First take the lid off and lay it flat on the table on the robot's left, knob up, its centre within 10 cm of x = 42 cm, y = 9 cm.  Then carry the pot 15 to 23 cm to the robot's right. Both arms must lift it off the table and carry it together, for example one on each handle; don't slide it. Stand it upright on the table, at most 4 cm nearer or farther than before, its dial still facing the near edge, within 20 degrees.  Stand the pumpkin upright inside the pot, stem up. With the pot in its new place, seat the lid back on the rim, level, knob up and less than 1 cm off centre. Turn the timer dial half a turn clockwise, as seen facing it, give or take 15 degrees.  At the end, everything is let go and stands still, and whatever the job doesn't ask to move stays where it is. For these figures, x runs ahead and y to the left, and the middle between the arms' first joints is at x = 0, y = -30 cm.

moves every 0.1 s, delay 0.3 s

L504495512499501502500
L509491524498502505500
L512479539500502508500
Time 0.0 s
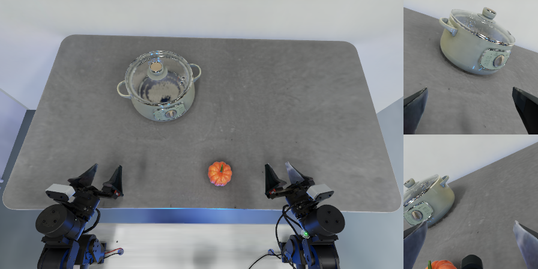C567 R560657295467517593583552520089 L439658293526524594591462484088

L514472549502502510500
L516471554502502511500
L516474554501503511500
L516479554499503511500
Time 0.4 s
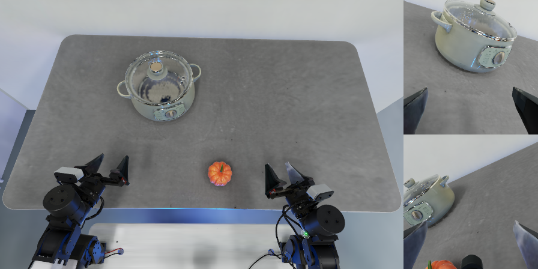C567 R560657295467517593583552520089 L444657303528533590593467483088

L517482553499503511500
L518486553498503511500
L517490554498503511500
L517494553497503510500
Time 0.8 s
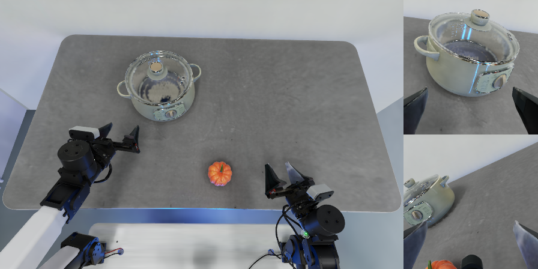C567 R560657295467517593583552520089 L451649324528539588595479479088

L517497552496503510500
L516500547497503509500
L514502542497502508500
L511504533497502507500
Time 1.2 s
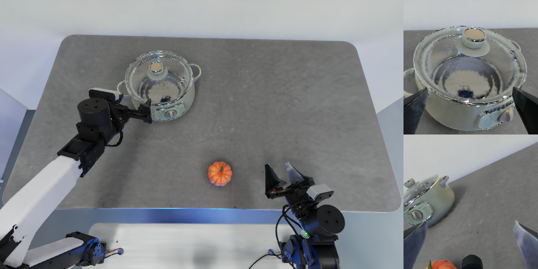C567 R560657295467517593583552520089 L458644345527545585596489475088

L508503526498501506500
L505504517498501504500
L503504512498500503500
L501503506
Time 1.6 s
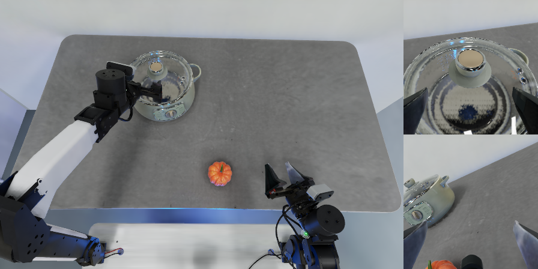C567 R560657295467517593583552520089 L463644360526550583596497472088

L500503503
L499503502
L499503502
L499503502
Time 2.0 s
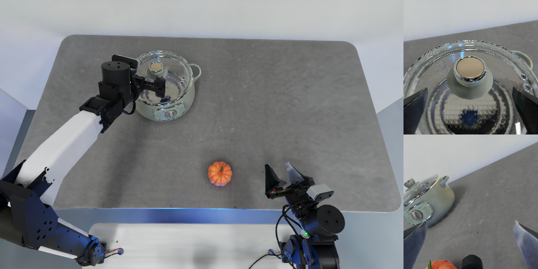C567 R560657295467517593583552520089 L465644364525552582596499472088

L499503502
L499503502
L499502501
hold
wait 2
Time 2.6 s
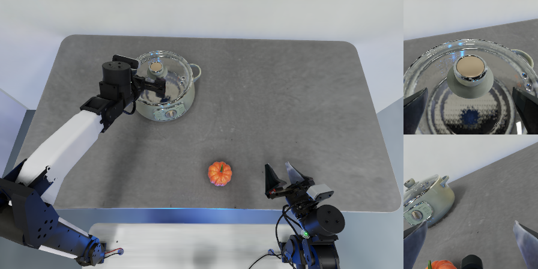C567 R560657295467517593583552520089 L465645364524552582596499472088

L503505511501500500487
L507510522501500500487
L510515528500500500487
L510515529500500500494
L508512523
L506509517
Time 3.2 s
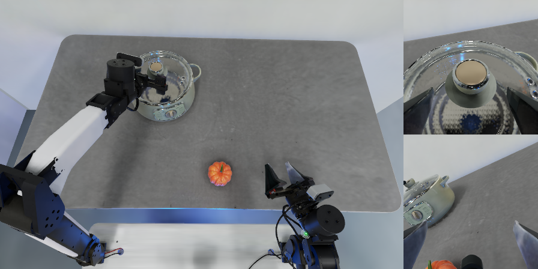C567 R560657295467517593583552520089 L466648369524552582596499472074

L503503509
L502500504
L501499501501500500460
L501499501501500500460
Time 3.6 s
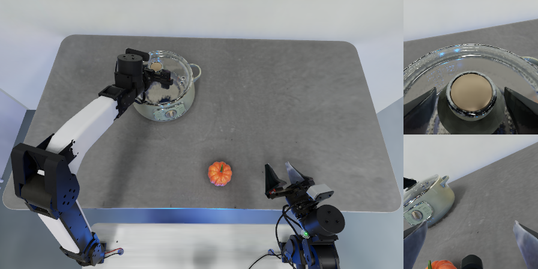C567 R560657295467517593583552520089 L469653377524553582596500472070

L501500501500500500460
L500501501500500500460
L500501500500500500460
L500501500500500500460
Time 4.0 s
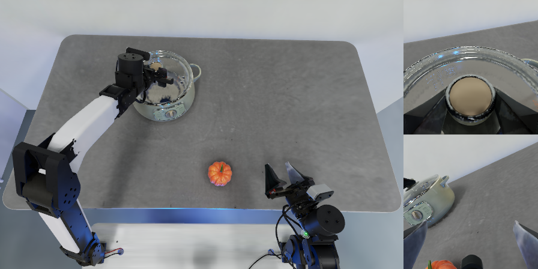C567 R560657295467517593583552520089 L469653378524552582596500472045

L501481504504500498490
L503462507508500497490
L502453507508500497490
L502443507509500497490
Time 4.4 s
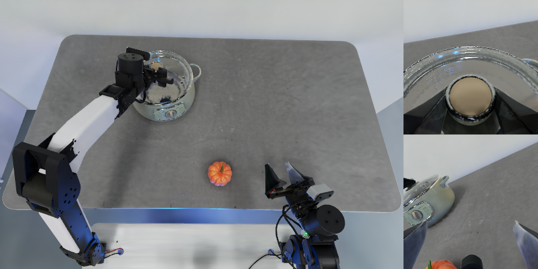C567 R560657295467517593583552520089 L469653378524552582596500472045

L502452506509500497490
L502465504509500497490
L502474504508500497490
L502475504508500497490
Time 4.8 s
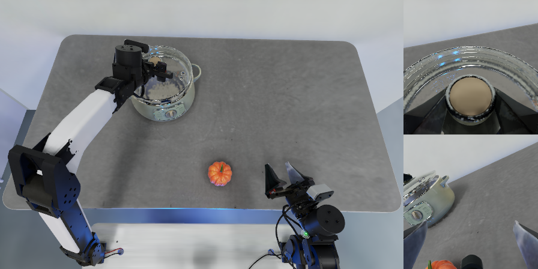C567 R560657295467517593583552520089 L469646378524553581596500472045

L502474505508500497490
L502474505508500497490
L502474505508500497490
L502473505508500497490
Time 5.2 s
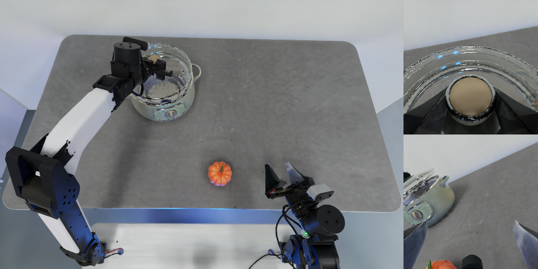C567 R560657295467517593583552520089 L469645378524553581596500472045

L503473505509500497490
L502476505508500497490
L502478504507500497490
L502480503506500497490
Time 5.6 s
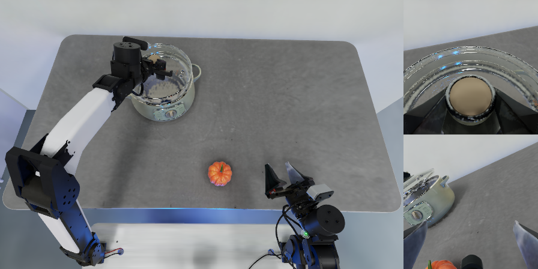C567 R560657295467517593583552520089 L469644378524553582596500472045

L502480503506500497490
L489480497506498498490
L477481491506495498490
L460481484506491498490
L451480481507488498490
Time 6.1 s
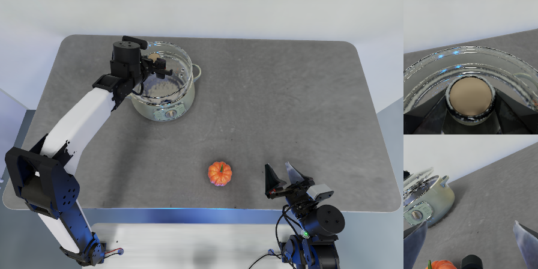C567 R560657295467517593583552520089 L469643378524552582596500472045

L447480478507487498490
L447480478508488498490
L449482478507489498490
L449482478507489499490
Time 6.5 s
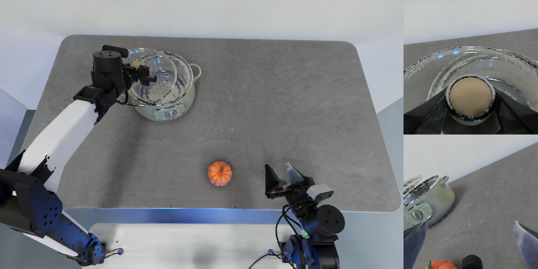C567 R560657295467517593583552520089 L453643370515552584599500483045

L450482477507489499490
L450483477507489499490
L449484478507489499490
L449485478506489500490
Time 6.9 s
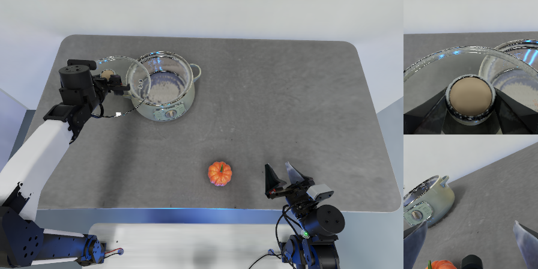C567 R560657295467517593583552520089 L432642359501551586600501499045

L451493478506489500490
L453501478506488500490
L461516483506491501490
L467525487506494501490
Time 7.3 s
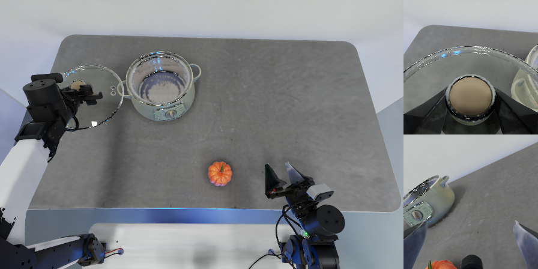C567 R560657295467517593583552520089 L411642349487551585599500515045

L477532494507497501490
L483536499507497502490
L488536503507498502490
L489534504508498502490
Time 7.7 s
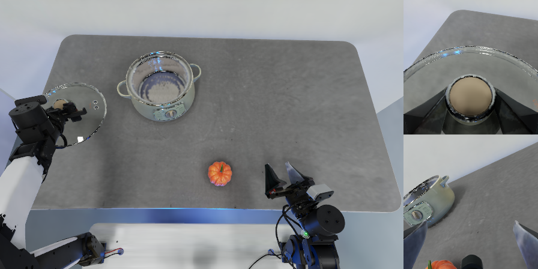C567 R560657295467517593583552520089 L396655340476552582596500528045

L492524506509498502490
L496517507508499502490
L498509507507500502490
L499507505506500501490
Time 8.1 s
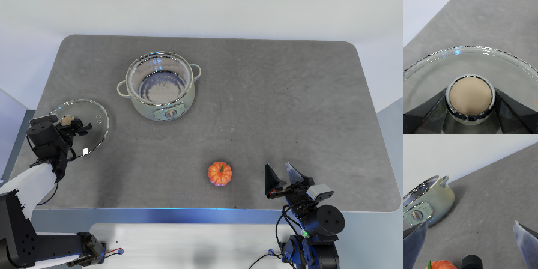C567 R560657295467517593583552520089 L392676337473553581595500532045

L500508501503500500490
L502510498500500500490
L502508497
L502508497
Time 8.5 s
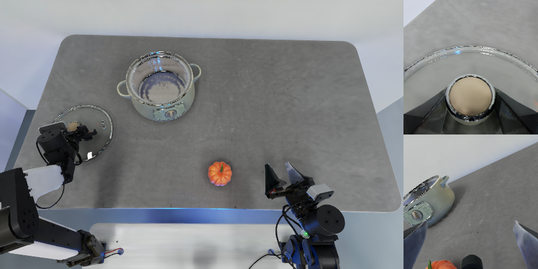C567 R560657295467517593583552520089 L392685337473551581595500532045

L502508496498500499527
L502508496497500499527
L502508495497500499523
L502509495497500499505
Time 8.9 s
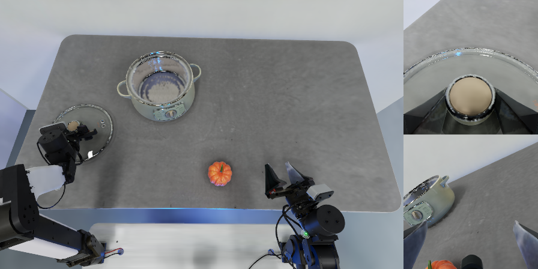C567 R560657295467517593583552520089 L391685338472549582595499532047

L502509495497500499500
L502509495497500499500
L502509494497500499500
L502494492496500499500
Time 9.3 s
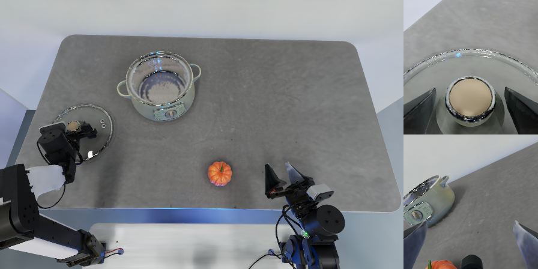C567 R560657295467517593583552520089 L391685338472549583595499532071

L502476492
L501465492
L501468490497501499500
L502487491496501498500
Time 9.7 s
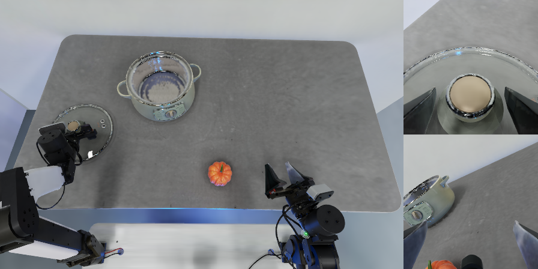C567 R560657295467517593583552520089 L392682337472550582595499532071

L503502494496501498500
L503509496496500498500
L502506497
L502505497
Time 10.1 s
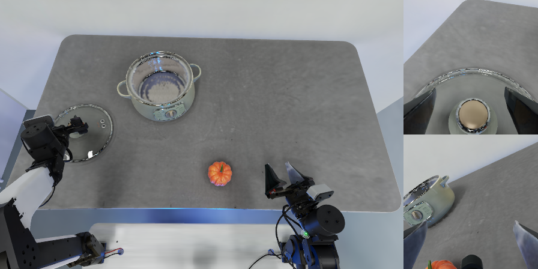C567 R560657295467517593583552520089 L391670336472549583595500533071

L502504498
L502504498
L502504498
L501504498
L501504498
L501503498
L501503498
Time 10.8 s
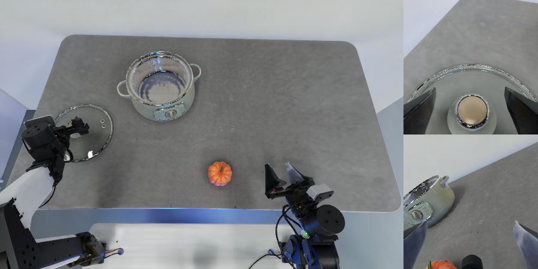C567 R560657295467517593583552520089 L392671335472550582595500532071

L501503498
L501503498
L501503498
L501503498
L501503498
L501502499
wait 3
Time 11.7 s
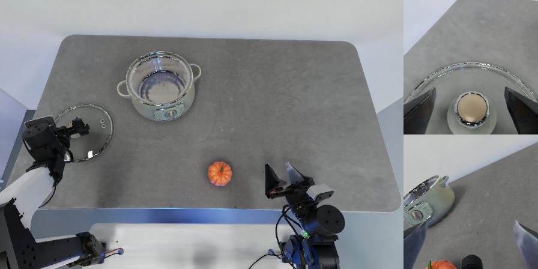C567 R560657295467517593583552520089 L392671335473551581595499532071

hold
R493500514498498504495 L505497502501506507500
R486501527496496508495 L510494504503511513500
R479497542497493514489 L515489508505517521494
R476492551498493517491 L519486510506520525494
R472486554500491519488 L521486511506522528493
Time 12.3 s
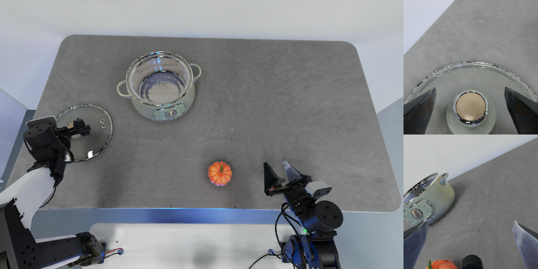C567 R559659298464520591581555520086 L393671335473550582596503529071

R471486554500491519492 L521488511506522528500
R471491553497491519488 L521491511505522528494
R470495552495491519491 L521491511505522528500
R470499551494490519489 L522493510505523528494
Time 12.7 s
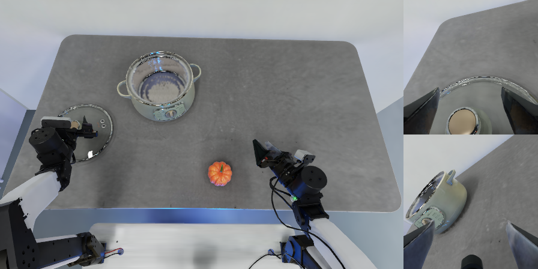C567 R550660316453520586567572520071 L400667338481538591595531507063

R470502550493490518493 L522495510506523528500
R470504549491489517500 L524496511508521528500
R469505548490488516500 L525496513511519529500
R469509547489487515500 L526497514514518529500
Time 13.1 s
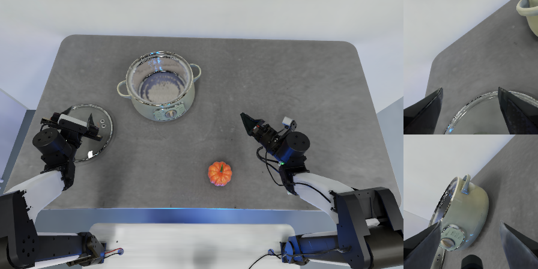C567 R539660338440514579546586520057 L407665342496528596578561485056

R468512547487486514500 L526498514516517528500
R468514547486486514500 L527499514517517528500
R468515546486487514500 L527500514517517528500
R472515539487488512500 L524502512515515525500
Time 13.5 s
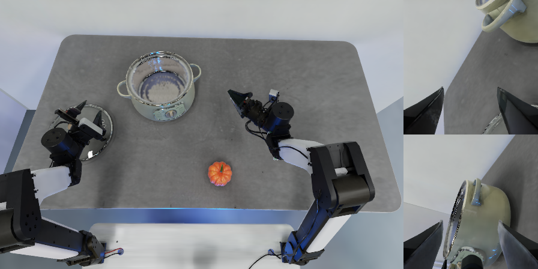C567 R528661358427508568525595516056 L416665347512517598547586480055

R476514534488490511500 L521505510512513522500
R482512524491492508500 L516506507509509516500
R487512516492494506500 L512505504506507511500
R492511507495496503500 L506504501503504506500
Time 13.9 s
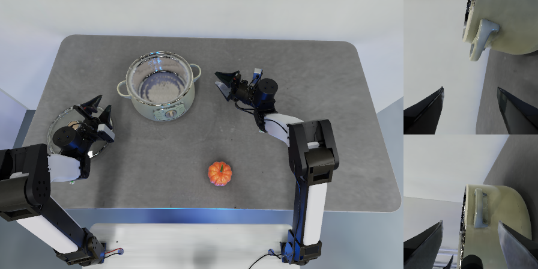C567 R517663377417503556507600505056 L425665353528504596514599492055

R497509501497498501500 L503504499500502503500
R499509499 L501504499
R499508499 L501505499
R498508499 L501504499
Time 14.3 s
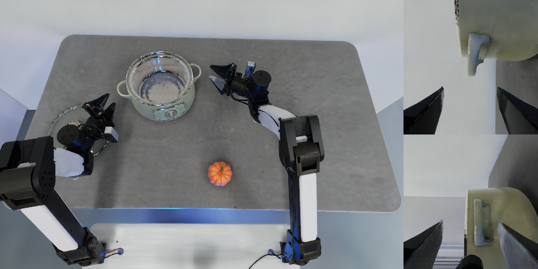C567 R513664383414501551500600499056 L428666355535500594501600499055

R498508499 L501503499
R499508499 L501504499
R499508499 L501504499
R499508499 L501503499
R499508499 L501503499
R499508499 L501504499
R499507499 L501504499
R499504500 L501503499
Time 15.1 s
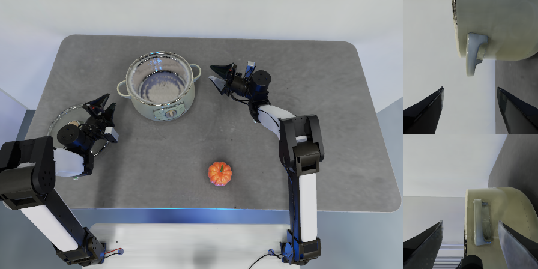C567 R513665383414501551500600499056 L428666355535501594500600499055

R500502500 L501503499
L501504499
L501504499
R499502500 L501503499
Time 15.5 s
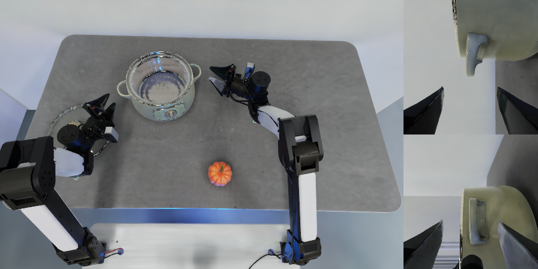C567 R512666382414501550500600498056 L428666355535501594500600499055

L501503499
L501504499
L501504499
L501503499
L501503498
L501504499
L501504499
L501503499
R491501503 L506504507
R482502507 L511505516
R475502511 L513507523
R474502513 L511509526
R481502512 L508508521
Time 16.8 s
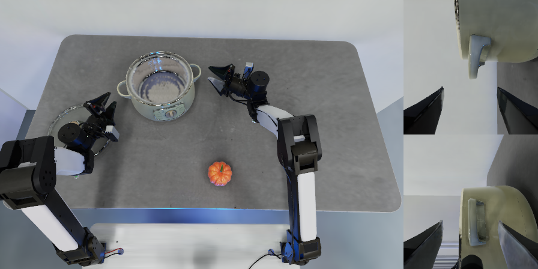C567 R510667383413501550500600498055 L430665357536500593500600500055

R487502510 L505508515
R494502507 L501508507
R500501504 L500508502
R503501503500502500460 L500507500498499500460
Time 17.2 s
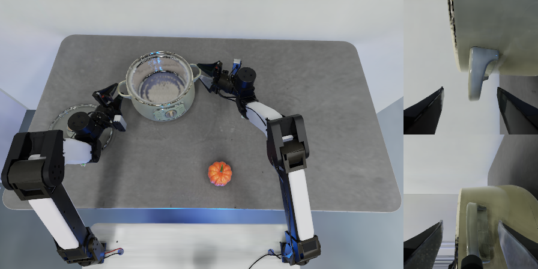C567 R500667386413501548500600498055 L434666366536500593500600500055

R503500502500501500460 L499507500498499500460
R502500502500501500460 L499507500498500500460
R502500502500501500478 L499507500498500500478
R502500502500501500490 L499505499499500500489
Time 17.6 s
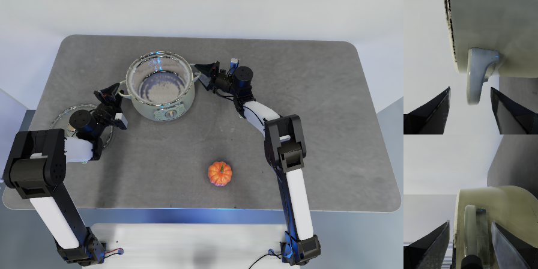C567 R499667387413502549501600498032 L434666367535500594500600500031

R502500502500501500490 L499505500499500500489
R502500502500501500490 L500504500499500500489
R502479503505501501490 L499485501505500500490
R502457504511501503490 L499466503511500501490
R502447503510501503490 L500455502510500501490
R502437501510501503490 L500444501510500501490
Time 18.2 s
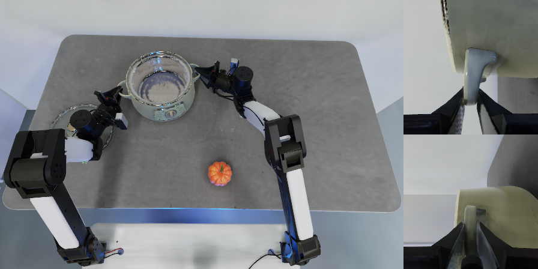C567 R499667387413502549501600498011 L434666367535501594500600499012

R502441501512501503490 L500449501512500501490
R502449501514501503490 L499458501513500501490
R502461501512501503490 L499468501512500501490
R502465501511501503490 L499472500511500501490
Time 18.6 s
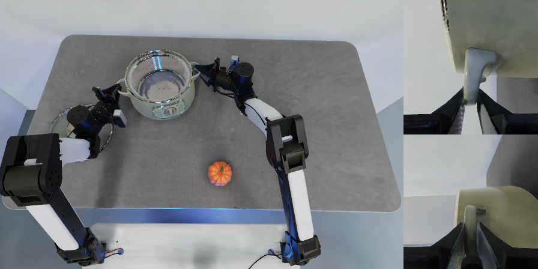C567 R499663388413504549501600495011 L434662367535504594500600496012

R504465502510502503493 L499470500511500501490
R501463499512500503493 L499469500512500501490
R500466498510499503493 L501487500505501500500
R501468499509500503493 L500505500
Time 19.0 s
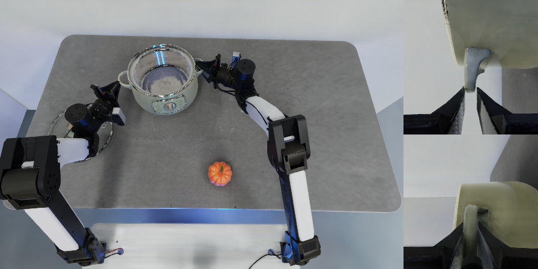C567 R500660389414503550501600497008 L434657368535500594500600500006

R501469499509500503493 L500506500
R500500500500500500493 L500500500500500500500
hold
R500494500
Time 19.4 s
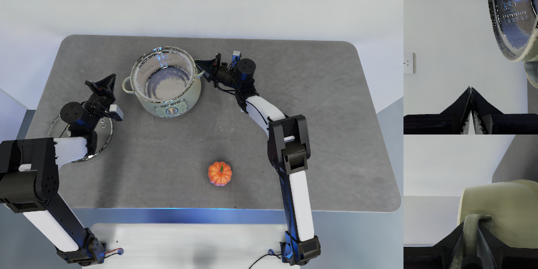C567 R499659389413502550501600499008 L434650368535491593499600510000

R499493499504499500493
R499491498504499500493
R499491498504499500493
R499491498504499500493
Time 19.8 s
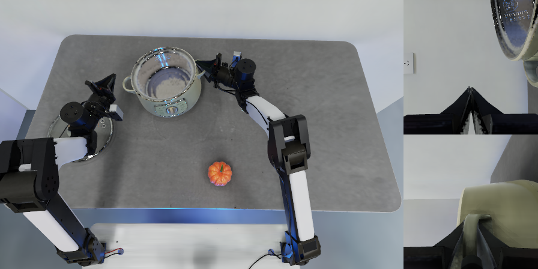C567 R500660389414503551501600495008 L434649368535491593499600510000

R498491498504499500493
R501495498505499500493 L499506497498504500521
R504500498505499500493 L498510493497508500521
R507507499505499500493 L497516491495512500540
R509514499505498500493 L497520490493514500531
R508516499504499499493 L499528492493514499522
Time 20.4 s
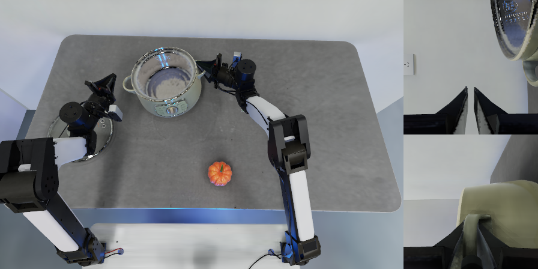C567 R500661389414503551501600496008 L434650367538491592499600510012

R506515499503499498493 L500533494493512499507
R503513498503498498493 L501531495494510499500
R500508497503498498493 L501523496497508500500
R499504497503498498493 L500518498498506500500
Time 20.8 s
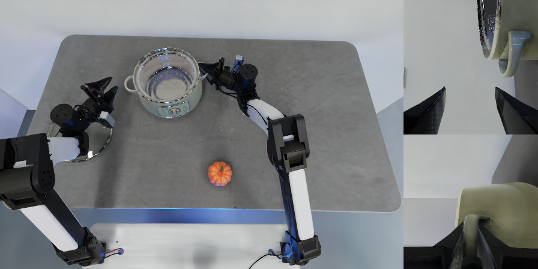C567 R503664389414500551499600499009 L433657364552497585500600503052

R499501497503498498493 L500517499498504500500
R498500497503498498493 L500511499
R498499497503498498519 L500506499
R498499497503498499519 L500503499
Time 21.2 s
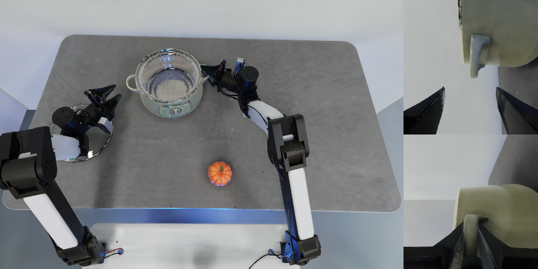C567 R504667390414500552499600498008 L433666363560500580500600499053

R498500497502498499514 L500503499
R498502497 L500503500
R498503498 L500504500
R497503497 L500504499
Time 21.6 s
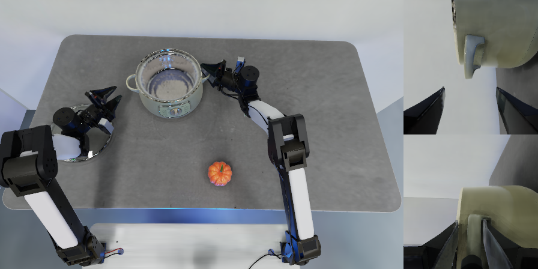C567 R505667390414499551500600501025 L433667363560501580500600499053

R498503497 L500504499
R501502496499499500521 L500504500
R503502494499499500521 L500504500
R504501493499499500511 L500504499
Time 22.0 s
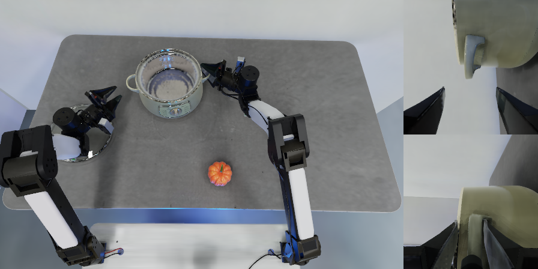C567 R504666390414499551500600502026 L433667363560500580500600499053

R506499495 L500504499
R507496496 L500504499
R507497496 L500504500
R505498498 L500504500
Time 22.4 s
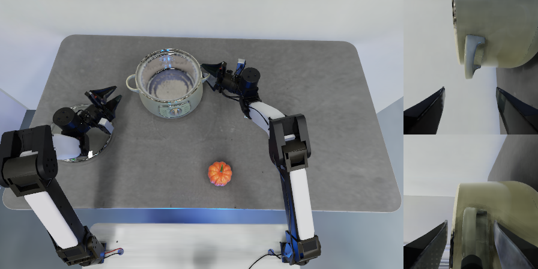C567 R505667388413500550501600501046 L433667363560500580500600499053

R503499499 L500503500
L500503499
L500503499
L500503500
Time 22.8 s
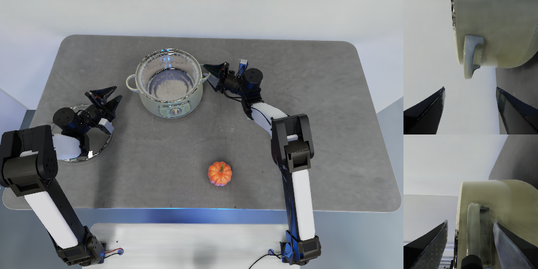C567 R507667387413500550501600501046 L433667363560501580500600499053

L500503500
L499502500
L500502500
L500503500
L499503500
L500503500
L500503500
L500503500
L506502508
R500501500 L513502517
R499501500 L519503524
R500502501 L521504527
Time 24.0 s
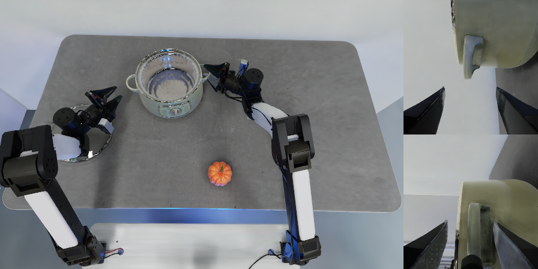C567 R507667386413500550500600501046 L433667363561501580500600499053

R500502501 L515504523
R499503500 L510504517
R500503500 L503504509
R500503500 L501504503
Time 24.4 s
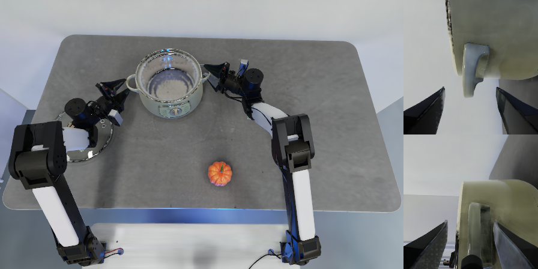C567 R507666386413500550500600501046 L441667372562500579500600500053

R500503500499500500460 L499503501499500499460
R500504500499500500460 L499503501499500499460
R499504500500500499469 L500502500499500500461
R499500501501500500489 L499501500499499500480
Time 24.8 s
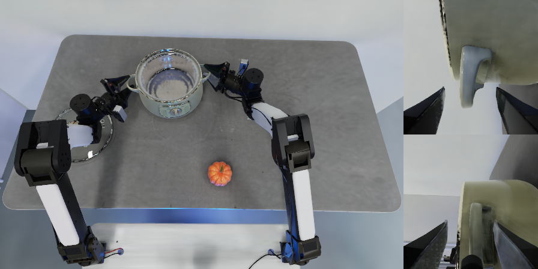C567 R507666386413499550500600502039 L443667375561501579500600499046

R499499501501500500491 L499506500497499499489
R500499501501500500491 L499506500497499499489
R500499501501500500491 L499506500497499499489
R499479501507500501491 L499488502502499500490
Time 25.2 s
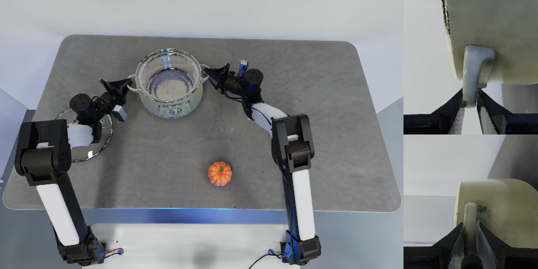C567 R507667386413500550500600500011 L443666375561499579500600501012

R499458501512500502491 L499470503508499501490
R499448500511500502491 L499459503507499500490
R499438499511500502491 L499448502508499500490
R500442500513500503491 L499452502510499501490
R500452500514500503491 L499461502511500501490
R500464500512500502491 L499473502509499501490
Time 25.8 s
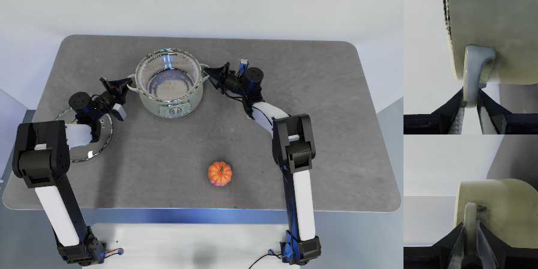C567 R507665386413502550501600497011 L443665375561502579500600497012

R499467499511500502491 L499477501508499501490
R499466499512500502491 L499475501509499501490
R500465499512500503491 L499474501510499501490
R500465499512500503491 L499474501510499501490
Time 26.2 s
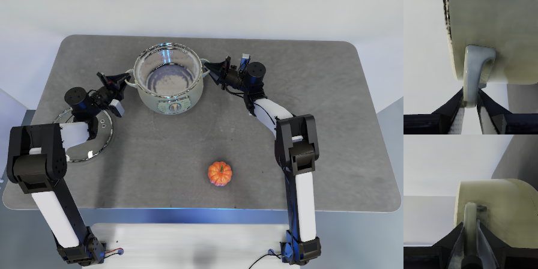C567 R507660387413501550501600499011 L443660375561501579500600498012

R500465499512500503491 L499473501510499501490
R500465499512500503491 L498473501510499501490
R499464499513500503491 L499473501510499501490
R499467499512500502491 L499474501510499501490
R500471500510500502491 L499475501509499501490
R501475500509500502491 L498477501508499501490
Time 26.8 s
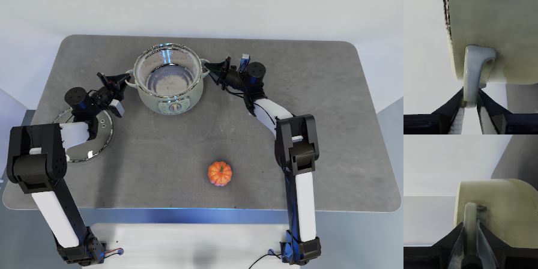C567 R507660387413501550501600499011 L443660375561501579500600498012

R501477500509500502491 L498477501508500501490
R500477500509500501491 L499477501508500501490
R500477500509500501491 L499477501508499501490
R510478498509500501491 L508477500508500500490
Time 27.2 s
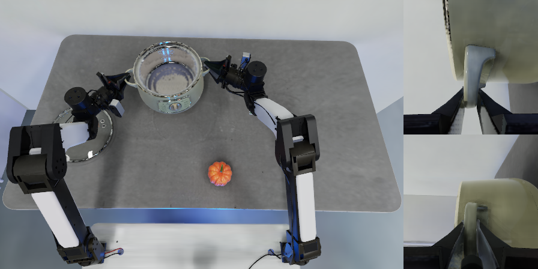C567 R507658387413500550500600501011 L443659375561501579500600499012

R519479497509501501491 L518477499508500500490
R530480494509501501491 L529476499509500500490
R537481493509501501491 L535475498509501500490
R534481494509501500491 L532474498509500500490
R532481493508501500491 L532474497509501499490
R535483493508502500491 L533474497509501499490
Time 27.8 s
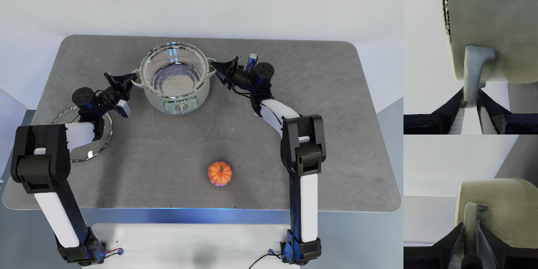C567 R515658385414499551500600501011 L451659375562501578500600499012

R531485494508501500491 L531474497509501499490
R533485494507501500491 L532474497509501499490
R535486494507502499491 L535474497508501498490
R532486494507502499491 L532473498509501498490
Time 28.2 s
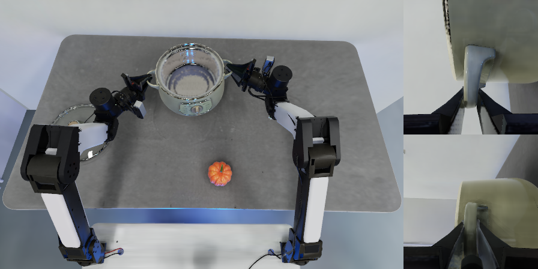C567 R529657383415499552500600502011 L464659374564500577500600499012

R533490495507502499491 L531477498509501498490
R534495495507502499491 L533480498509501497490
R526496496506501499491 L526481499508501497490
R515505498506501499491 L514491500508500497490
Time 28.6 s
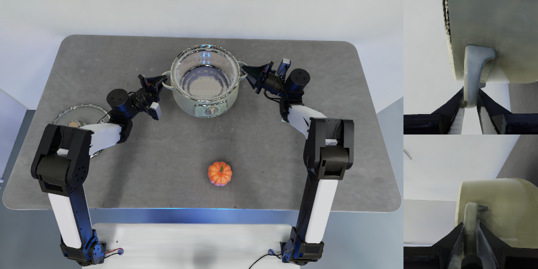C567 R542657381416499554500600502011 L477658372565500576500600500012

R506515501506501499491 L505501501508500498490
R502524502502501500491 L499510501504500499490
R501524501499501500491 L498514499500500500490
R500517500499501500491 L498509499500500500490
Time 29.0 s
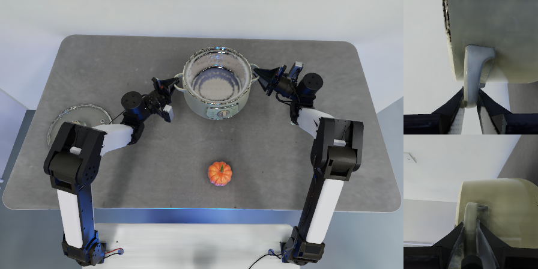C567 R551659379416497554500600504011 L486661372566499575501600501012

R500518500498501500491 L498514499498499500490
R500517500 L499513500
R499516500 L499511500
R499516500497500499540 L499512500497500501540
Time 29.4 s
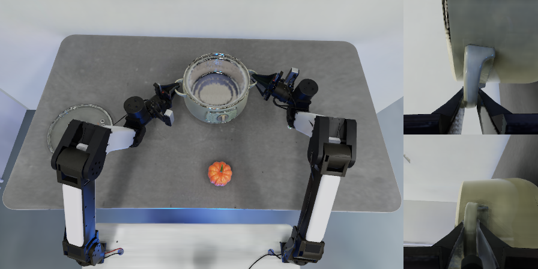C567 R551665379416498554499600503011 L486667371566500575500600500012

R500516501497501499540 L499512500497500501540
R500516500496500500538 L498510500497500501537
R499517499495500500518 L498504500498499500517
R499519499493500500506 L499502500499499500505
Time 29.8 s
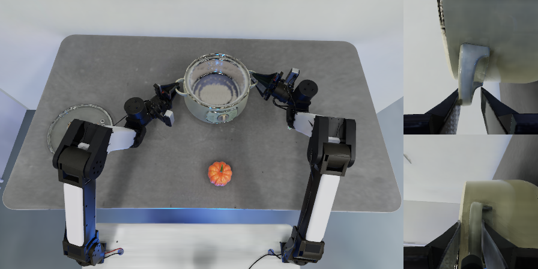C567 R551665379417497555499600505030 L486669371566500575500600500030

R499520499492500500500
R499521499492500500500
R499521499492500501500
R509520493492500501500 L492499492
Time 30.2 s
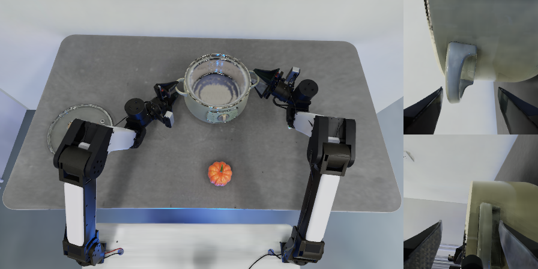C567 R551664379416496555500600508057 L485670371566502575500600498057

R518519487492500501500 L485497483
R526510482492500501500 L479486479
R528501480493500501500 L478476477
R519491484493500501500 L484467483
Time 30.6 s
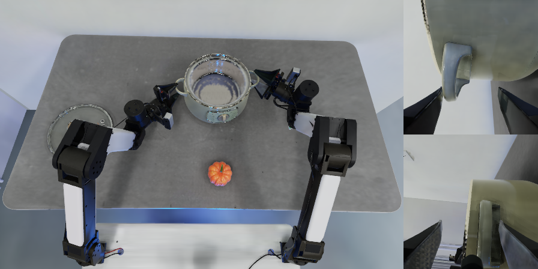C567 R552664378416496555500600508057 L484672369565504576499600496057

R511485490493500501500 L491463489
R504498496492500501500 L497477495
R500513498491499502500 L499494498
R500523500490499502500 L499503499
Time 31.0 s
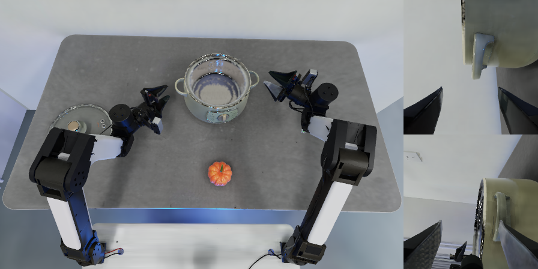C567 R562656372417496555501600509057 L477662362565502576500600498057

R500522500491500502500
R500521501491500502500
R500521501491500502500
R500521501491501502500
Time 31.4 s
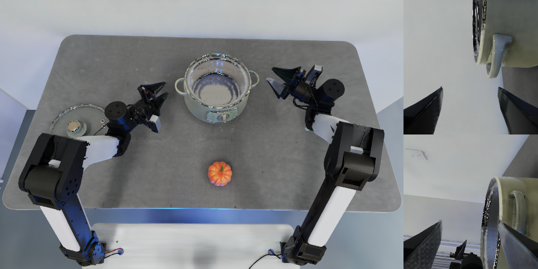C567 R562652371416496554501600509057 L476658361565502576500600498057

R500521501491501502500
R500521501492500502500
R500520501492500502500
R500520501492500502500
R501520501492501501500
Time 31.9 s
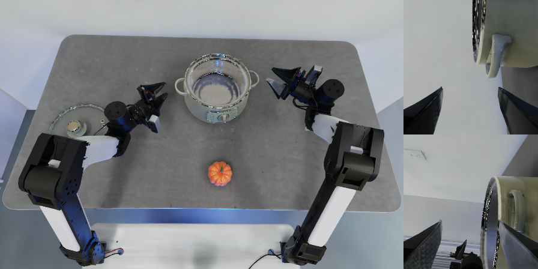C567 R562652371416496554501600508057 L476658361565502576500600497057

R501520501492501501500
R500520501492500502500
R500519500492500502500
R500519501492500502500
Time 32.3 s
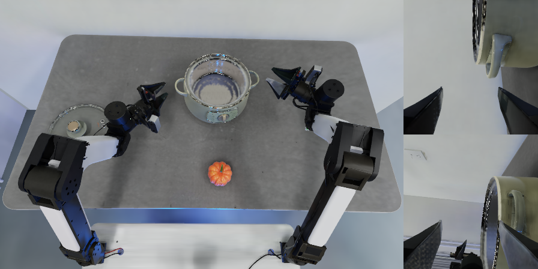C567 R562652371416496554501600508057 L476658361565502576500600497057

R500520501492501501500
R500520501492501501500
R500520501492500502500
R500519500492500502500
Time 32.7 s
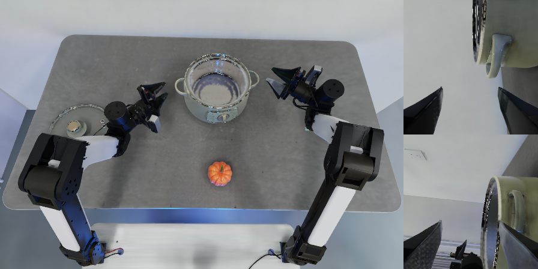C567 R562652371416496554501600508057 L476658361565502576500600498057

R500519501492500502500
R500520501492501502500
R501520501492501501500
R500520501492500501500
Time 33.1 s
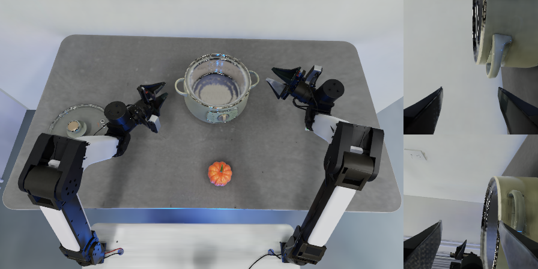C567 R562652371416496554501600508057 L476658361565502576500600498057

R500519501492500502500
R500518501493500502500
R500519501493501502500
R501520501492501501500
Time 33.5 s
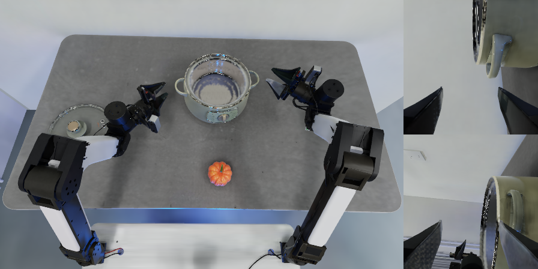C567 R562652371416496554501600508057 L476658361565502576500600498057

R500520501491500501500
R500521501492500502500
R500519500493500502500
R500518500493501502500
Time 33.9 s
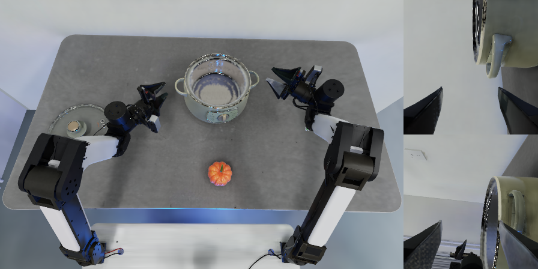C567 R562652371416496554501600508057 L476658361565502576500600498057

R500520501492501502500
R500520501491500501500
R500519501492500501500
R500519501492500501500
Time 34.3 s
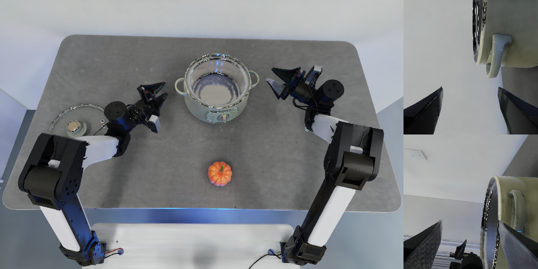C567 R562652371416496554501600509057 L476658361565502576500600498057

R500518501493501502500
R500518501493500502500
R500518501492500502500
R500520501492500502500
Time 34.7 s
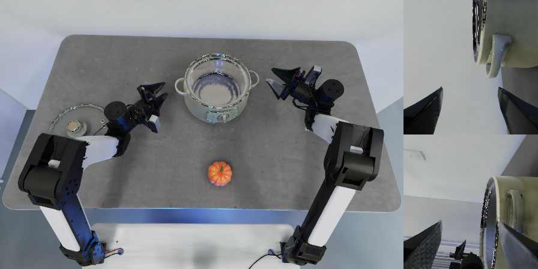C567 R562652371416496554501600508057 L476658361565502576500600498057

R501521501492501502500
R500520501492501501500
R500520501491500501500
R500520500492500501500
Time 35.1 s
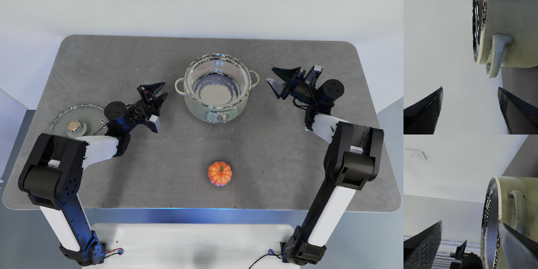C567 R562652371416496554501600509057 L476658361565502576500600498057

R500519500492500502500
R500518500493501502500
R500518501493501502500
R501519501492500501500
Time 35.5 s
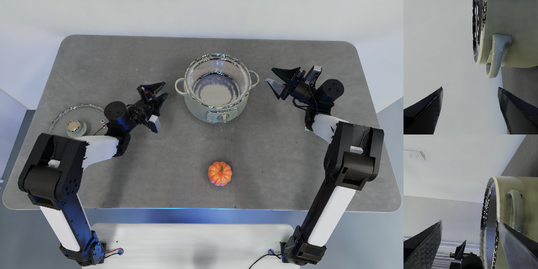C567 R562652371416496554501600508057 L476658361565502576500600498057

R500519501492500501500
R500519501492500502500
R500519501492501502500
R500519501492501502500
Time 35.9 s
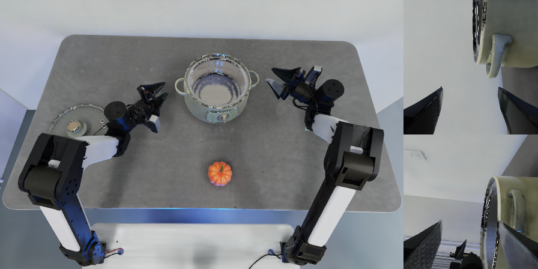C567 R562652371416496554501600508057 L476658361565502576500600498057

R500519501492500501500
R500519500492500501500
R500519500492500501500
R500518501493501502500
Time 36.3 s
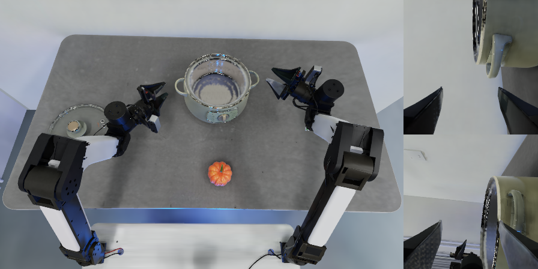C567 R562652371416496554501600508057 L476658361565502576500600498057

R500519501493501502500
R500519500493500502500
R500521501492500502500
R500521501491500502500
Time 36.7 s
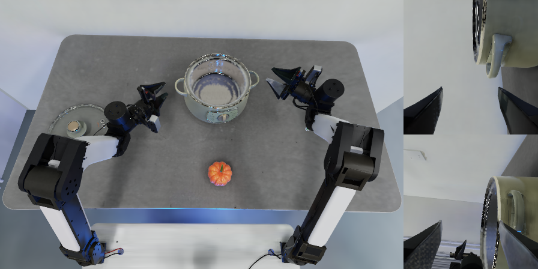C567 R562652371416496554501600508058 L476658361565502576500600498057

R500520501491501502500
R501520501492501501500
R501520501492500501500
R500519501492500501500
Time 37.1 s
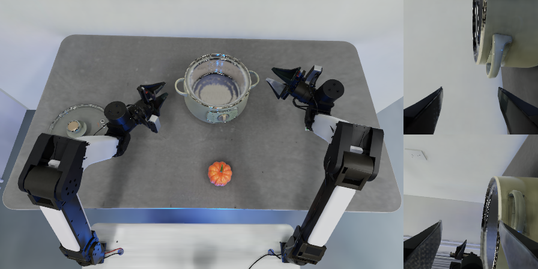C567 R562652371416496554501600509058 L476658361565502576500600498057

R500518501492501502500
R500519500492501502500
R500518500493500502500
R500518501493500501500
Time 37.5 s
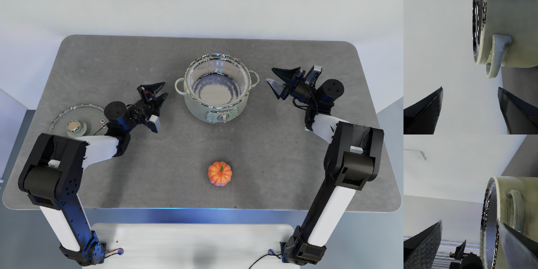C567 R562652371416496554501600508058 L476658361565502576500600498057

R500518501492500501500
R501520501492501502500
R501519501492501502500
R500518501493500502500
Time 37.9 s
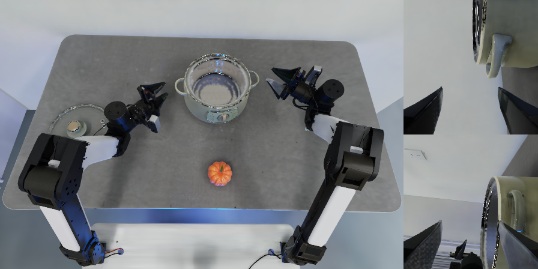C567 R562652371416496554501600508058 L476658361565502576500600498057

R500520501492500502500
R500519501492500501500
R501520501492501501500
R501520501492501501500
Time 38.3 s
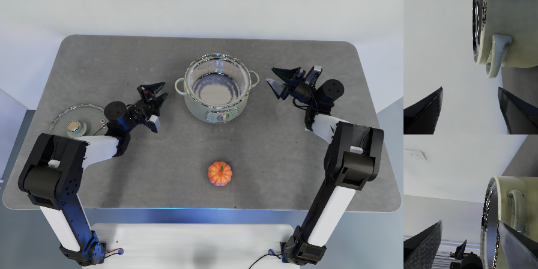C567 R562652371416496554501600509058 L476658361565502576500600498057

R500519501492500502500
R500519500492500502500
R495520488496500495500 L488501494496495494500
R490523475499500488500 L476502489491490488500
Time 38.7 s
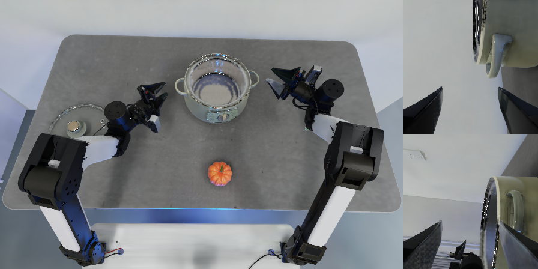C567 R562652371416496554501600508058 L476658361565502576500600498057

R484523462503499480493 L461500485487483481509
R481526454505498476493 L453498482485479477509
R479529449506498473492 L450499480483477475510
R480530448507498472495 L449500480483476474506
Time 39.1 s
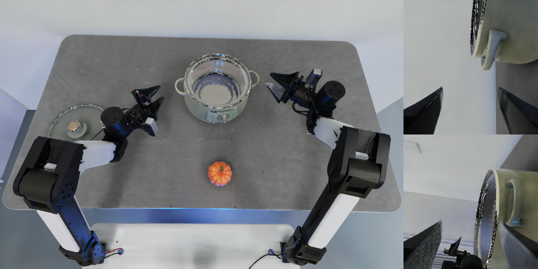C567 R560653365416502554511599513056 L470660357559503580509599489059

R480529448507498472493 L449502480482476474508
R481529447507498472495 L449505480481477474506
R482529446506498471493 L451508479481477474508
R482528446506498471494 L452511478481477474506
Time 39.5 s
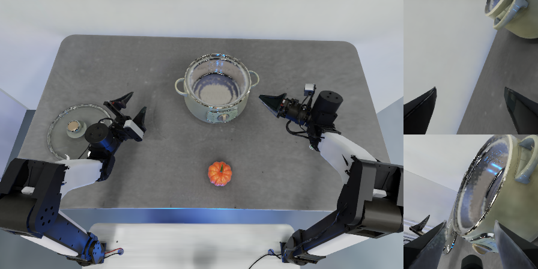C567 R552654346418521554541586529047 L452659349535508593543587477072

R483530446506498470492 L453514478481477474508
R484531446507498470494 L453516478480477474506
R484532446504496471500 L453520477484476474500
R485532446501494471500 L453521476489475474500
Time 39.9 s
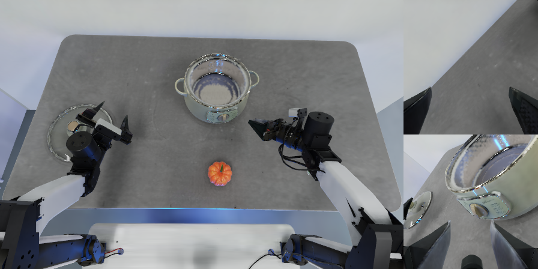C567 R544657326428538558567560545038 L433661340511522597574563477082

R486535445499492472500 L453522477493473474500
R488537444498491471500 L453521478496472474500
R491537450497492473500 L459520480497475478500
R495534456496494475500 L465518483498478481500
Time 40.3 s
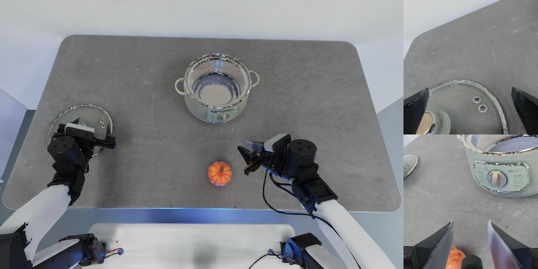C567 R535661307438551560577527557034 L415668331491540591595532495086

R500530467496497480500 L475514489499484486500
R504527475496498484500 L482510492499488490500
R507522485495500489500 L491503497500494495500
R509519491495501492500 L496500500
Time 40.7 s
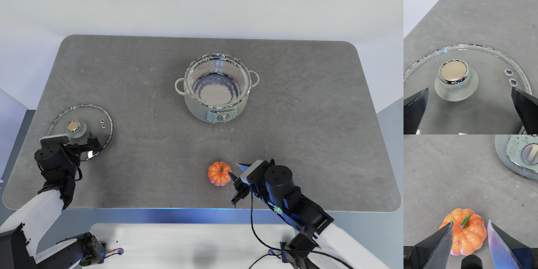C567 R529667291446563556574504567034 L400676324476549584597506524086

R509517493495501494500 L499498501
R508516493495501494500 L499497502
R507517493495500494500 L499497502
R508517493494500494500 L499497502
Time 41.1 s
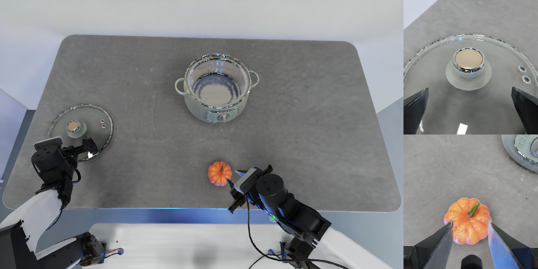C567 R528668288450566556573498568034 L397678322473552581595499532086

R508517493495500494500 L499497502
R507517493495500494500 L499497502
R507516493495500495500 L499498501
R507516493495500495500 L499498501
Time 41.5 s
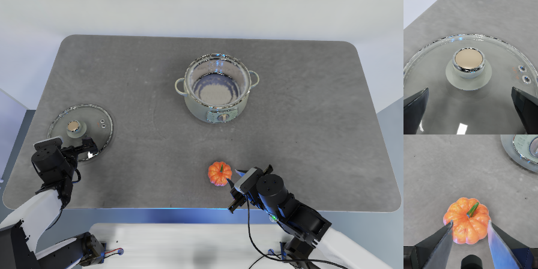C567 R528668288450566556574498568034 L397678322473552581595499532086

R507516493495500495500
R507516493495500495500
R506516493495500495500
R506516493495500494500
R506516493495500494500
R507516494495500494500
R507515494495500495500
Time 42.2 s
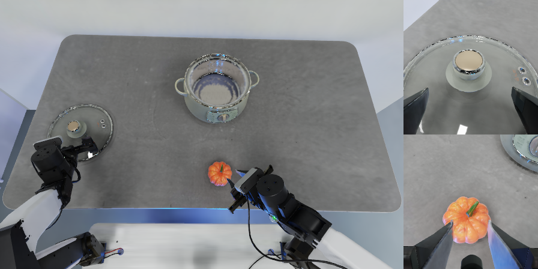C567 R529669288450566556574498568034 L397678322473552581595499532086

R507515494495501495500
R507515494495500495500
R507515494495500494500
R507515494495500494500
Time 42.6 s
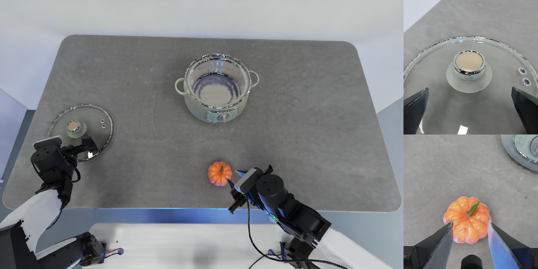C567 R528669288450566556573498568034 L397678322473551581595499532086

R506515493495500495500
R507516493495500494500
R507516493495500494500
R507516493495500494500
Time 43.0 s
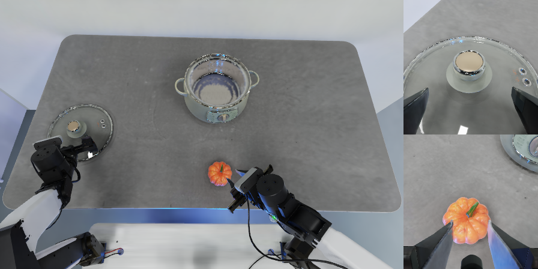C567 R528669288450566556574498568034 L397678322473551581595499532086

R505522496492505496500
R502528500489509497500
R499529505488514500500
R497527509489516502500
R496527510489518503495
R496525509489517502495
R499518506492512501500
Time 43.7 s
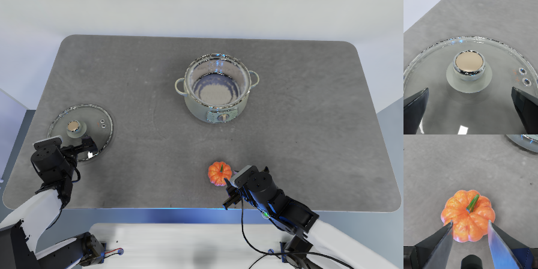C567 R527676290456572554580505559034 L397678322473551581595499532086

R501516504495507500500
R501517504497504498500
R501517503497503497500
R503518499496501497500
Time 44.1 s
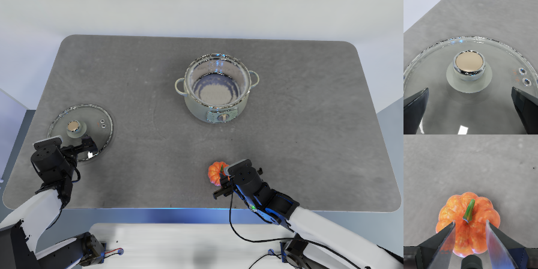C567 R524682293461575554589514544030 L397678322473551581595499532086

R504520495494500496500
R504522493494499496500
R505525492493499495500
R505527491492498495500
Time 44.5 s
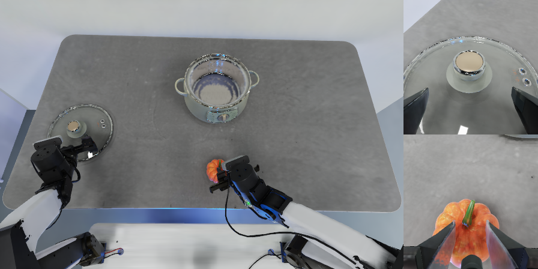C567 R522682298462572558590515541030 L397678322473551581595499532086

R506527488491498494500
R508527484490497493500
R509525482490497493500
R509525482491497493500
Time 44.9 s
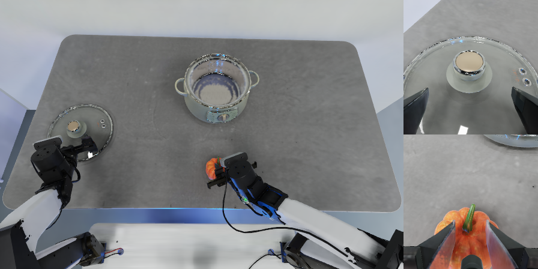C567 R521682301461570560590516539029 L397678322473551581595499532086

R509525482490498493500
R510525482490498493500
R511525483491498493500
R511525482491498493500
R510525482491498493500
R511525483490498493500
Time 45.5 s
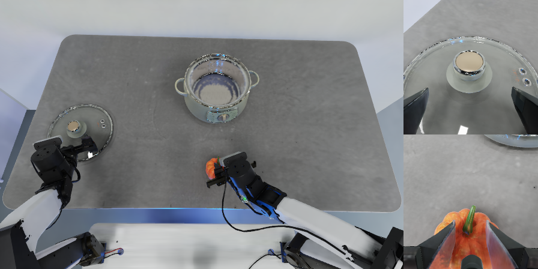C567 R520682302461570560590516540029 L397678322473551581595499532086

R511525483490498493500
R510523484490498493500
R509520485490497493500
R509518486491497493500
R508517487491498493500
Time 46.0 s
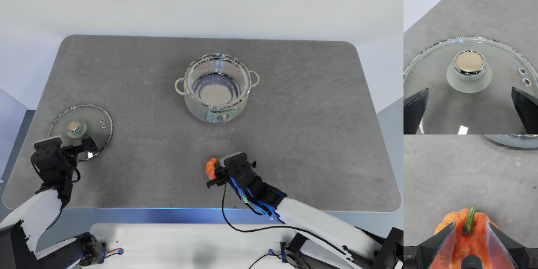C567 R520682302461570560590516540029 L397678322473551581595499532086

R508517487492498494500
R508517488493499495500
R508518488493499495500
R508518488493499494500
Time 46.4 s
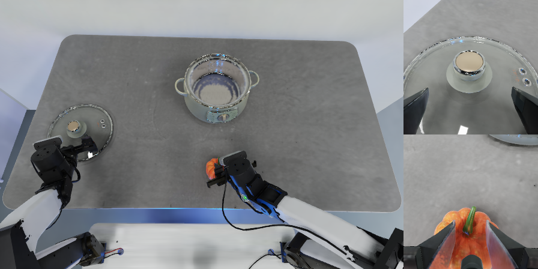C567 R521682301462572558590516540029 L397678322473551581595499532086

R508518488493499494500
R508518488494499495500
R508517488494499495500
R508518488493499494500
R509518488493499494500
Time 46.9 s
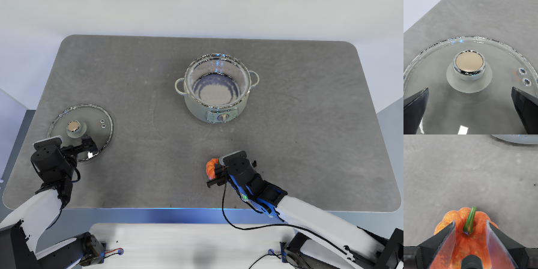C567 R521682301462572558590516540029 L397678322473551581595499532086

R508517489494499495500
R508518489494499495500
R508518488493499495500
R508518488493499494500
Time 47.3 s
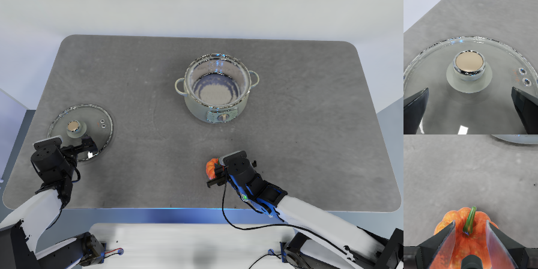C567 R521682301462572558590516540029 L397678322473551581595499532086

R508518488493498494500
R508517488494499495500
R508518488494499495500
R508518488493499495500
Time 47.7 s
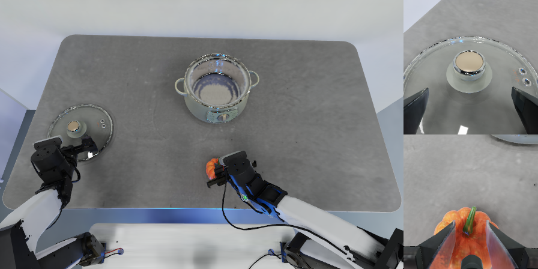C567 R521682301462572558590516540029 L397678322473551581595499532086

R508518488493499494500
R508518488493499494500
R508518489494499495500
R508518489494499495500
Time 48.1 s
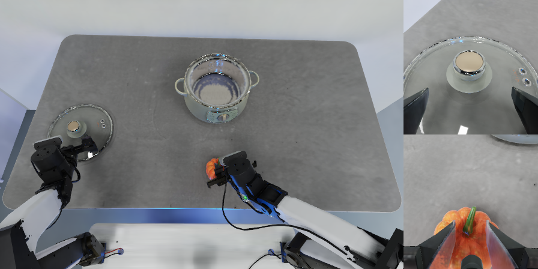C567 R521682301462572558590516540029 L397678322473551581595499532086

R508518488494499494500
R508518488493499494500
R509518489493499494500
R509518489494499495500
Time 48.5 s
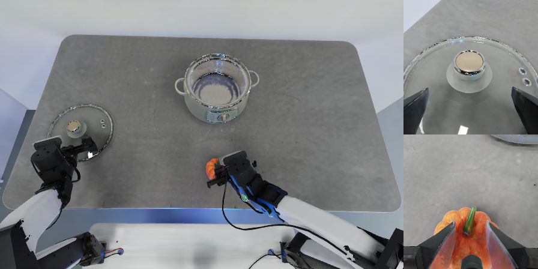C567 R521682301462572558590516540029 L397678322473551581595499532086

R508518488494499495500
R508518488493499494500
R508518488493499494500
R508518488493499495500
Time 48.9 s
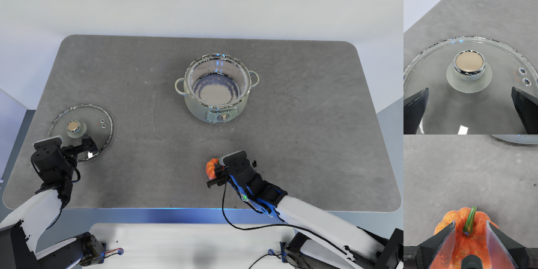C567 R521682301462572558590516540029 L397678322473551581595499532086

R508518488494499495500
R508518488494499495500
R508515489493499494500
R507513491493499494500
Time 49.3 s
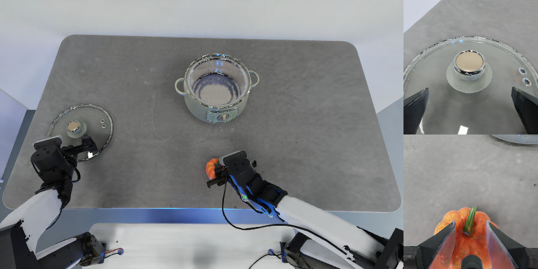C567 R521682301462572558590516540029 L397678322473551581595499532086

R506511492494499494500
R506509493495499495500
R506509493495499496500
R505510493496499496500
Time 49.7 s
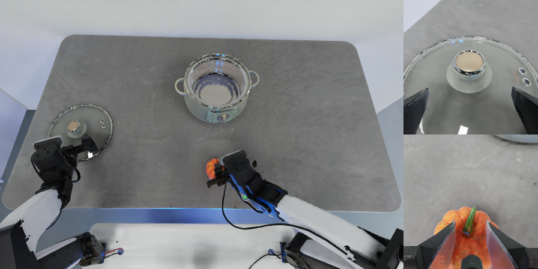C567 R521682301462573557590515540029 L397678322473551581595499532086

R506510494496499496500
R506510494496500496500
R506510494496500496500
R505510494497500496500
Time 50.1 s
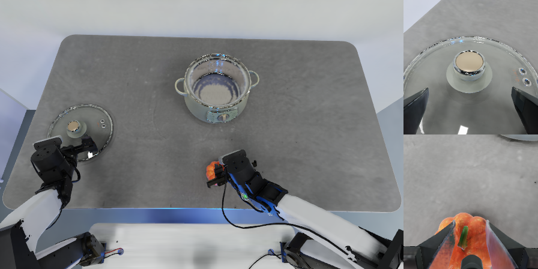C567 R521682301463575555590515540029 L397678322473551581595499532086

R505510494497500497500
R505510495497500497500
R505510495497500497500
R505511494497500496500
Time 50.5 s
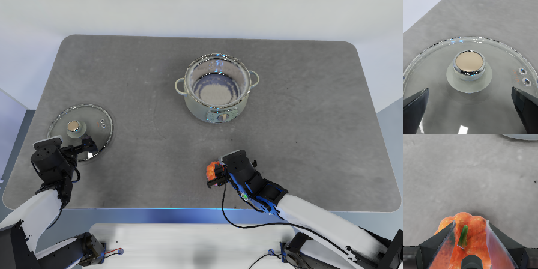C567 R521682300463575555590515540029 L397678322473551581595499532086

R505510494497500496500
R506510495497500496500
R507510495497500496500
R506510495497500496500
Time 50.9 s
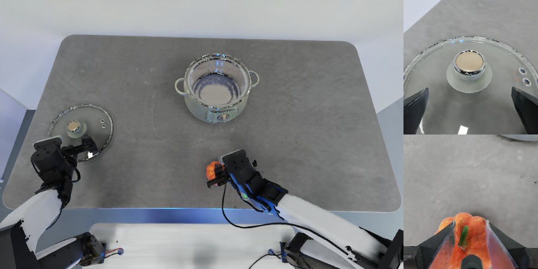C567 R521682300462575555590515541029 L397678322473551581595499532086

R506511495496500497500
R506511495496500496500
R506510495497500496500
R506510494497500496500
R506510494497500497500
R506511494496500497500
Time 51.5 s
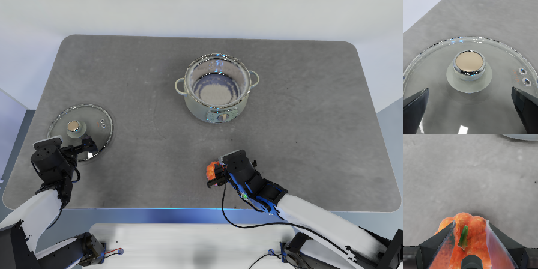C567 R521682301463575555590515541029 L397678322473551581595499532086

R505511494496500496500
R505510495497500496500
R505510494497500496500
R506510494497500497500
R506510495497500497500
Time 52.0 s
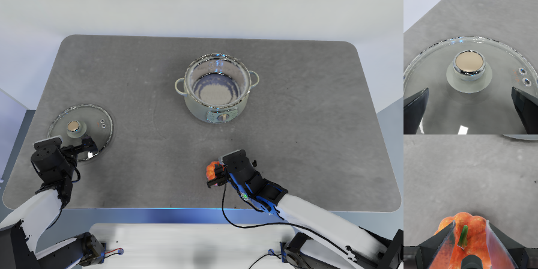C567 R521682301463575555590515540029 L397678322473551581595499532086

R505510495497500496500
R505510495497500496500
R506510495497500497500
R506510495497500497500
R503511492497500497500
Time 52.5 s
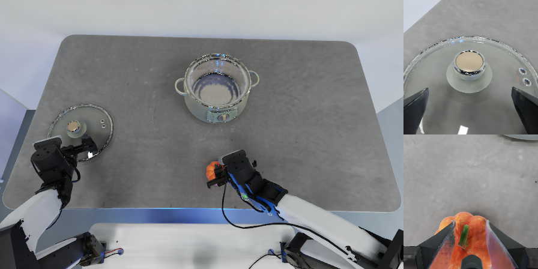C567 R521682300462575555590515541029 L397678322473551581595499532086

R502512489497500496500
R503513490496500496487
R506514493497501496487
R507514494496500496493
R507513494496500496500
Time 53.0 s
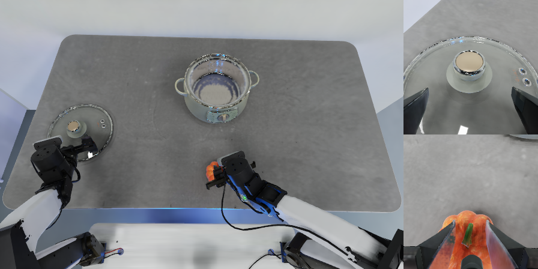C567 R520682299462575555590516541027 L397678322473551581595499532086

R507513493496500496483
R507512494496500496483
R508514493496500495494
R508513493496501495500
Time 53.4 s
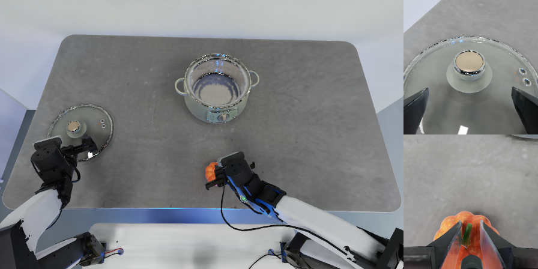C567 R519682299461574555590516541012 L397678322473551581595499532086

R508513493496501495500
R509513494496500495500
R508502494496500495497
R507491494496500495497
R506479496497500495497
R505473496497501495497
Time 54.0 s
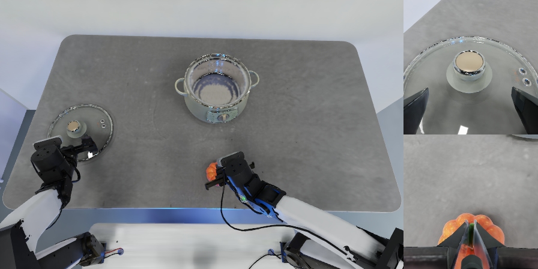C567 R519682299461574554590517541004 L397678322473551581595499532086

R506475495496501495497
R507479495496501494497
R508494495496500494497
R508506495496500495497
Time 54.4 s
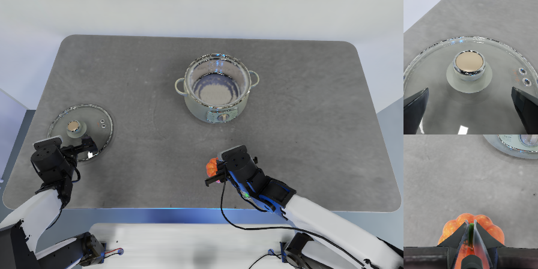C567 R518669300461574555589517541004 L397678322473551581595499532086

R507512494496500495497
R506511495497500496497
R505510496497500496497
R505510496497500496497
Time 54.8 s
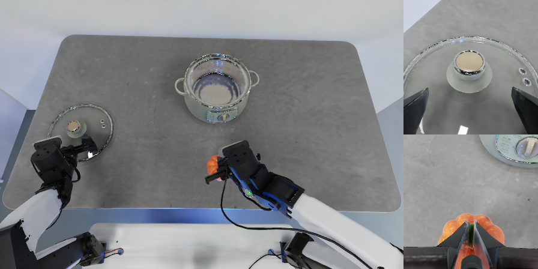C567 R519663300462575555590516541004 L397678322473551581595499532086

R505510496497500496497
R505510496497500496497
R505510496497500496497
R505510496497500496497
R505509496497500496497
R505509496497500496497
R504507497498500497497
R503506498
R503505498
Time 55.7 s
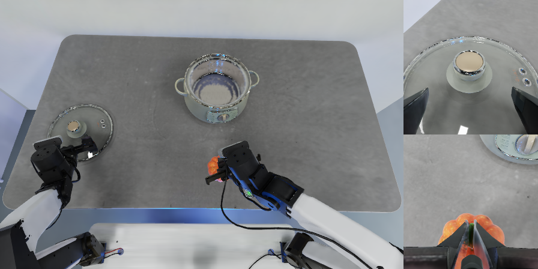C567 R519664299463576554590515541004 L397678322473551581595499532086

R503506498
R503505498
R503505498
R503506498
R503506498
R503505498
R503505498
R503506498
R503505498
R503505498
R503494509499501498497
R502482520499502498497
R502470531499502498497
R502467534498502497497
R502468536498502496497
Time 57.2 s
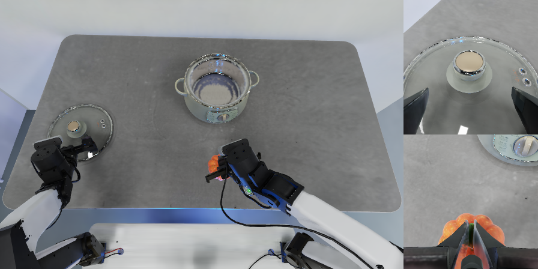C567 R519661302464576554591515540004 L397678322473551581595499532086

R502470536498501496497
R503477541497501496497
R503482545497502496497
R502493549497503496497
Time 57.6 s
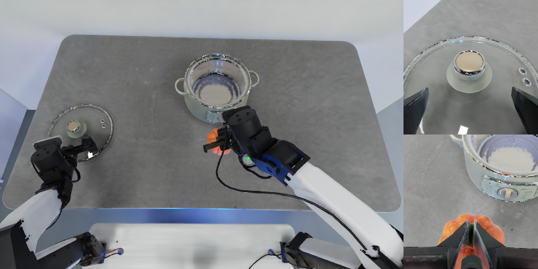C567 R518646318466575557592514536004 L397678322473551581595499532086

R502500551497503496497
R502506553498503496497
R501508554498503497497
R501515553498502497497
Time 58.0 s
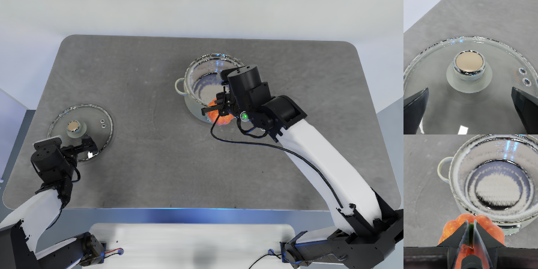C567 R518636338470575559594512532004 L397678322473551581595499532086

R501522552497502497497
R501532542496501497497
R501540532496500498497
R501537521496499498497
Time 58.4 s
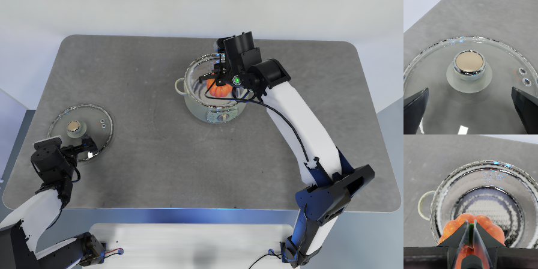C567 R518637361474574562596510527004 L397678322473551581595499532086

R500530517
R500521511
R499517507
R500513502
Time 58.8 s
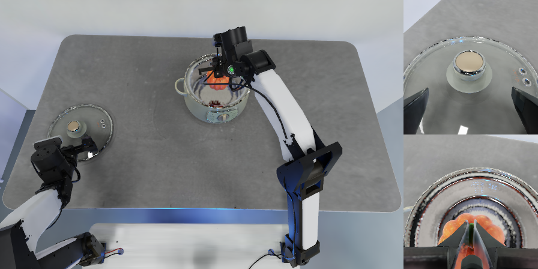C567 R518647373477576561596509526004 L397678322473551581595499532086

R500511500
R500511499
R500511499
R500511499
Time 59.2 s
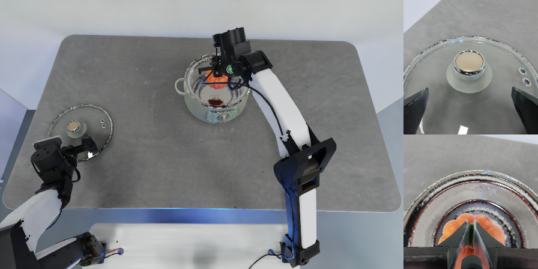C567 R518650376476576561596509526004 L397678322473551581595499532086

R501511498
R501511498
R500511499
R500510499
R501510498
R501511498
R501511498
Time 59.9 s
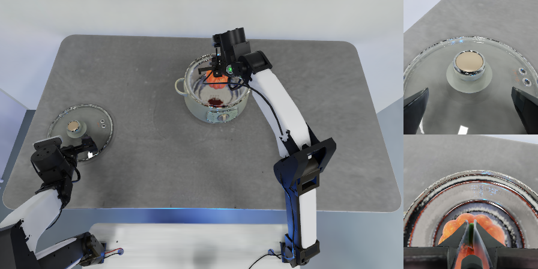C567 R518650376476575561596509526004 L397678322473551581595499532086

R501510498
R501510498
R501510498
R500510498
R500509498
R501509499
R501509498
R501510498
R500511498
R500511498
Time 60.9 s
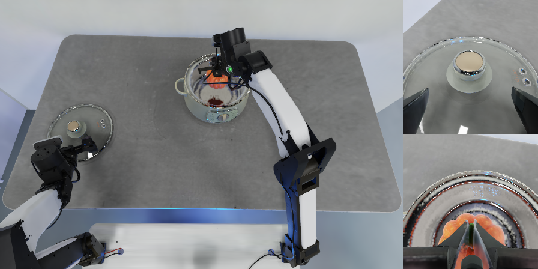C567 R518650376476575561596509526004 L397678322473551581595499532086

R501511498
R501510498
R501510498
R501522498 L497503508500500500493
R502534498 L494506517500500500493
R503543499 L492508523500500500486
R503543500 L492508526501500500489
R502531500 L494506519501500500494
R501524500 L495506516
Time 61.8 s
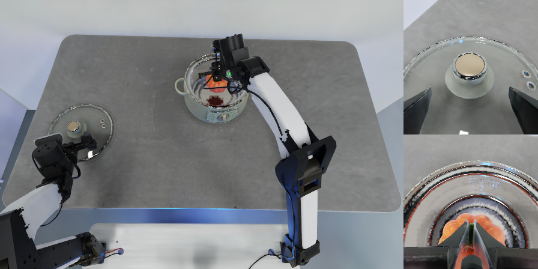C567 R519657375477577560596509526004 L395680326473552581595499532078

R500523500 L495508517
R501522499 L496508516
R501521498 L497507512
R501516498 L498503506
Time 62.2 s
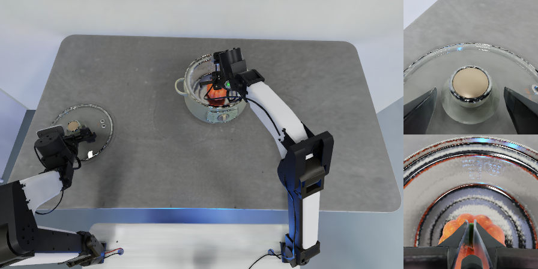C567 R519667375477576560596509526004 L393683334473552581595499532070

R501512498 L499502502
R502512497497500499525 L500500501500500500460
R502512496497500499525 L500501500500500500460
R501512496497500499517 L500501500500500500460
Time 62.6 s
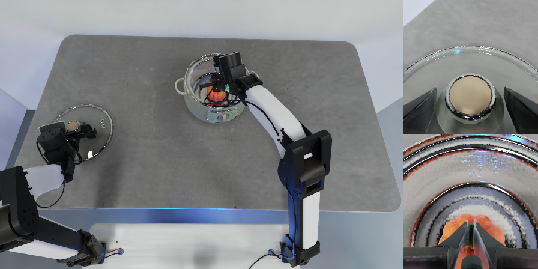C567 R519670376476575561596509527004 L392685338473552581595499532070

R502512496497500499500 L501501500500500500460
R502512496496500499500 L501501500500500500460
R502511496496500499500 L500501500500500500460
R502511496496499498500
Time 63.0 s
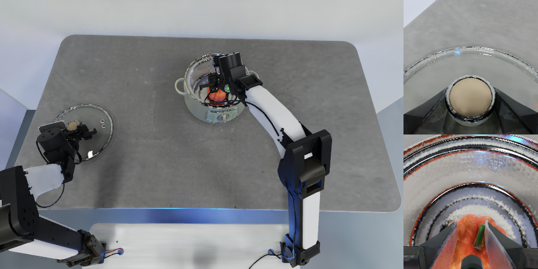C567 R519670376476575562596509527027 L391685338473551581595499532045

R503502493497499498500 L499486505504500501490
R504491490497500499500 L497471510507500502490
R505480487497500499500 L498456509507500502490
R505473485497500499500 L498441509508500502490
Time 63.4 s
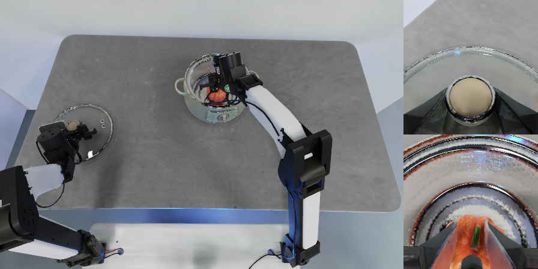C567 R519670376476575562596509527027 L391685338473552581595499532045

R505475485496500499500 L497439509508500503490
R506479486496500498500 L497446507507500502490
R504495489495500498500 L498466505505500502490
R502506493496500498500 L499479505505500502490
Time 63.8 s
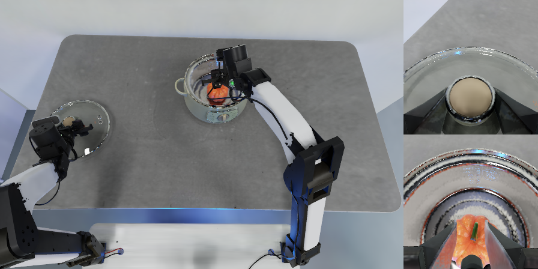C567 R521658373476574562596509527027 L391674338473551582595499532045

R501512495496500498500 L499483507506500502490
R501512496496500498500 L498481508507501502490
R501511497496500499500 L498480508507500502490
R502511497497500499500 L498480508507500502490
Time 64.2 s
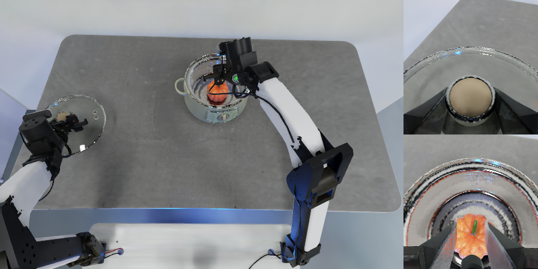C567 R522652371476575562596509527027 L391668338473552581595499532045

R502511497497500499500 L498480509507500503490
R501511498497500499500 L498478509508501503490
R500509498 L498478509508501503490
R500508498497500499500 L498478510508500503490
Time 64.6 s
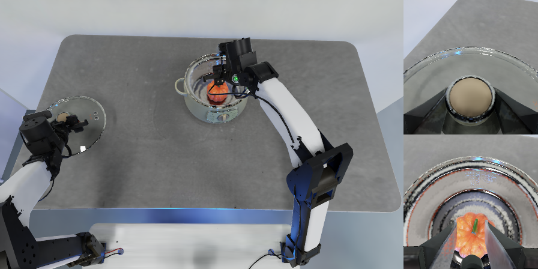C567 R521652370476575561596509527027 L391669338473553580595499532045

R501508498 L498478510508500503490
R501510498497500499500 L498478509508501502490
R501512497497500498500 L497478509508500502490
R501512497497500498500 L497478509508500502490
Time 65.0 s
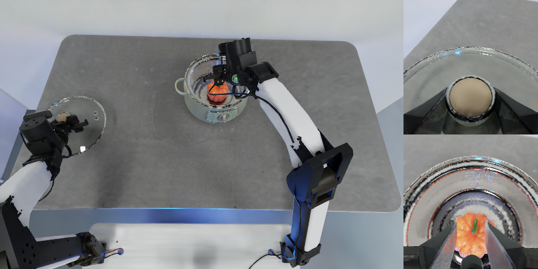C567 R521652371476575562596509527027 L391669338473553580595500532045

R501511497497500499500 L498478510508500503490
R501510498497500499500 L498478510508501503490
R501510498497500499500 L498478509508501503490
R501509498497500499500 L498478509508500502490
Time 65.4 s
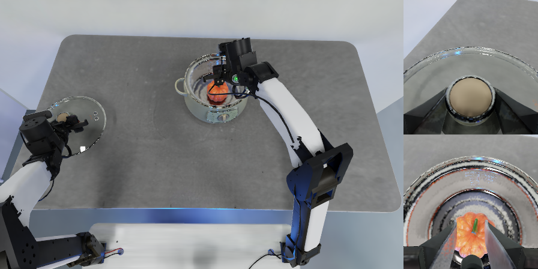C567 R521652371476575561596509527027 L391669338473553580595500532045

R501510498497500499500 L497478509508500503490
R501510497497500499500 L497478509508500503490
R501511497497500499500 L498478510508501502490
R501510497497500499500 L498478509508500502490
R501509498497500499500 L498478509508500503490
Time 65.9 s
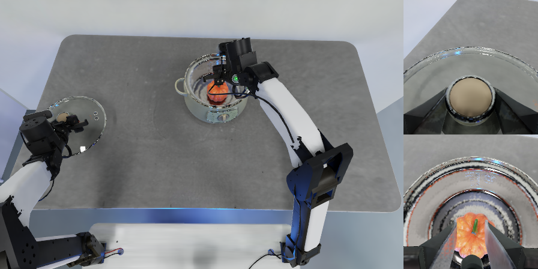C567 R521652371476575562596509527027 L391669338473553580595500532045

R501509498497500499500 L498478509508500503490
R500509498497500499500 L498478509508501503490
R500510497497500499500 L498479509508500502490
R501511497497500498500 L498479509508500502490
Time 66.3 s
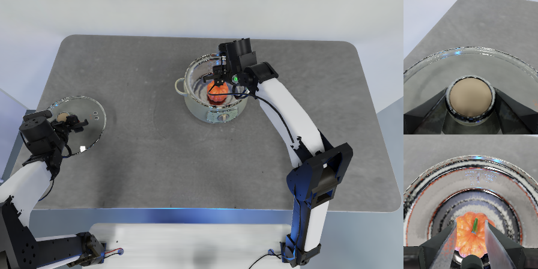C567 R521652371476575561596509527027 L391669338473553580595500532045

R501511497497500498500 L497478509508500503490
R502511497497500499500 L498478509508501503490
R501511497497500499500 L498478509508500502490
R501510498497500499500 L498478509508500502490
R501508498497500499500 L497479509508500503490
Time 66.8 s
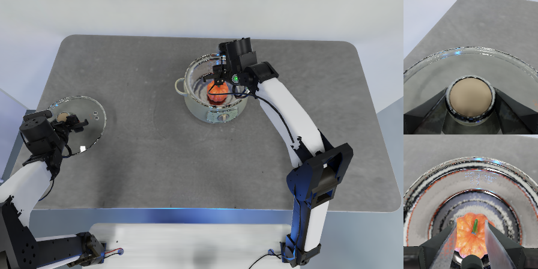C567 R521652371476575562596509527027 L391669338473553580595500532045

R501509498497500499500 L498478509508501503490
R501510498497500499500 L498478509509500503490
R501511497497500498500 L498478509509500502490
R501511497497500498500 L497478509508500502490
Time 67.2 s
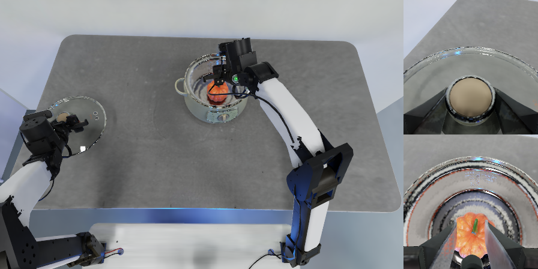C567 R521652371476575562596509527027 L391669338473553580595500532045

R501511497497500499500 L498479509508501503490
R501511497496500499500 L498479509508501503490
R501510498497500499500 L497478509508500503490
R501510498497500499500 L497478509508500503490
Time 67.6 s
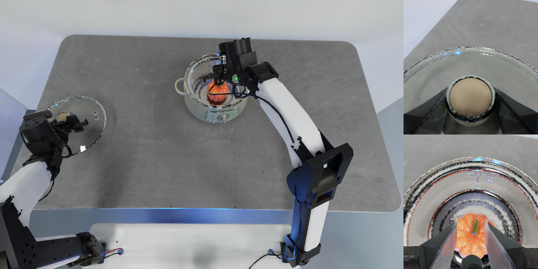C567 R521652371476575562596509527027 L391669338473553580595500532045

R501511498497500498500 L498478509508500502490
R501511498497500499500 L498479509508501502490
R513509487501497500500 L513472513508503502490
R525507477505493502500 L527465517508505502490
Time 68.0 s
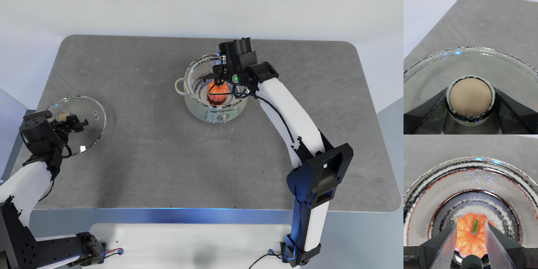C567 R521652371476575562596509527027 L391669338473553580595500532045

R534499472510490504500 L543458522509507502490
R536494472514488505500 L550454524509508501490
R534497469514486505500 L550454522508507500490
R533499468514486504500 L549455520508507500490
R533502468514486504500 L550456520508507500490
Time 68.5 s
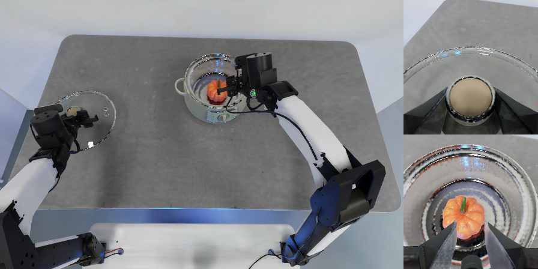C567 R532652361468568565593510535027 L404663342479552583597500524045

R533503467514485505500 L551455520507507500490
R534506466514485505500 L551456521507506499490
R533508465514485505500 L551460521507506499490
R529509467512486504500 L552465520507507499490
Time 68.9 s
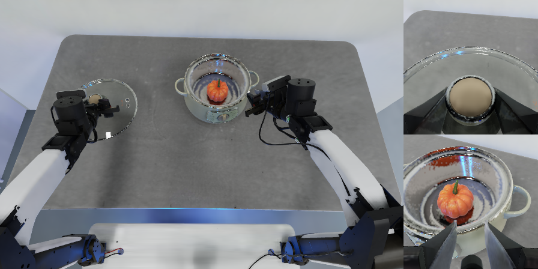C567 R547650349453552571586509550027 L425653348489552585599500513045

R525510470511487504500 L554467520507508498490
R519509476508489504500 L555468521507510498490
R514508480506491503500 L557470522507513498490
R507507485504494502500 L558474522507514498490
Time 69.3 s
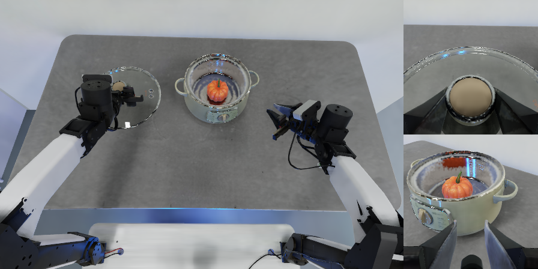C567 R561652337440536571577504563027 L446646354499552586600500501045

R504507489502495502500 L560476521507516498490
R501506493499497502500 L561478520507517497490
R499505496498498502500 L561478520507517497490
R498506496497499501500 L562477521507516497490
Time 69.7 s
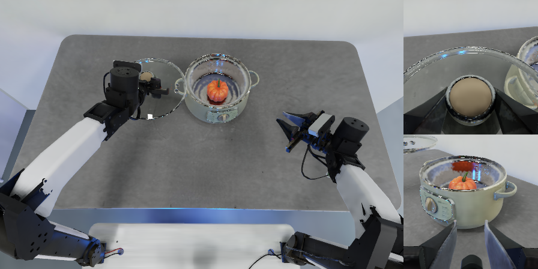C567 R566653331433528569572499570027 L467643360514552585599500484045

R498506497497499501500 L562478520507516497490
R498506497497499501500 L562478519507517497490
R498506497497499502500 L562479518506517497490
R498507497497499502500 L556481516506514497490
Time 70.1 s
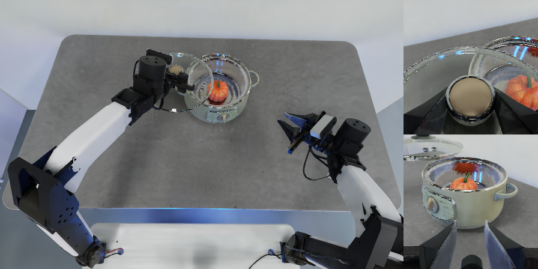C567 R567653331432527568571499571027 L490643367532552580593499463045

R498506497497499502500 L550484514506510496490
R498506497497499502500 L539486512506505496490
R498506496497499502500 L532486511506502496490
R498506496497499502500 L521483508506501496490
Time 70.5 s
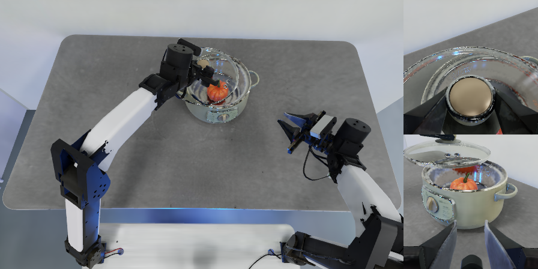C567 R567653331432527568571498571027 L511643373546551572585499447045

R498506496497499502500 L513481508506500496490
R498506497497499502500 L506479507506499496490
R498506497497499501500 L504478506506499495490
R498506497497499501500 L504478505506500495490
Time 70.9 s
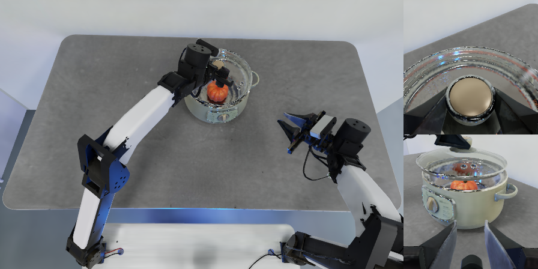C567 R567653331432526568570498571027 L522646374549552570582499443045

R498506497497499502500 L505477504506500495490
R498506497497500502500 L505477504506500495490
R498506497497499502500 L505478505506500495490
R498506497497499502500 L504478505506500495490
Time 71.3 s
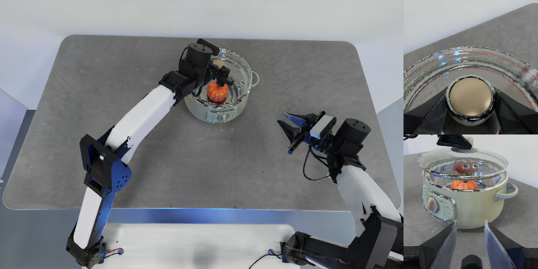C567 R567653331432527568570498571027 L521646375548552570583500444045

R499506497497499501500 L504478505506500495490
R499505497497499501500 L505478504506500495490
R498506497497499502500 L505478504506500495490
R498506497497500502500 L505478504506500495490
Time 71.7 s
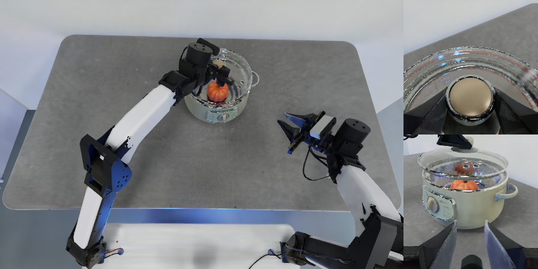C567 R567653331432526568570498571027 L522646375548552570583500444045

R498506497497499502500 L504478505506500495490
R498506497496499502500 L504478505507500495490
R499506497496499502500 L504481504506500496490
R498506496497499501500 L503484503505500496490
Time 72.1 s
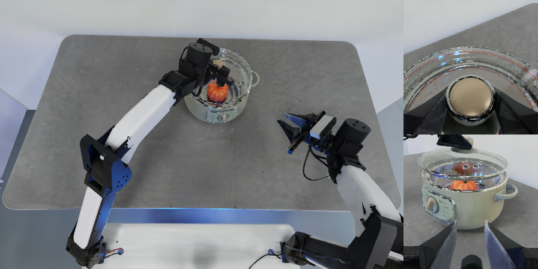C567 R567653331432526568570498571027 L522646375548552571583500444045

R498506496497499501500 L502484503504500496490
R498506497497500502500 L502484503504500497490
R498507497496500502500 L503484502504500497490
R499507497497499502500 L503484502505500497490
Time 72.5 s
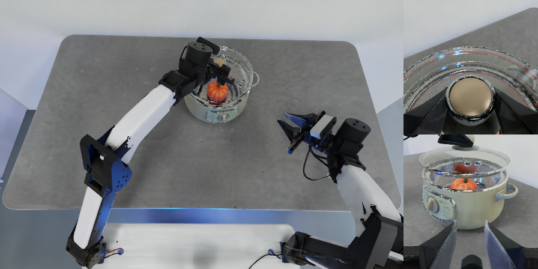C567 R567653331432526568570498571027 L522645376548551571583500444045

R499507497497499501500 L503485503504500497490
R499506497497499501500 L502485503504500496490
R498506497497500501500 L502484503504500496490
R498506497497500502500 L503485503505500497490
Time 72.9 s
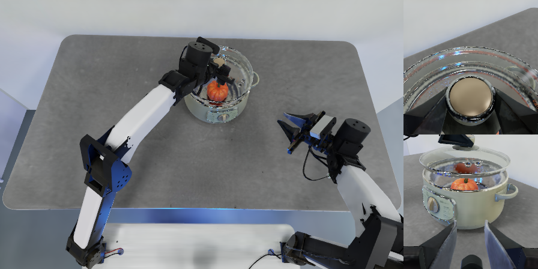C567 R567653330432526568570498571027 L522645376548551571583499444045

R499506497497500502500 L503484502505500497490
R499506498496500501500 L502484503505500497490
R499507498496500501500 L502484503504500496490
R499507498496500501500 L502482503505500496490
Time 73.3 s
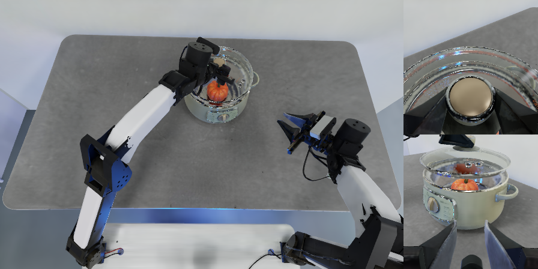C567 R567653330432526568570498571027 L522645376548551571583499444045

R499507497497500501500 L503482503505500497490
R499507497497500501500 L503482503505500497490
R500507498497500501500 L502491503504500497490
R500507498497500501500 L501502503503500498490
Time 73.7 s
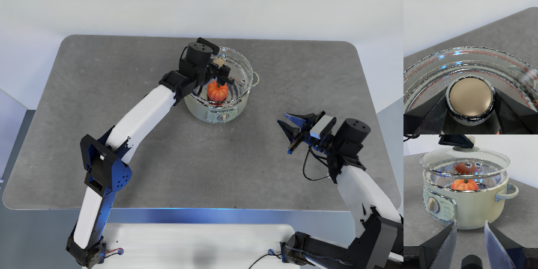C567 R567653330432526568570498571027 L522645376548551571583499444045

R499507498497500501500 L501507502
R499506498497500501500 L502503502503501498490
R500506498497500501500 L503495503504501497490
R500506498497500501500 L502494502503500498490
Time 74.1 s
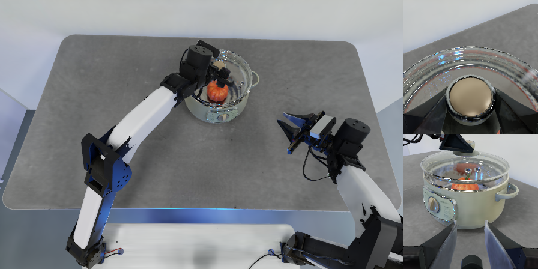C567 R567653330432526568570499571027 L522650375548552570583499444045

R499506498497500501500 L501496501
R499507498497500501500 L501499500502500499490
R500507498497500501500 L501501500500500500490
R500506498497500501500 L500503499
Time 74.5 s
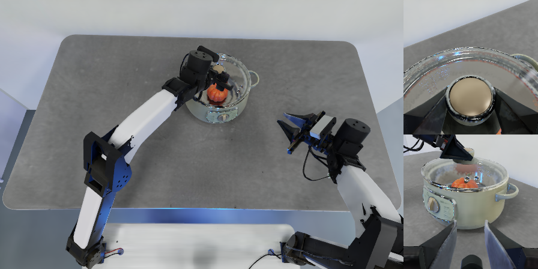C567 R567653330432526568570498571027 L522653375548552571583500444045

R499506498497500501500 L500506498499501501490
R499506498497500501500 L500508498
R499507498497500501500 L500507498
R499507498497500501500 L500507498
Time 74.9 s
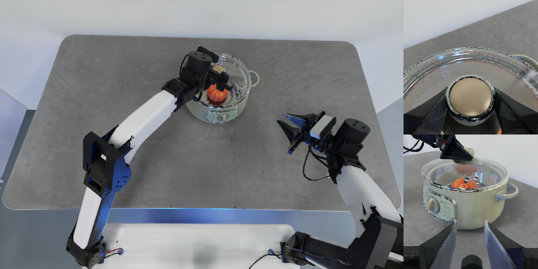C567 R567653330432526568570498571027 L522653376548551571583500444045

R500506498497500501500 L500507498
R500507498497500501500 L500507498
R499507497497500502500 L500507498
R499506497497500501500 L500507498
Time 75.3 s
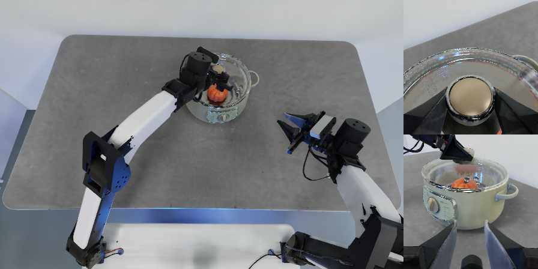C567 R567653330432526568570498571027 L522653376548551571583500444045

R500506498497500501500 L500507498
R500507498496500501500 L500507498
R500507498496500502500 L500506498
R499507497497500502500 L500506498
R499507497497499501500 L500506498
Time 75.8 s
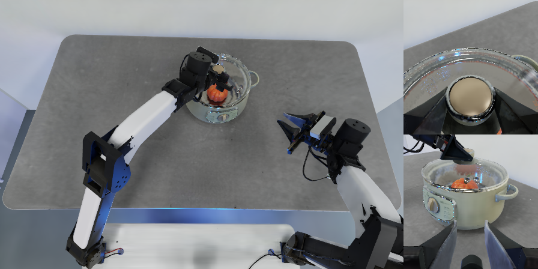C567 R567653330432526568570498571027 L522653376548550572583500444045

R499506498497499501500 L500506498
R499506497497499501500 L500506498
R499506497497500502500 L500506498
R499506497497500502500 L500506499
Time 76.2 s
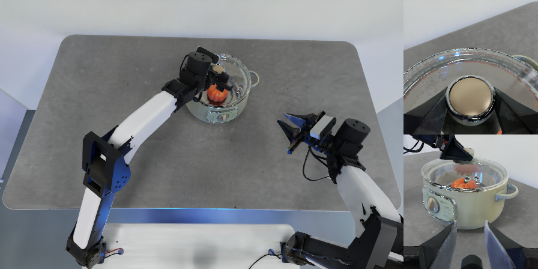C567 R567653330432526568570498571027 L522653376548550572583500444045

R499506497497500502500 L500505498
R499507497496499501500 L500505498
R499507497496499501500 L500505499
R499507497496500502500 L500505499
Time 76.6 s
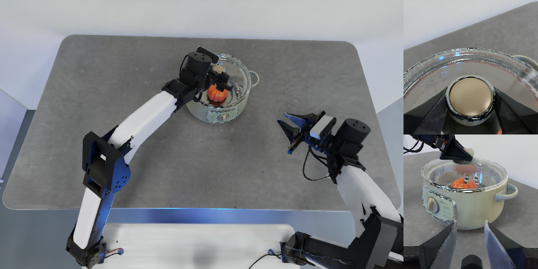C567 R567653330432526568570498571027 L522653376548550572583500444045

R499506497497500502500 L500505498
R499506497497500502500 L500505498
R499506497497500501500 L500505499
R499507497497499501500 L500505499
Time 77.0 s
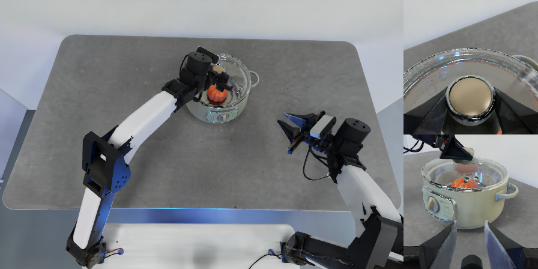C567 R567653330432527568570498571027 L522653376548550572583500444045

R499507497497499501500 L500505498
R499507497496500502500 L500505498
R499506497497500502500 L500505499
R499506498497500502500 L500505499
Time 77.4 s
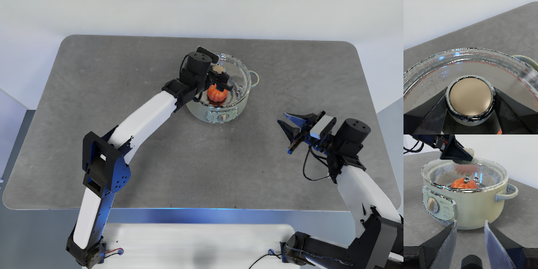C567 R567653330432526568570498571027 L522653376548550572583500444045

R499506498497499501500 L500505498
R499507497497499501500 L500505498
R499507497496500502500 L500505499
R499506497496500502500 L500505499
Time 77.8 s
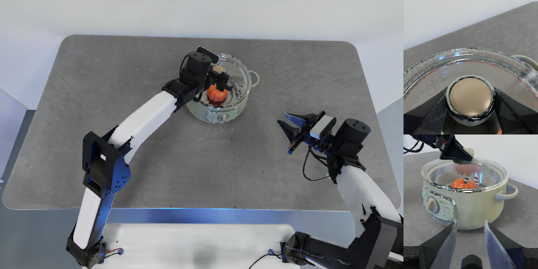C567 R567653330432526568570498571027 L522653376548550572583500444045

R499506497497500502500 L500505499
R494508496504498492500 L500503498498500501527
R489509495510497482500 L500501499498500501527
R484511495519495469500 L500500499498500501523
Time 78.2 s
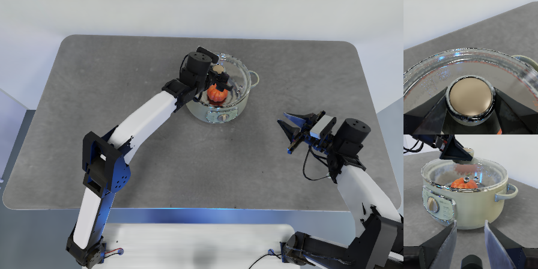C567 R567653331432526568570498571027 L522653376548550572583500444045

R482513494524495462500 L500498501500499500505
R483515495527494458500 L495490495
R484513496529494456500 L491481489
R485513497529495456500 L482468482502499498500
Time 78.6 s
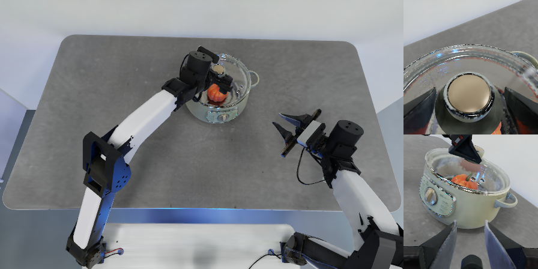C567 R562653329436530571562466571027 L522653375548553570582500443071

R485512497529495456500 L475460479503498497500
R482514497526494454500 L464466482503495497500
R478515496523493452500 L455476488503491498500
R477518496520493450495 L449486493502489498500
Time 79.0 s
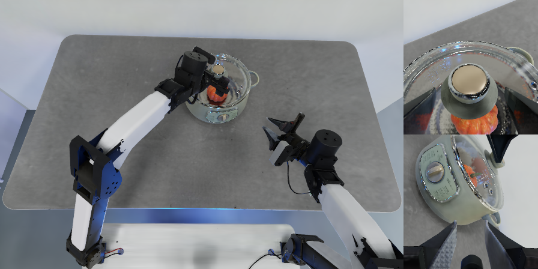C567 R554656328448532579523416550027 L517648369548554569582500443071

R477520497519493449495 L448488494502489498500
R479521498518494449494 L447487495502489498500
R481521499518494449500 L447486495502489498500
R482521500518494449495 L452488495502490498500
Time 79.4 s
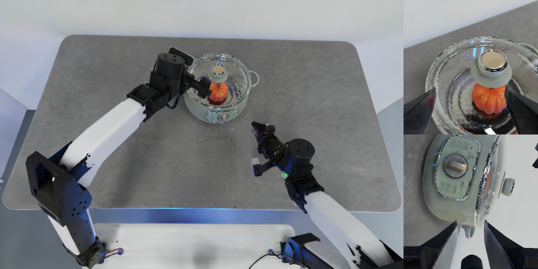C567 R545659326459534585465408519025 L501641363543553573586500449071

R482521501518493448500 L458489495502491498500
R481522503514494453500 L467490497502493498500
R481523505511495458500 L474490498502494498500
R487520505507497468500 L483491499502496498500
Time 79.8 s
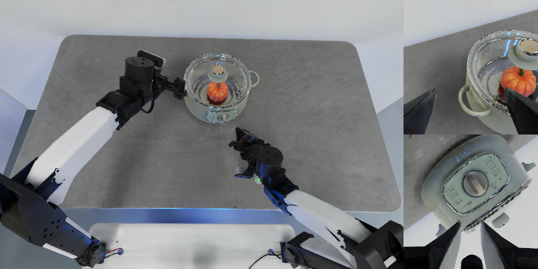C567 R535665326471533590416446494018 L482639360535553578591501459071

R492517504504498476500 L489492499502497498500
R498510502501500487500 L494493500502498498500
R502508499499500493500 L497493501
R503508498498500496500 L498492502
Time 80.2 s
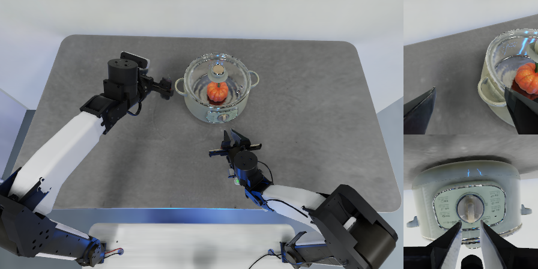C567 R528672329480532593402490482018 L473638358531552580593500464071

R502509497498500497500 L498492502
R502509497498500497500 L498492502
R503509497498500498500 L498492502
R503510497497500498500 L498492501
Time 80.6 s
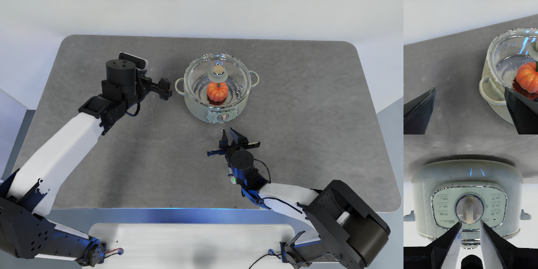C567 R527672329482531593402497482018 L472638358531552580593500464071

R502510497497500497500 L498493501
R502510497497500497500 L499495501
R502510497497500497500 L499498501
R502510497497500497500 L499498501
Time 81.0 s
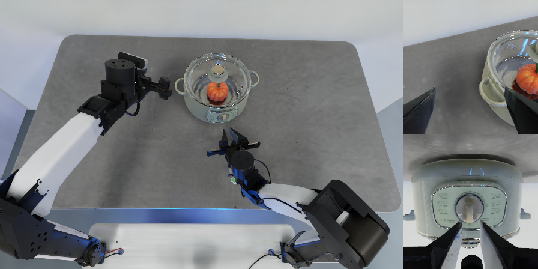C567 R527672329482530594402497482018 L472637358531551580593500464071

R503510497497500497500 L499497501
R503510497497500497500 L499497501
R502510497497500498500 L499498501
R502510497497500498500 L499498501
R502510497497500497500 L499498501
R502510496497500497500 L499498501
R503510497497500497500 L499498501
R503510497497501498500 L499498501
R502510497497500498500
R503510497497500497500
R502510497497500497500
R502510497497500498500
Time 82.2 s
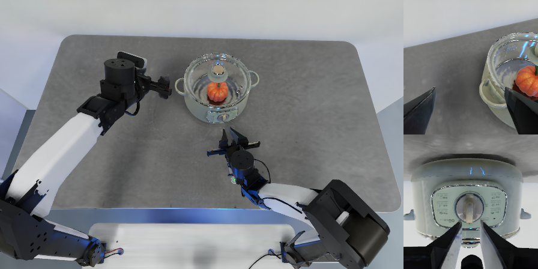C567 R527672330482530594402497482018 L472637358531551580594499465071

R503510497497500498500
R502510497497500497500
R501511499497500497500
R501511502497500498500
R501510504497500498500
R501510505497500498500
R500510505497500498500
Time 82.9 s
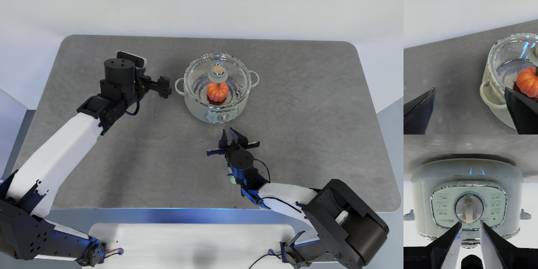C567 R527672330482530594402498482018 L472636359530551581594500465071

R500511505497499497500
R500511503497499497500
R500512502497499497500
R500512503497500498500
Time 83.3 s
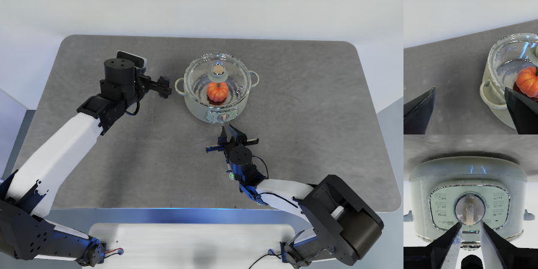C567 R526672333483530594402497483018 L472636359530551581594500465071

R500511504497500498500
R500511505497500498500
R501511503497499498500
R501512501497499498500
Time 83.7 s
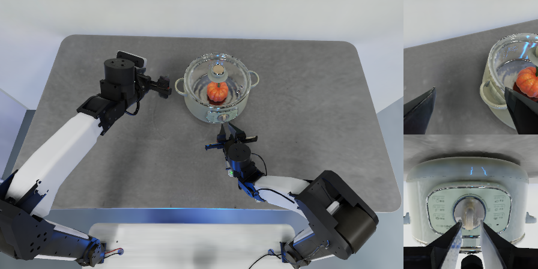C567 R526673335483530594402498483018 L472636359530551581594500465071

R501511501497499498500
R500511501497499498500
R501511501497500497500
R501511500497500497500
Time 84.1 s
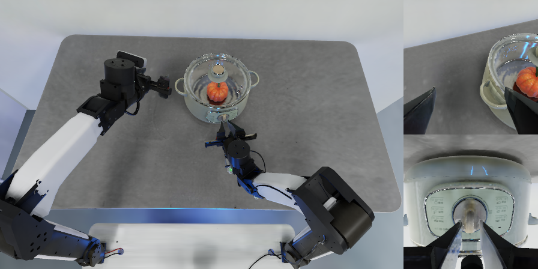C567 R526673337483530594402498483018 L472636359530550581594500465071

R501512500497500498500
R501513500496499498500
R502512501497500498500
R501511501497500498500
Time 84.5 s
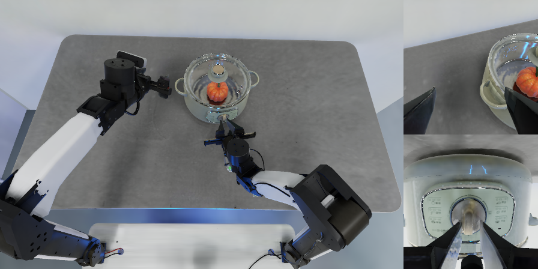C567 R525673339483530594402498483018 L472636359530550581594500465071

R500500500500500500500
R500500500
hold
R501508498
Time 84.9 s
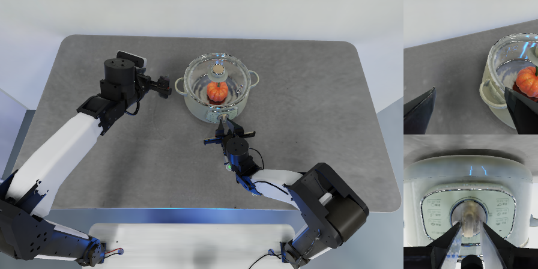C567 R525674340483530594402497483018 L472636359530550581594500465071

R501509497
R502509498
R503512495498500498500
R503514493497500498500
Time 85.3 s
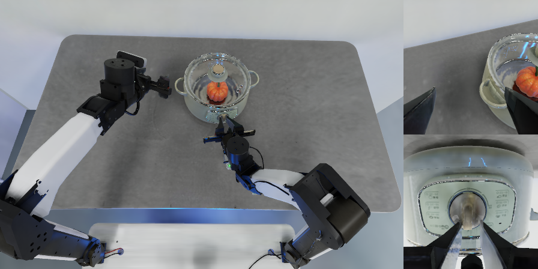C567 R524671340482528595402496483018 L472636359530550581594500465071

R503514493497500498500
R503515495496500498500
R503516496494501498500
R503517496494501497500
R503515497495501497500
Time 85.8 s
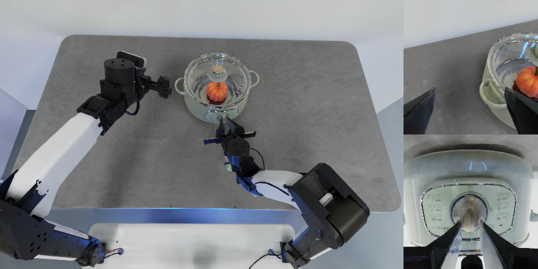C567 R525672339482527595402496483018 L472636359530550581594500465071

R502512499496501498500
R502512500496501498500
R502513500496501498500
R502513500497500498500
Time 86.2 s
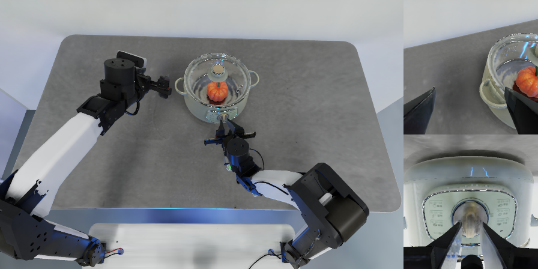C567 R525674339483530594401496483018 L472636359530550581594500465071

R500500500500500500500
R500500500
R500502500
R501508498
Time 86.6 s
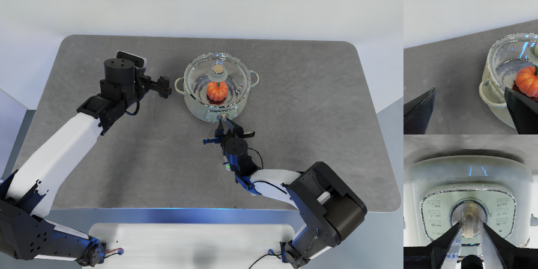C567 R525674340483529594401496484018 L472636359530550581594500465071

R502510497497500498500
R502510497497500498500
R502512496497500498500
R503514495497500498500
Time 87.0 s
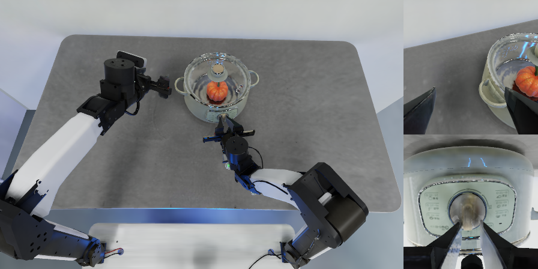C567 R524672341483527595401495484018 L472636359530550581594500465071

R504516494497500498500
R504517495
R503515496
R503514497
R503514497
R503513497498500498500
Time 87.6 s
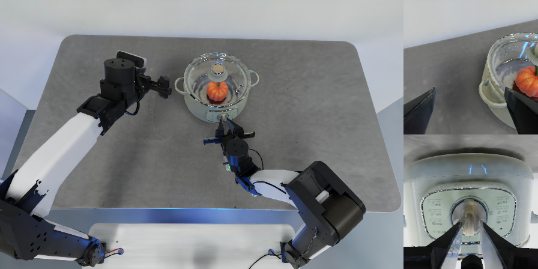C567 R525674340483527595401495484018 L472636359530550581594500465071

R503513497497500498500
R504513497496500498500
R504513497496500497500
R503513497496500497500
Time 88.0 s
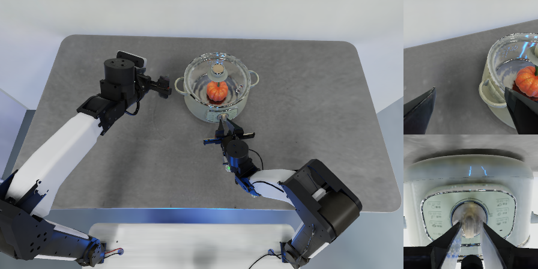C567 R525674340483526595401494484018 L472636359530550581594500465071

R503513497496500497500
R503513497496500497500
R503513497496500497500
R504513497496500497500
R503513497496500497500
R503513497496500497500
R504513497496500497500
R503513497496500497500
R503513497496500497500
R504513497496500497500
R504513497496500497500
R503513497496500497500
R503513497496500497500
R504513497496500497500
R504513497496500497500
R503513497496500497500
R503513497496500497500
R503513497496500497500
R504513497496500497500
R504513497496500497500
R503512497494504510493
R503512497492507522493
R503511497490511537494
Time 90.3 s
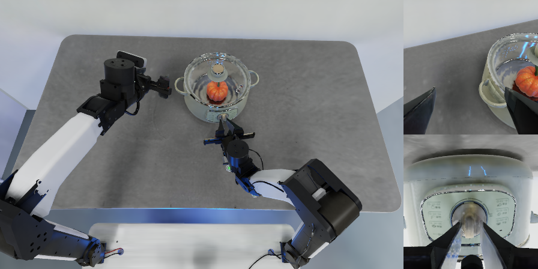C567 R525674340482526595402494483018 L472636359530550581594500465071

R503511498488514546495
R503511498487515551495
R502512498487515552500
R502511498487515552506
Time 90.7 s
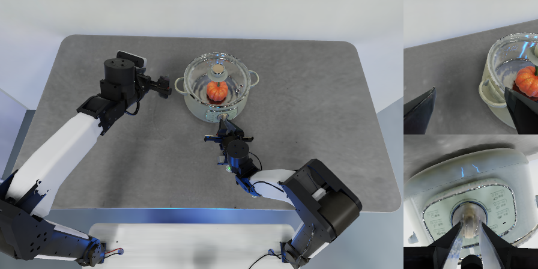C567 R525674340482526595408462493015 L472636359530550581594500465071

R502511498486516553500
R502511498486515553500
R502511498487515553500
R501510498487515553500
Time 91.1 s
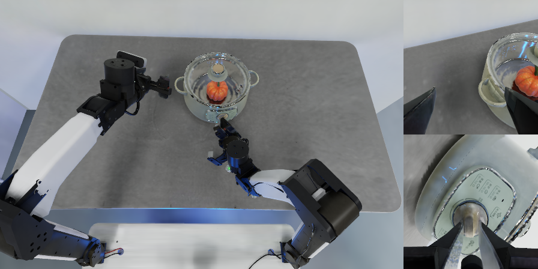C567 R525674340483526595451414515014 L472636359530550581594500465071

R501509498487515553500
R501509499487515553500
R501508499488515553500
R501508499488515554500
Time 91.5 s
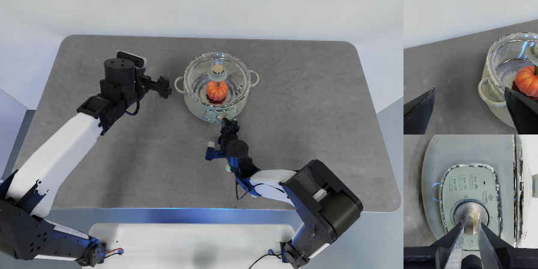C567 R525675339484527595518406530013 L472636359530550581594500465071

R501507499488515554500
R501506499489516554500
R502506500489516554500
R502505500490514547500
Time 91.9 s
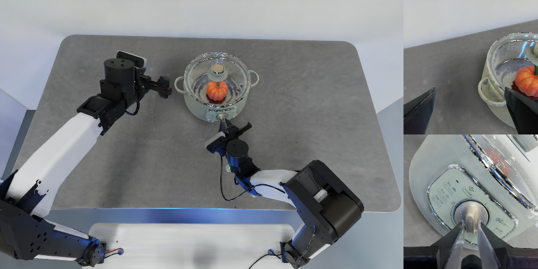C567 R525675339483528594576443531013 L472636359530550581594500465071

R502504500491512540500
R503505500494508523500
R503505500497504510500
R503504500498502502500
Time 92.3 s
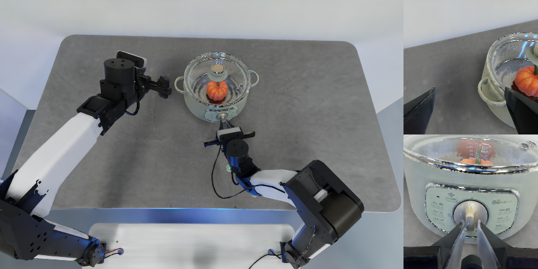C567 R525676339482529594598502518012 L472636359530550581594500465071

R503504500
R504505500
R503505500
R503504500
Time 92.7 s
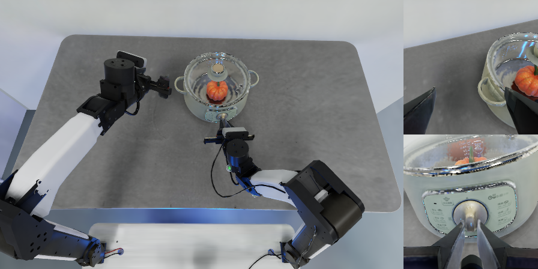C567 R525676339482529594598517514012 L472636359530550581594500465071

R504504500
R503505500
R503505500
R503504500
R503504500
R504505500
R503505500
R503504500
R503504500
R504505500
R504505500
R503504500
R503504500
R503505500
R503505500
R503504500
R503504500
R504505500
R505502491499501499514
R506498481499501500506
R507486475499501500519
R506477474499501499516
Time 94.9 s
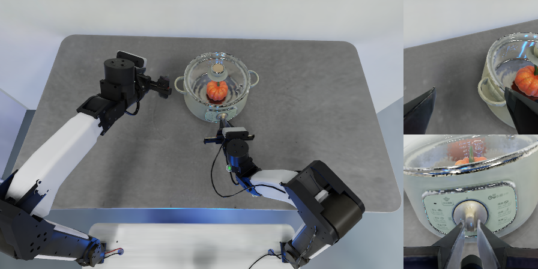C567 R525676339482529594598517514014 L472636359530550581594500465071

R505475482498501499524
R504479490497501498515
R503487495497501498513
R503493496498501498507
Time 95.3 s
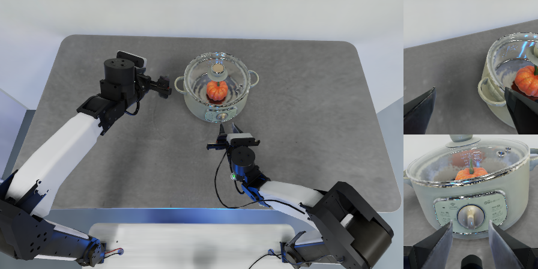C567 R527666331482527594597519514039 L472636359530550581594500465071

R502500497498501498500
R501503498
R501504499
R502504499
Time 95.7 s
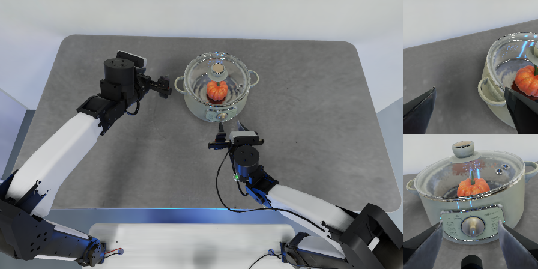C567 R527660329482528594597518513055 L472636359530550581594500465071

R501504499
R501503499
R501503499
R501504499
R502504499
R502503499
R501503499
R501504499
R501504499
R501504499
R501504499
R501504499
R501503499
R501503499
hold
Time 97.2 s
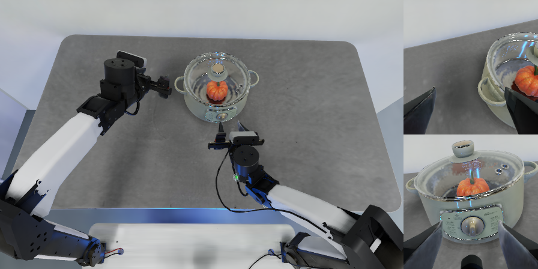C567 R527660329483529594598518512055 L472636359530550581594500465071

hold
hold
hold
hold
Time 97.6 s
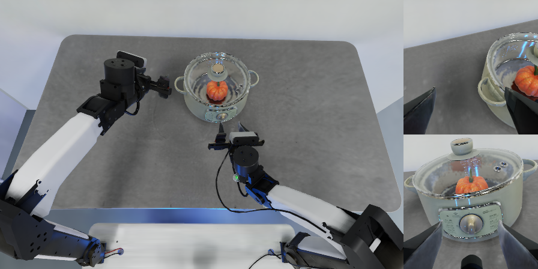C567 R528660329483530594598517512055 L472636359530550581594500465071

hold
hold
hold
hold
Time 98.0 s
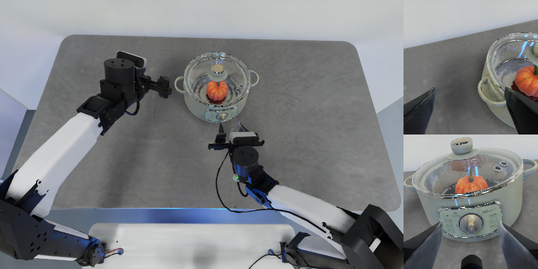C567 R528661329483530594598517512055 L472636359530550581594500465071

hold
hold
hold
hold
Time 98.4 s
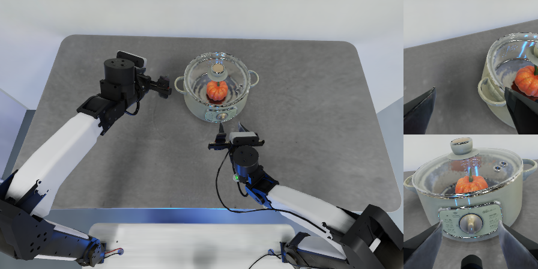C567 R528661329483530594598517512055 L472636359530550581594500465071

hold
hold
hold
hold
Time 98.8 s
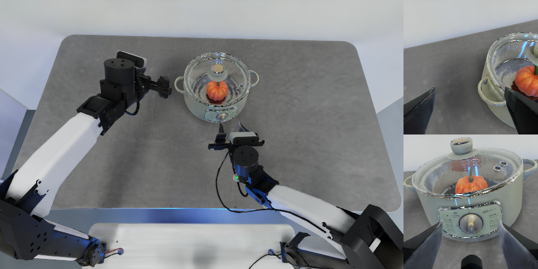C567 R528661329483530594598517512055 L472636359530550581594500465071

done
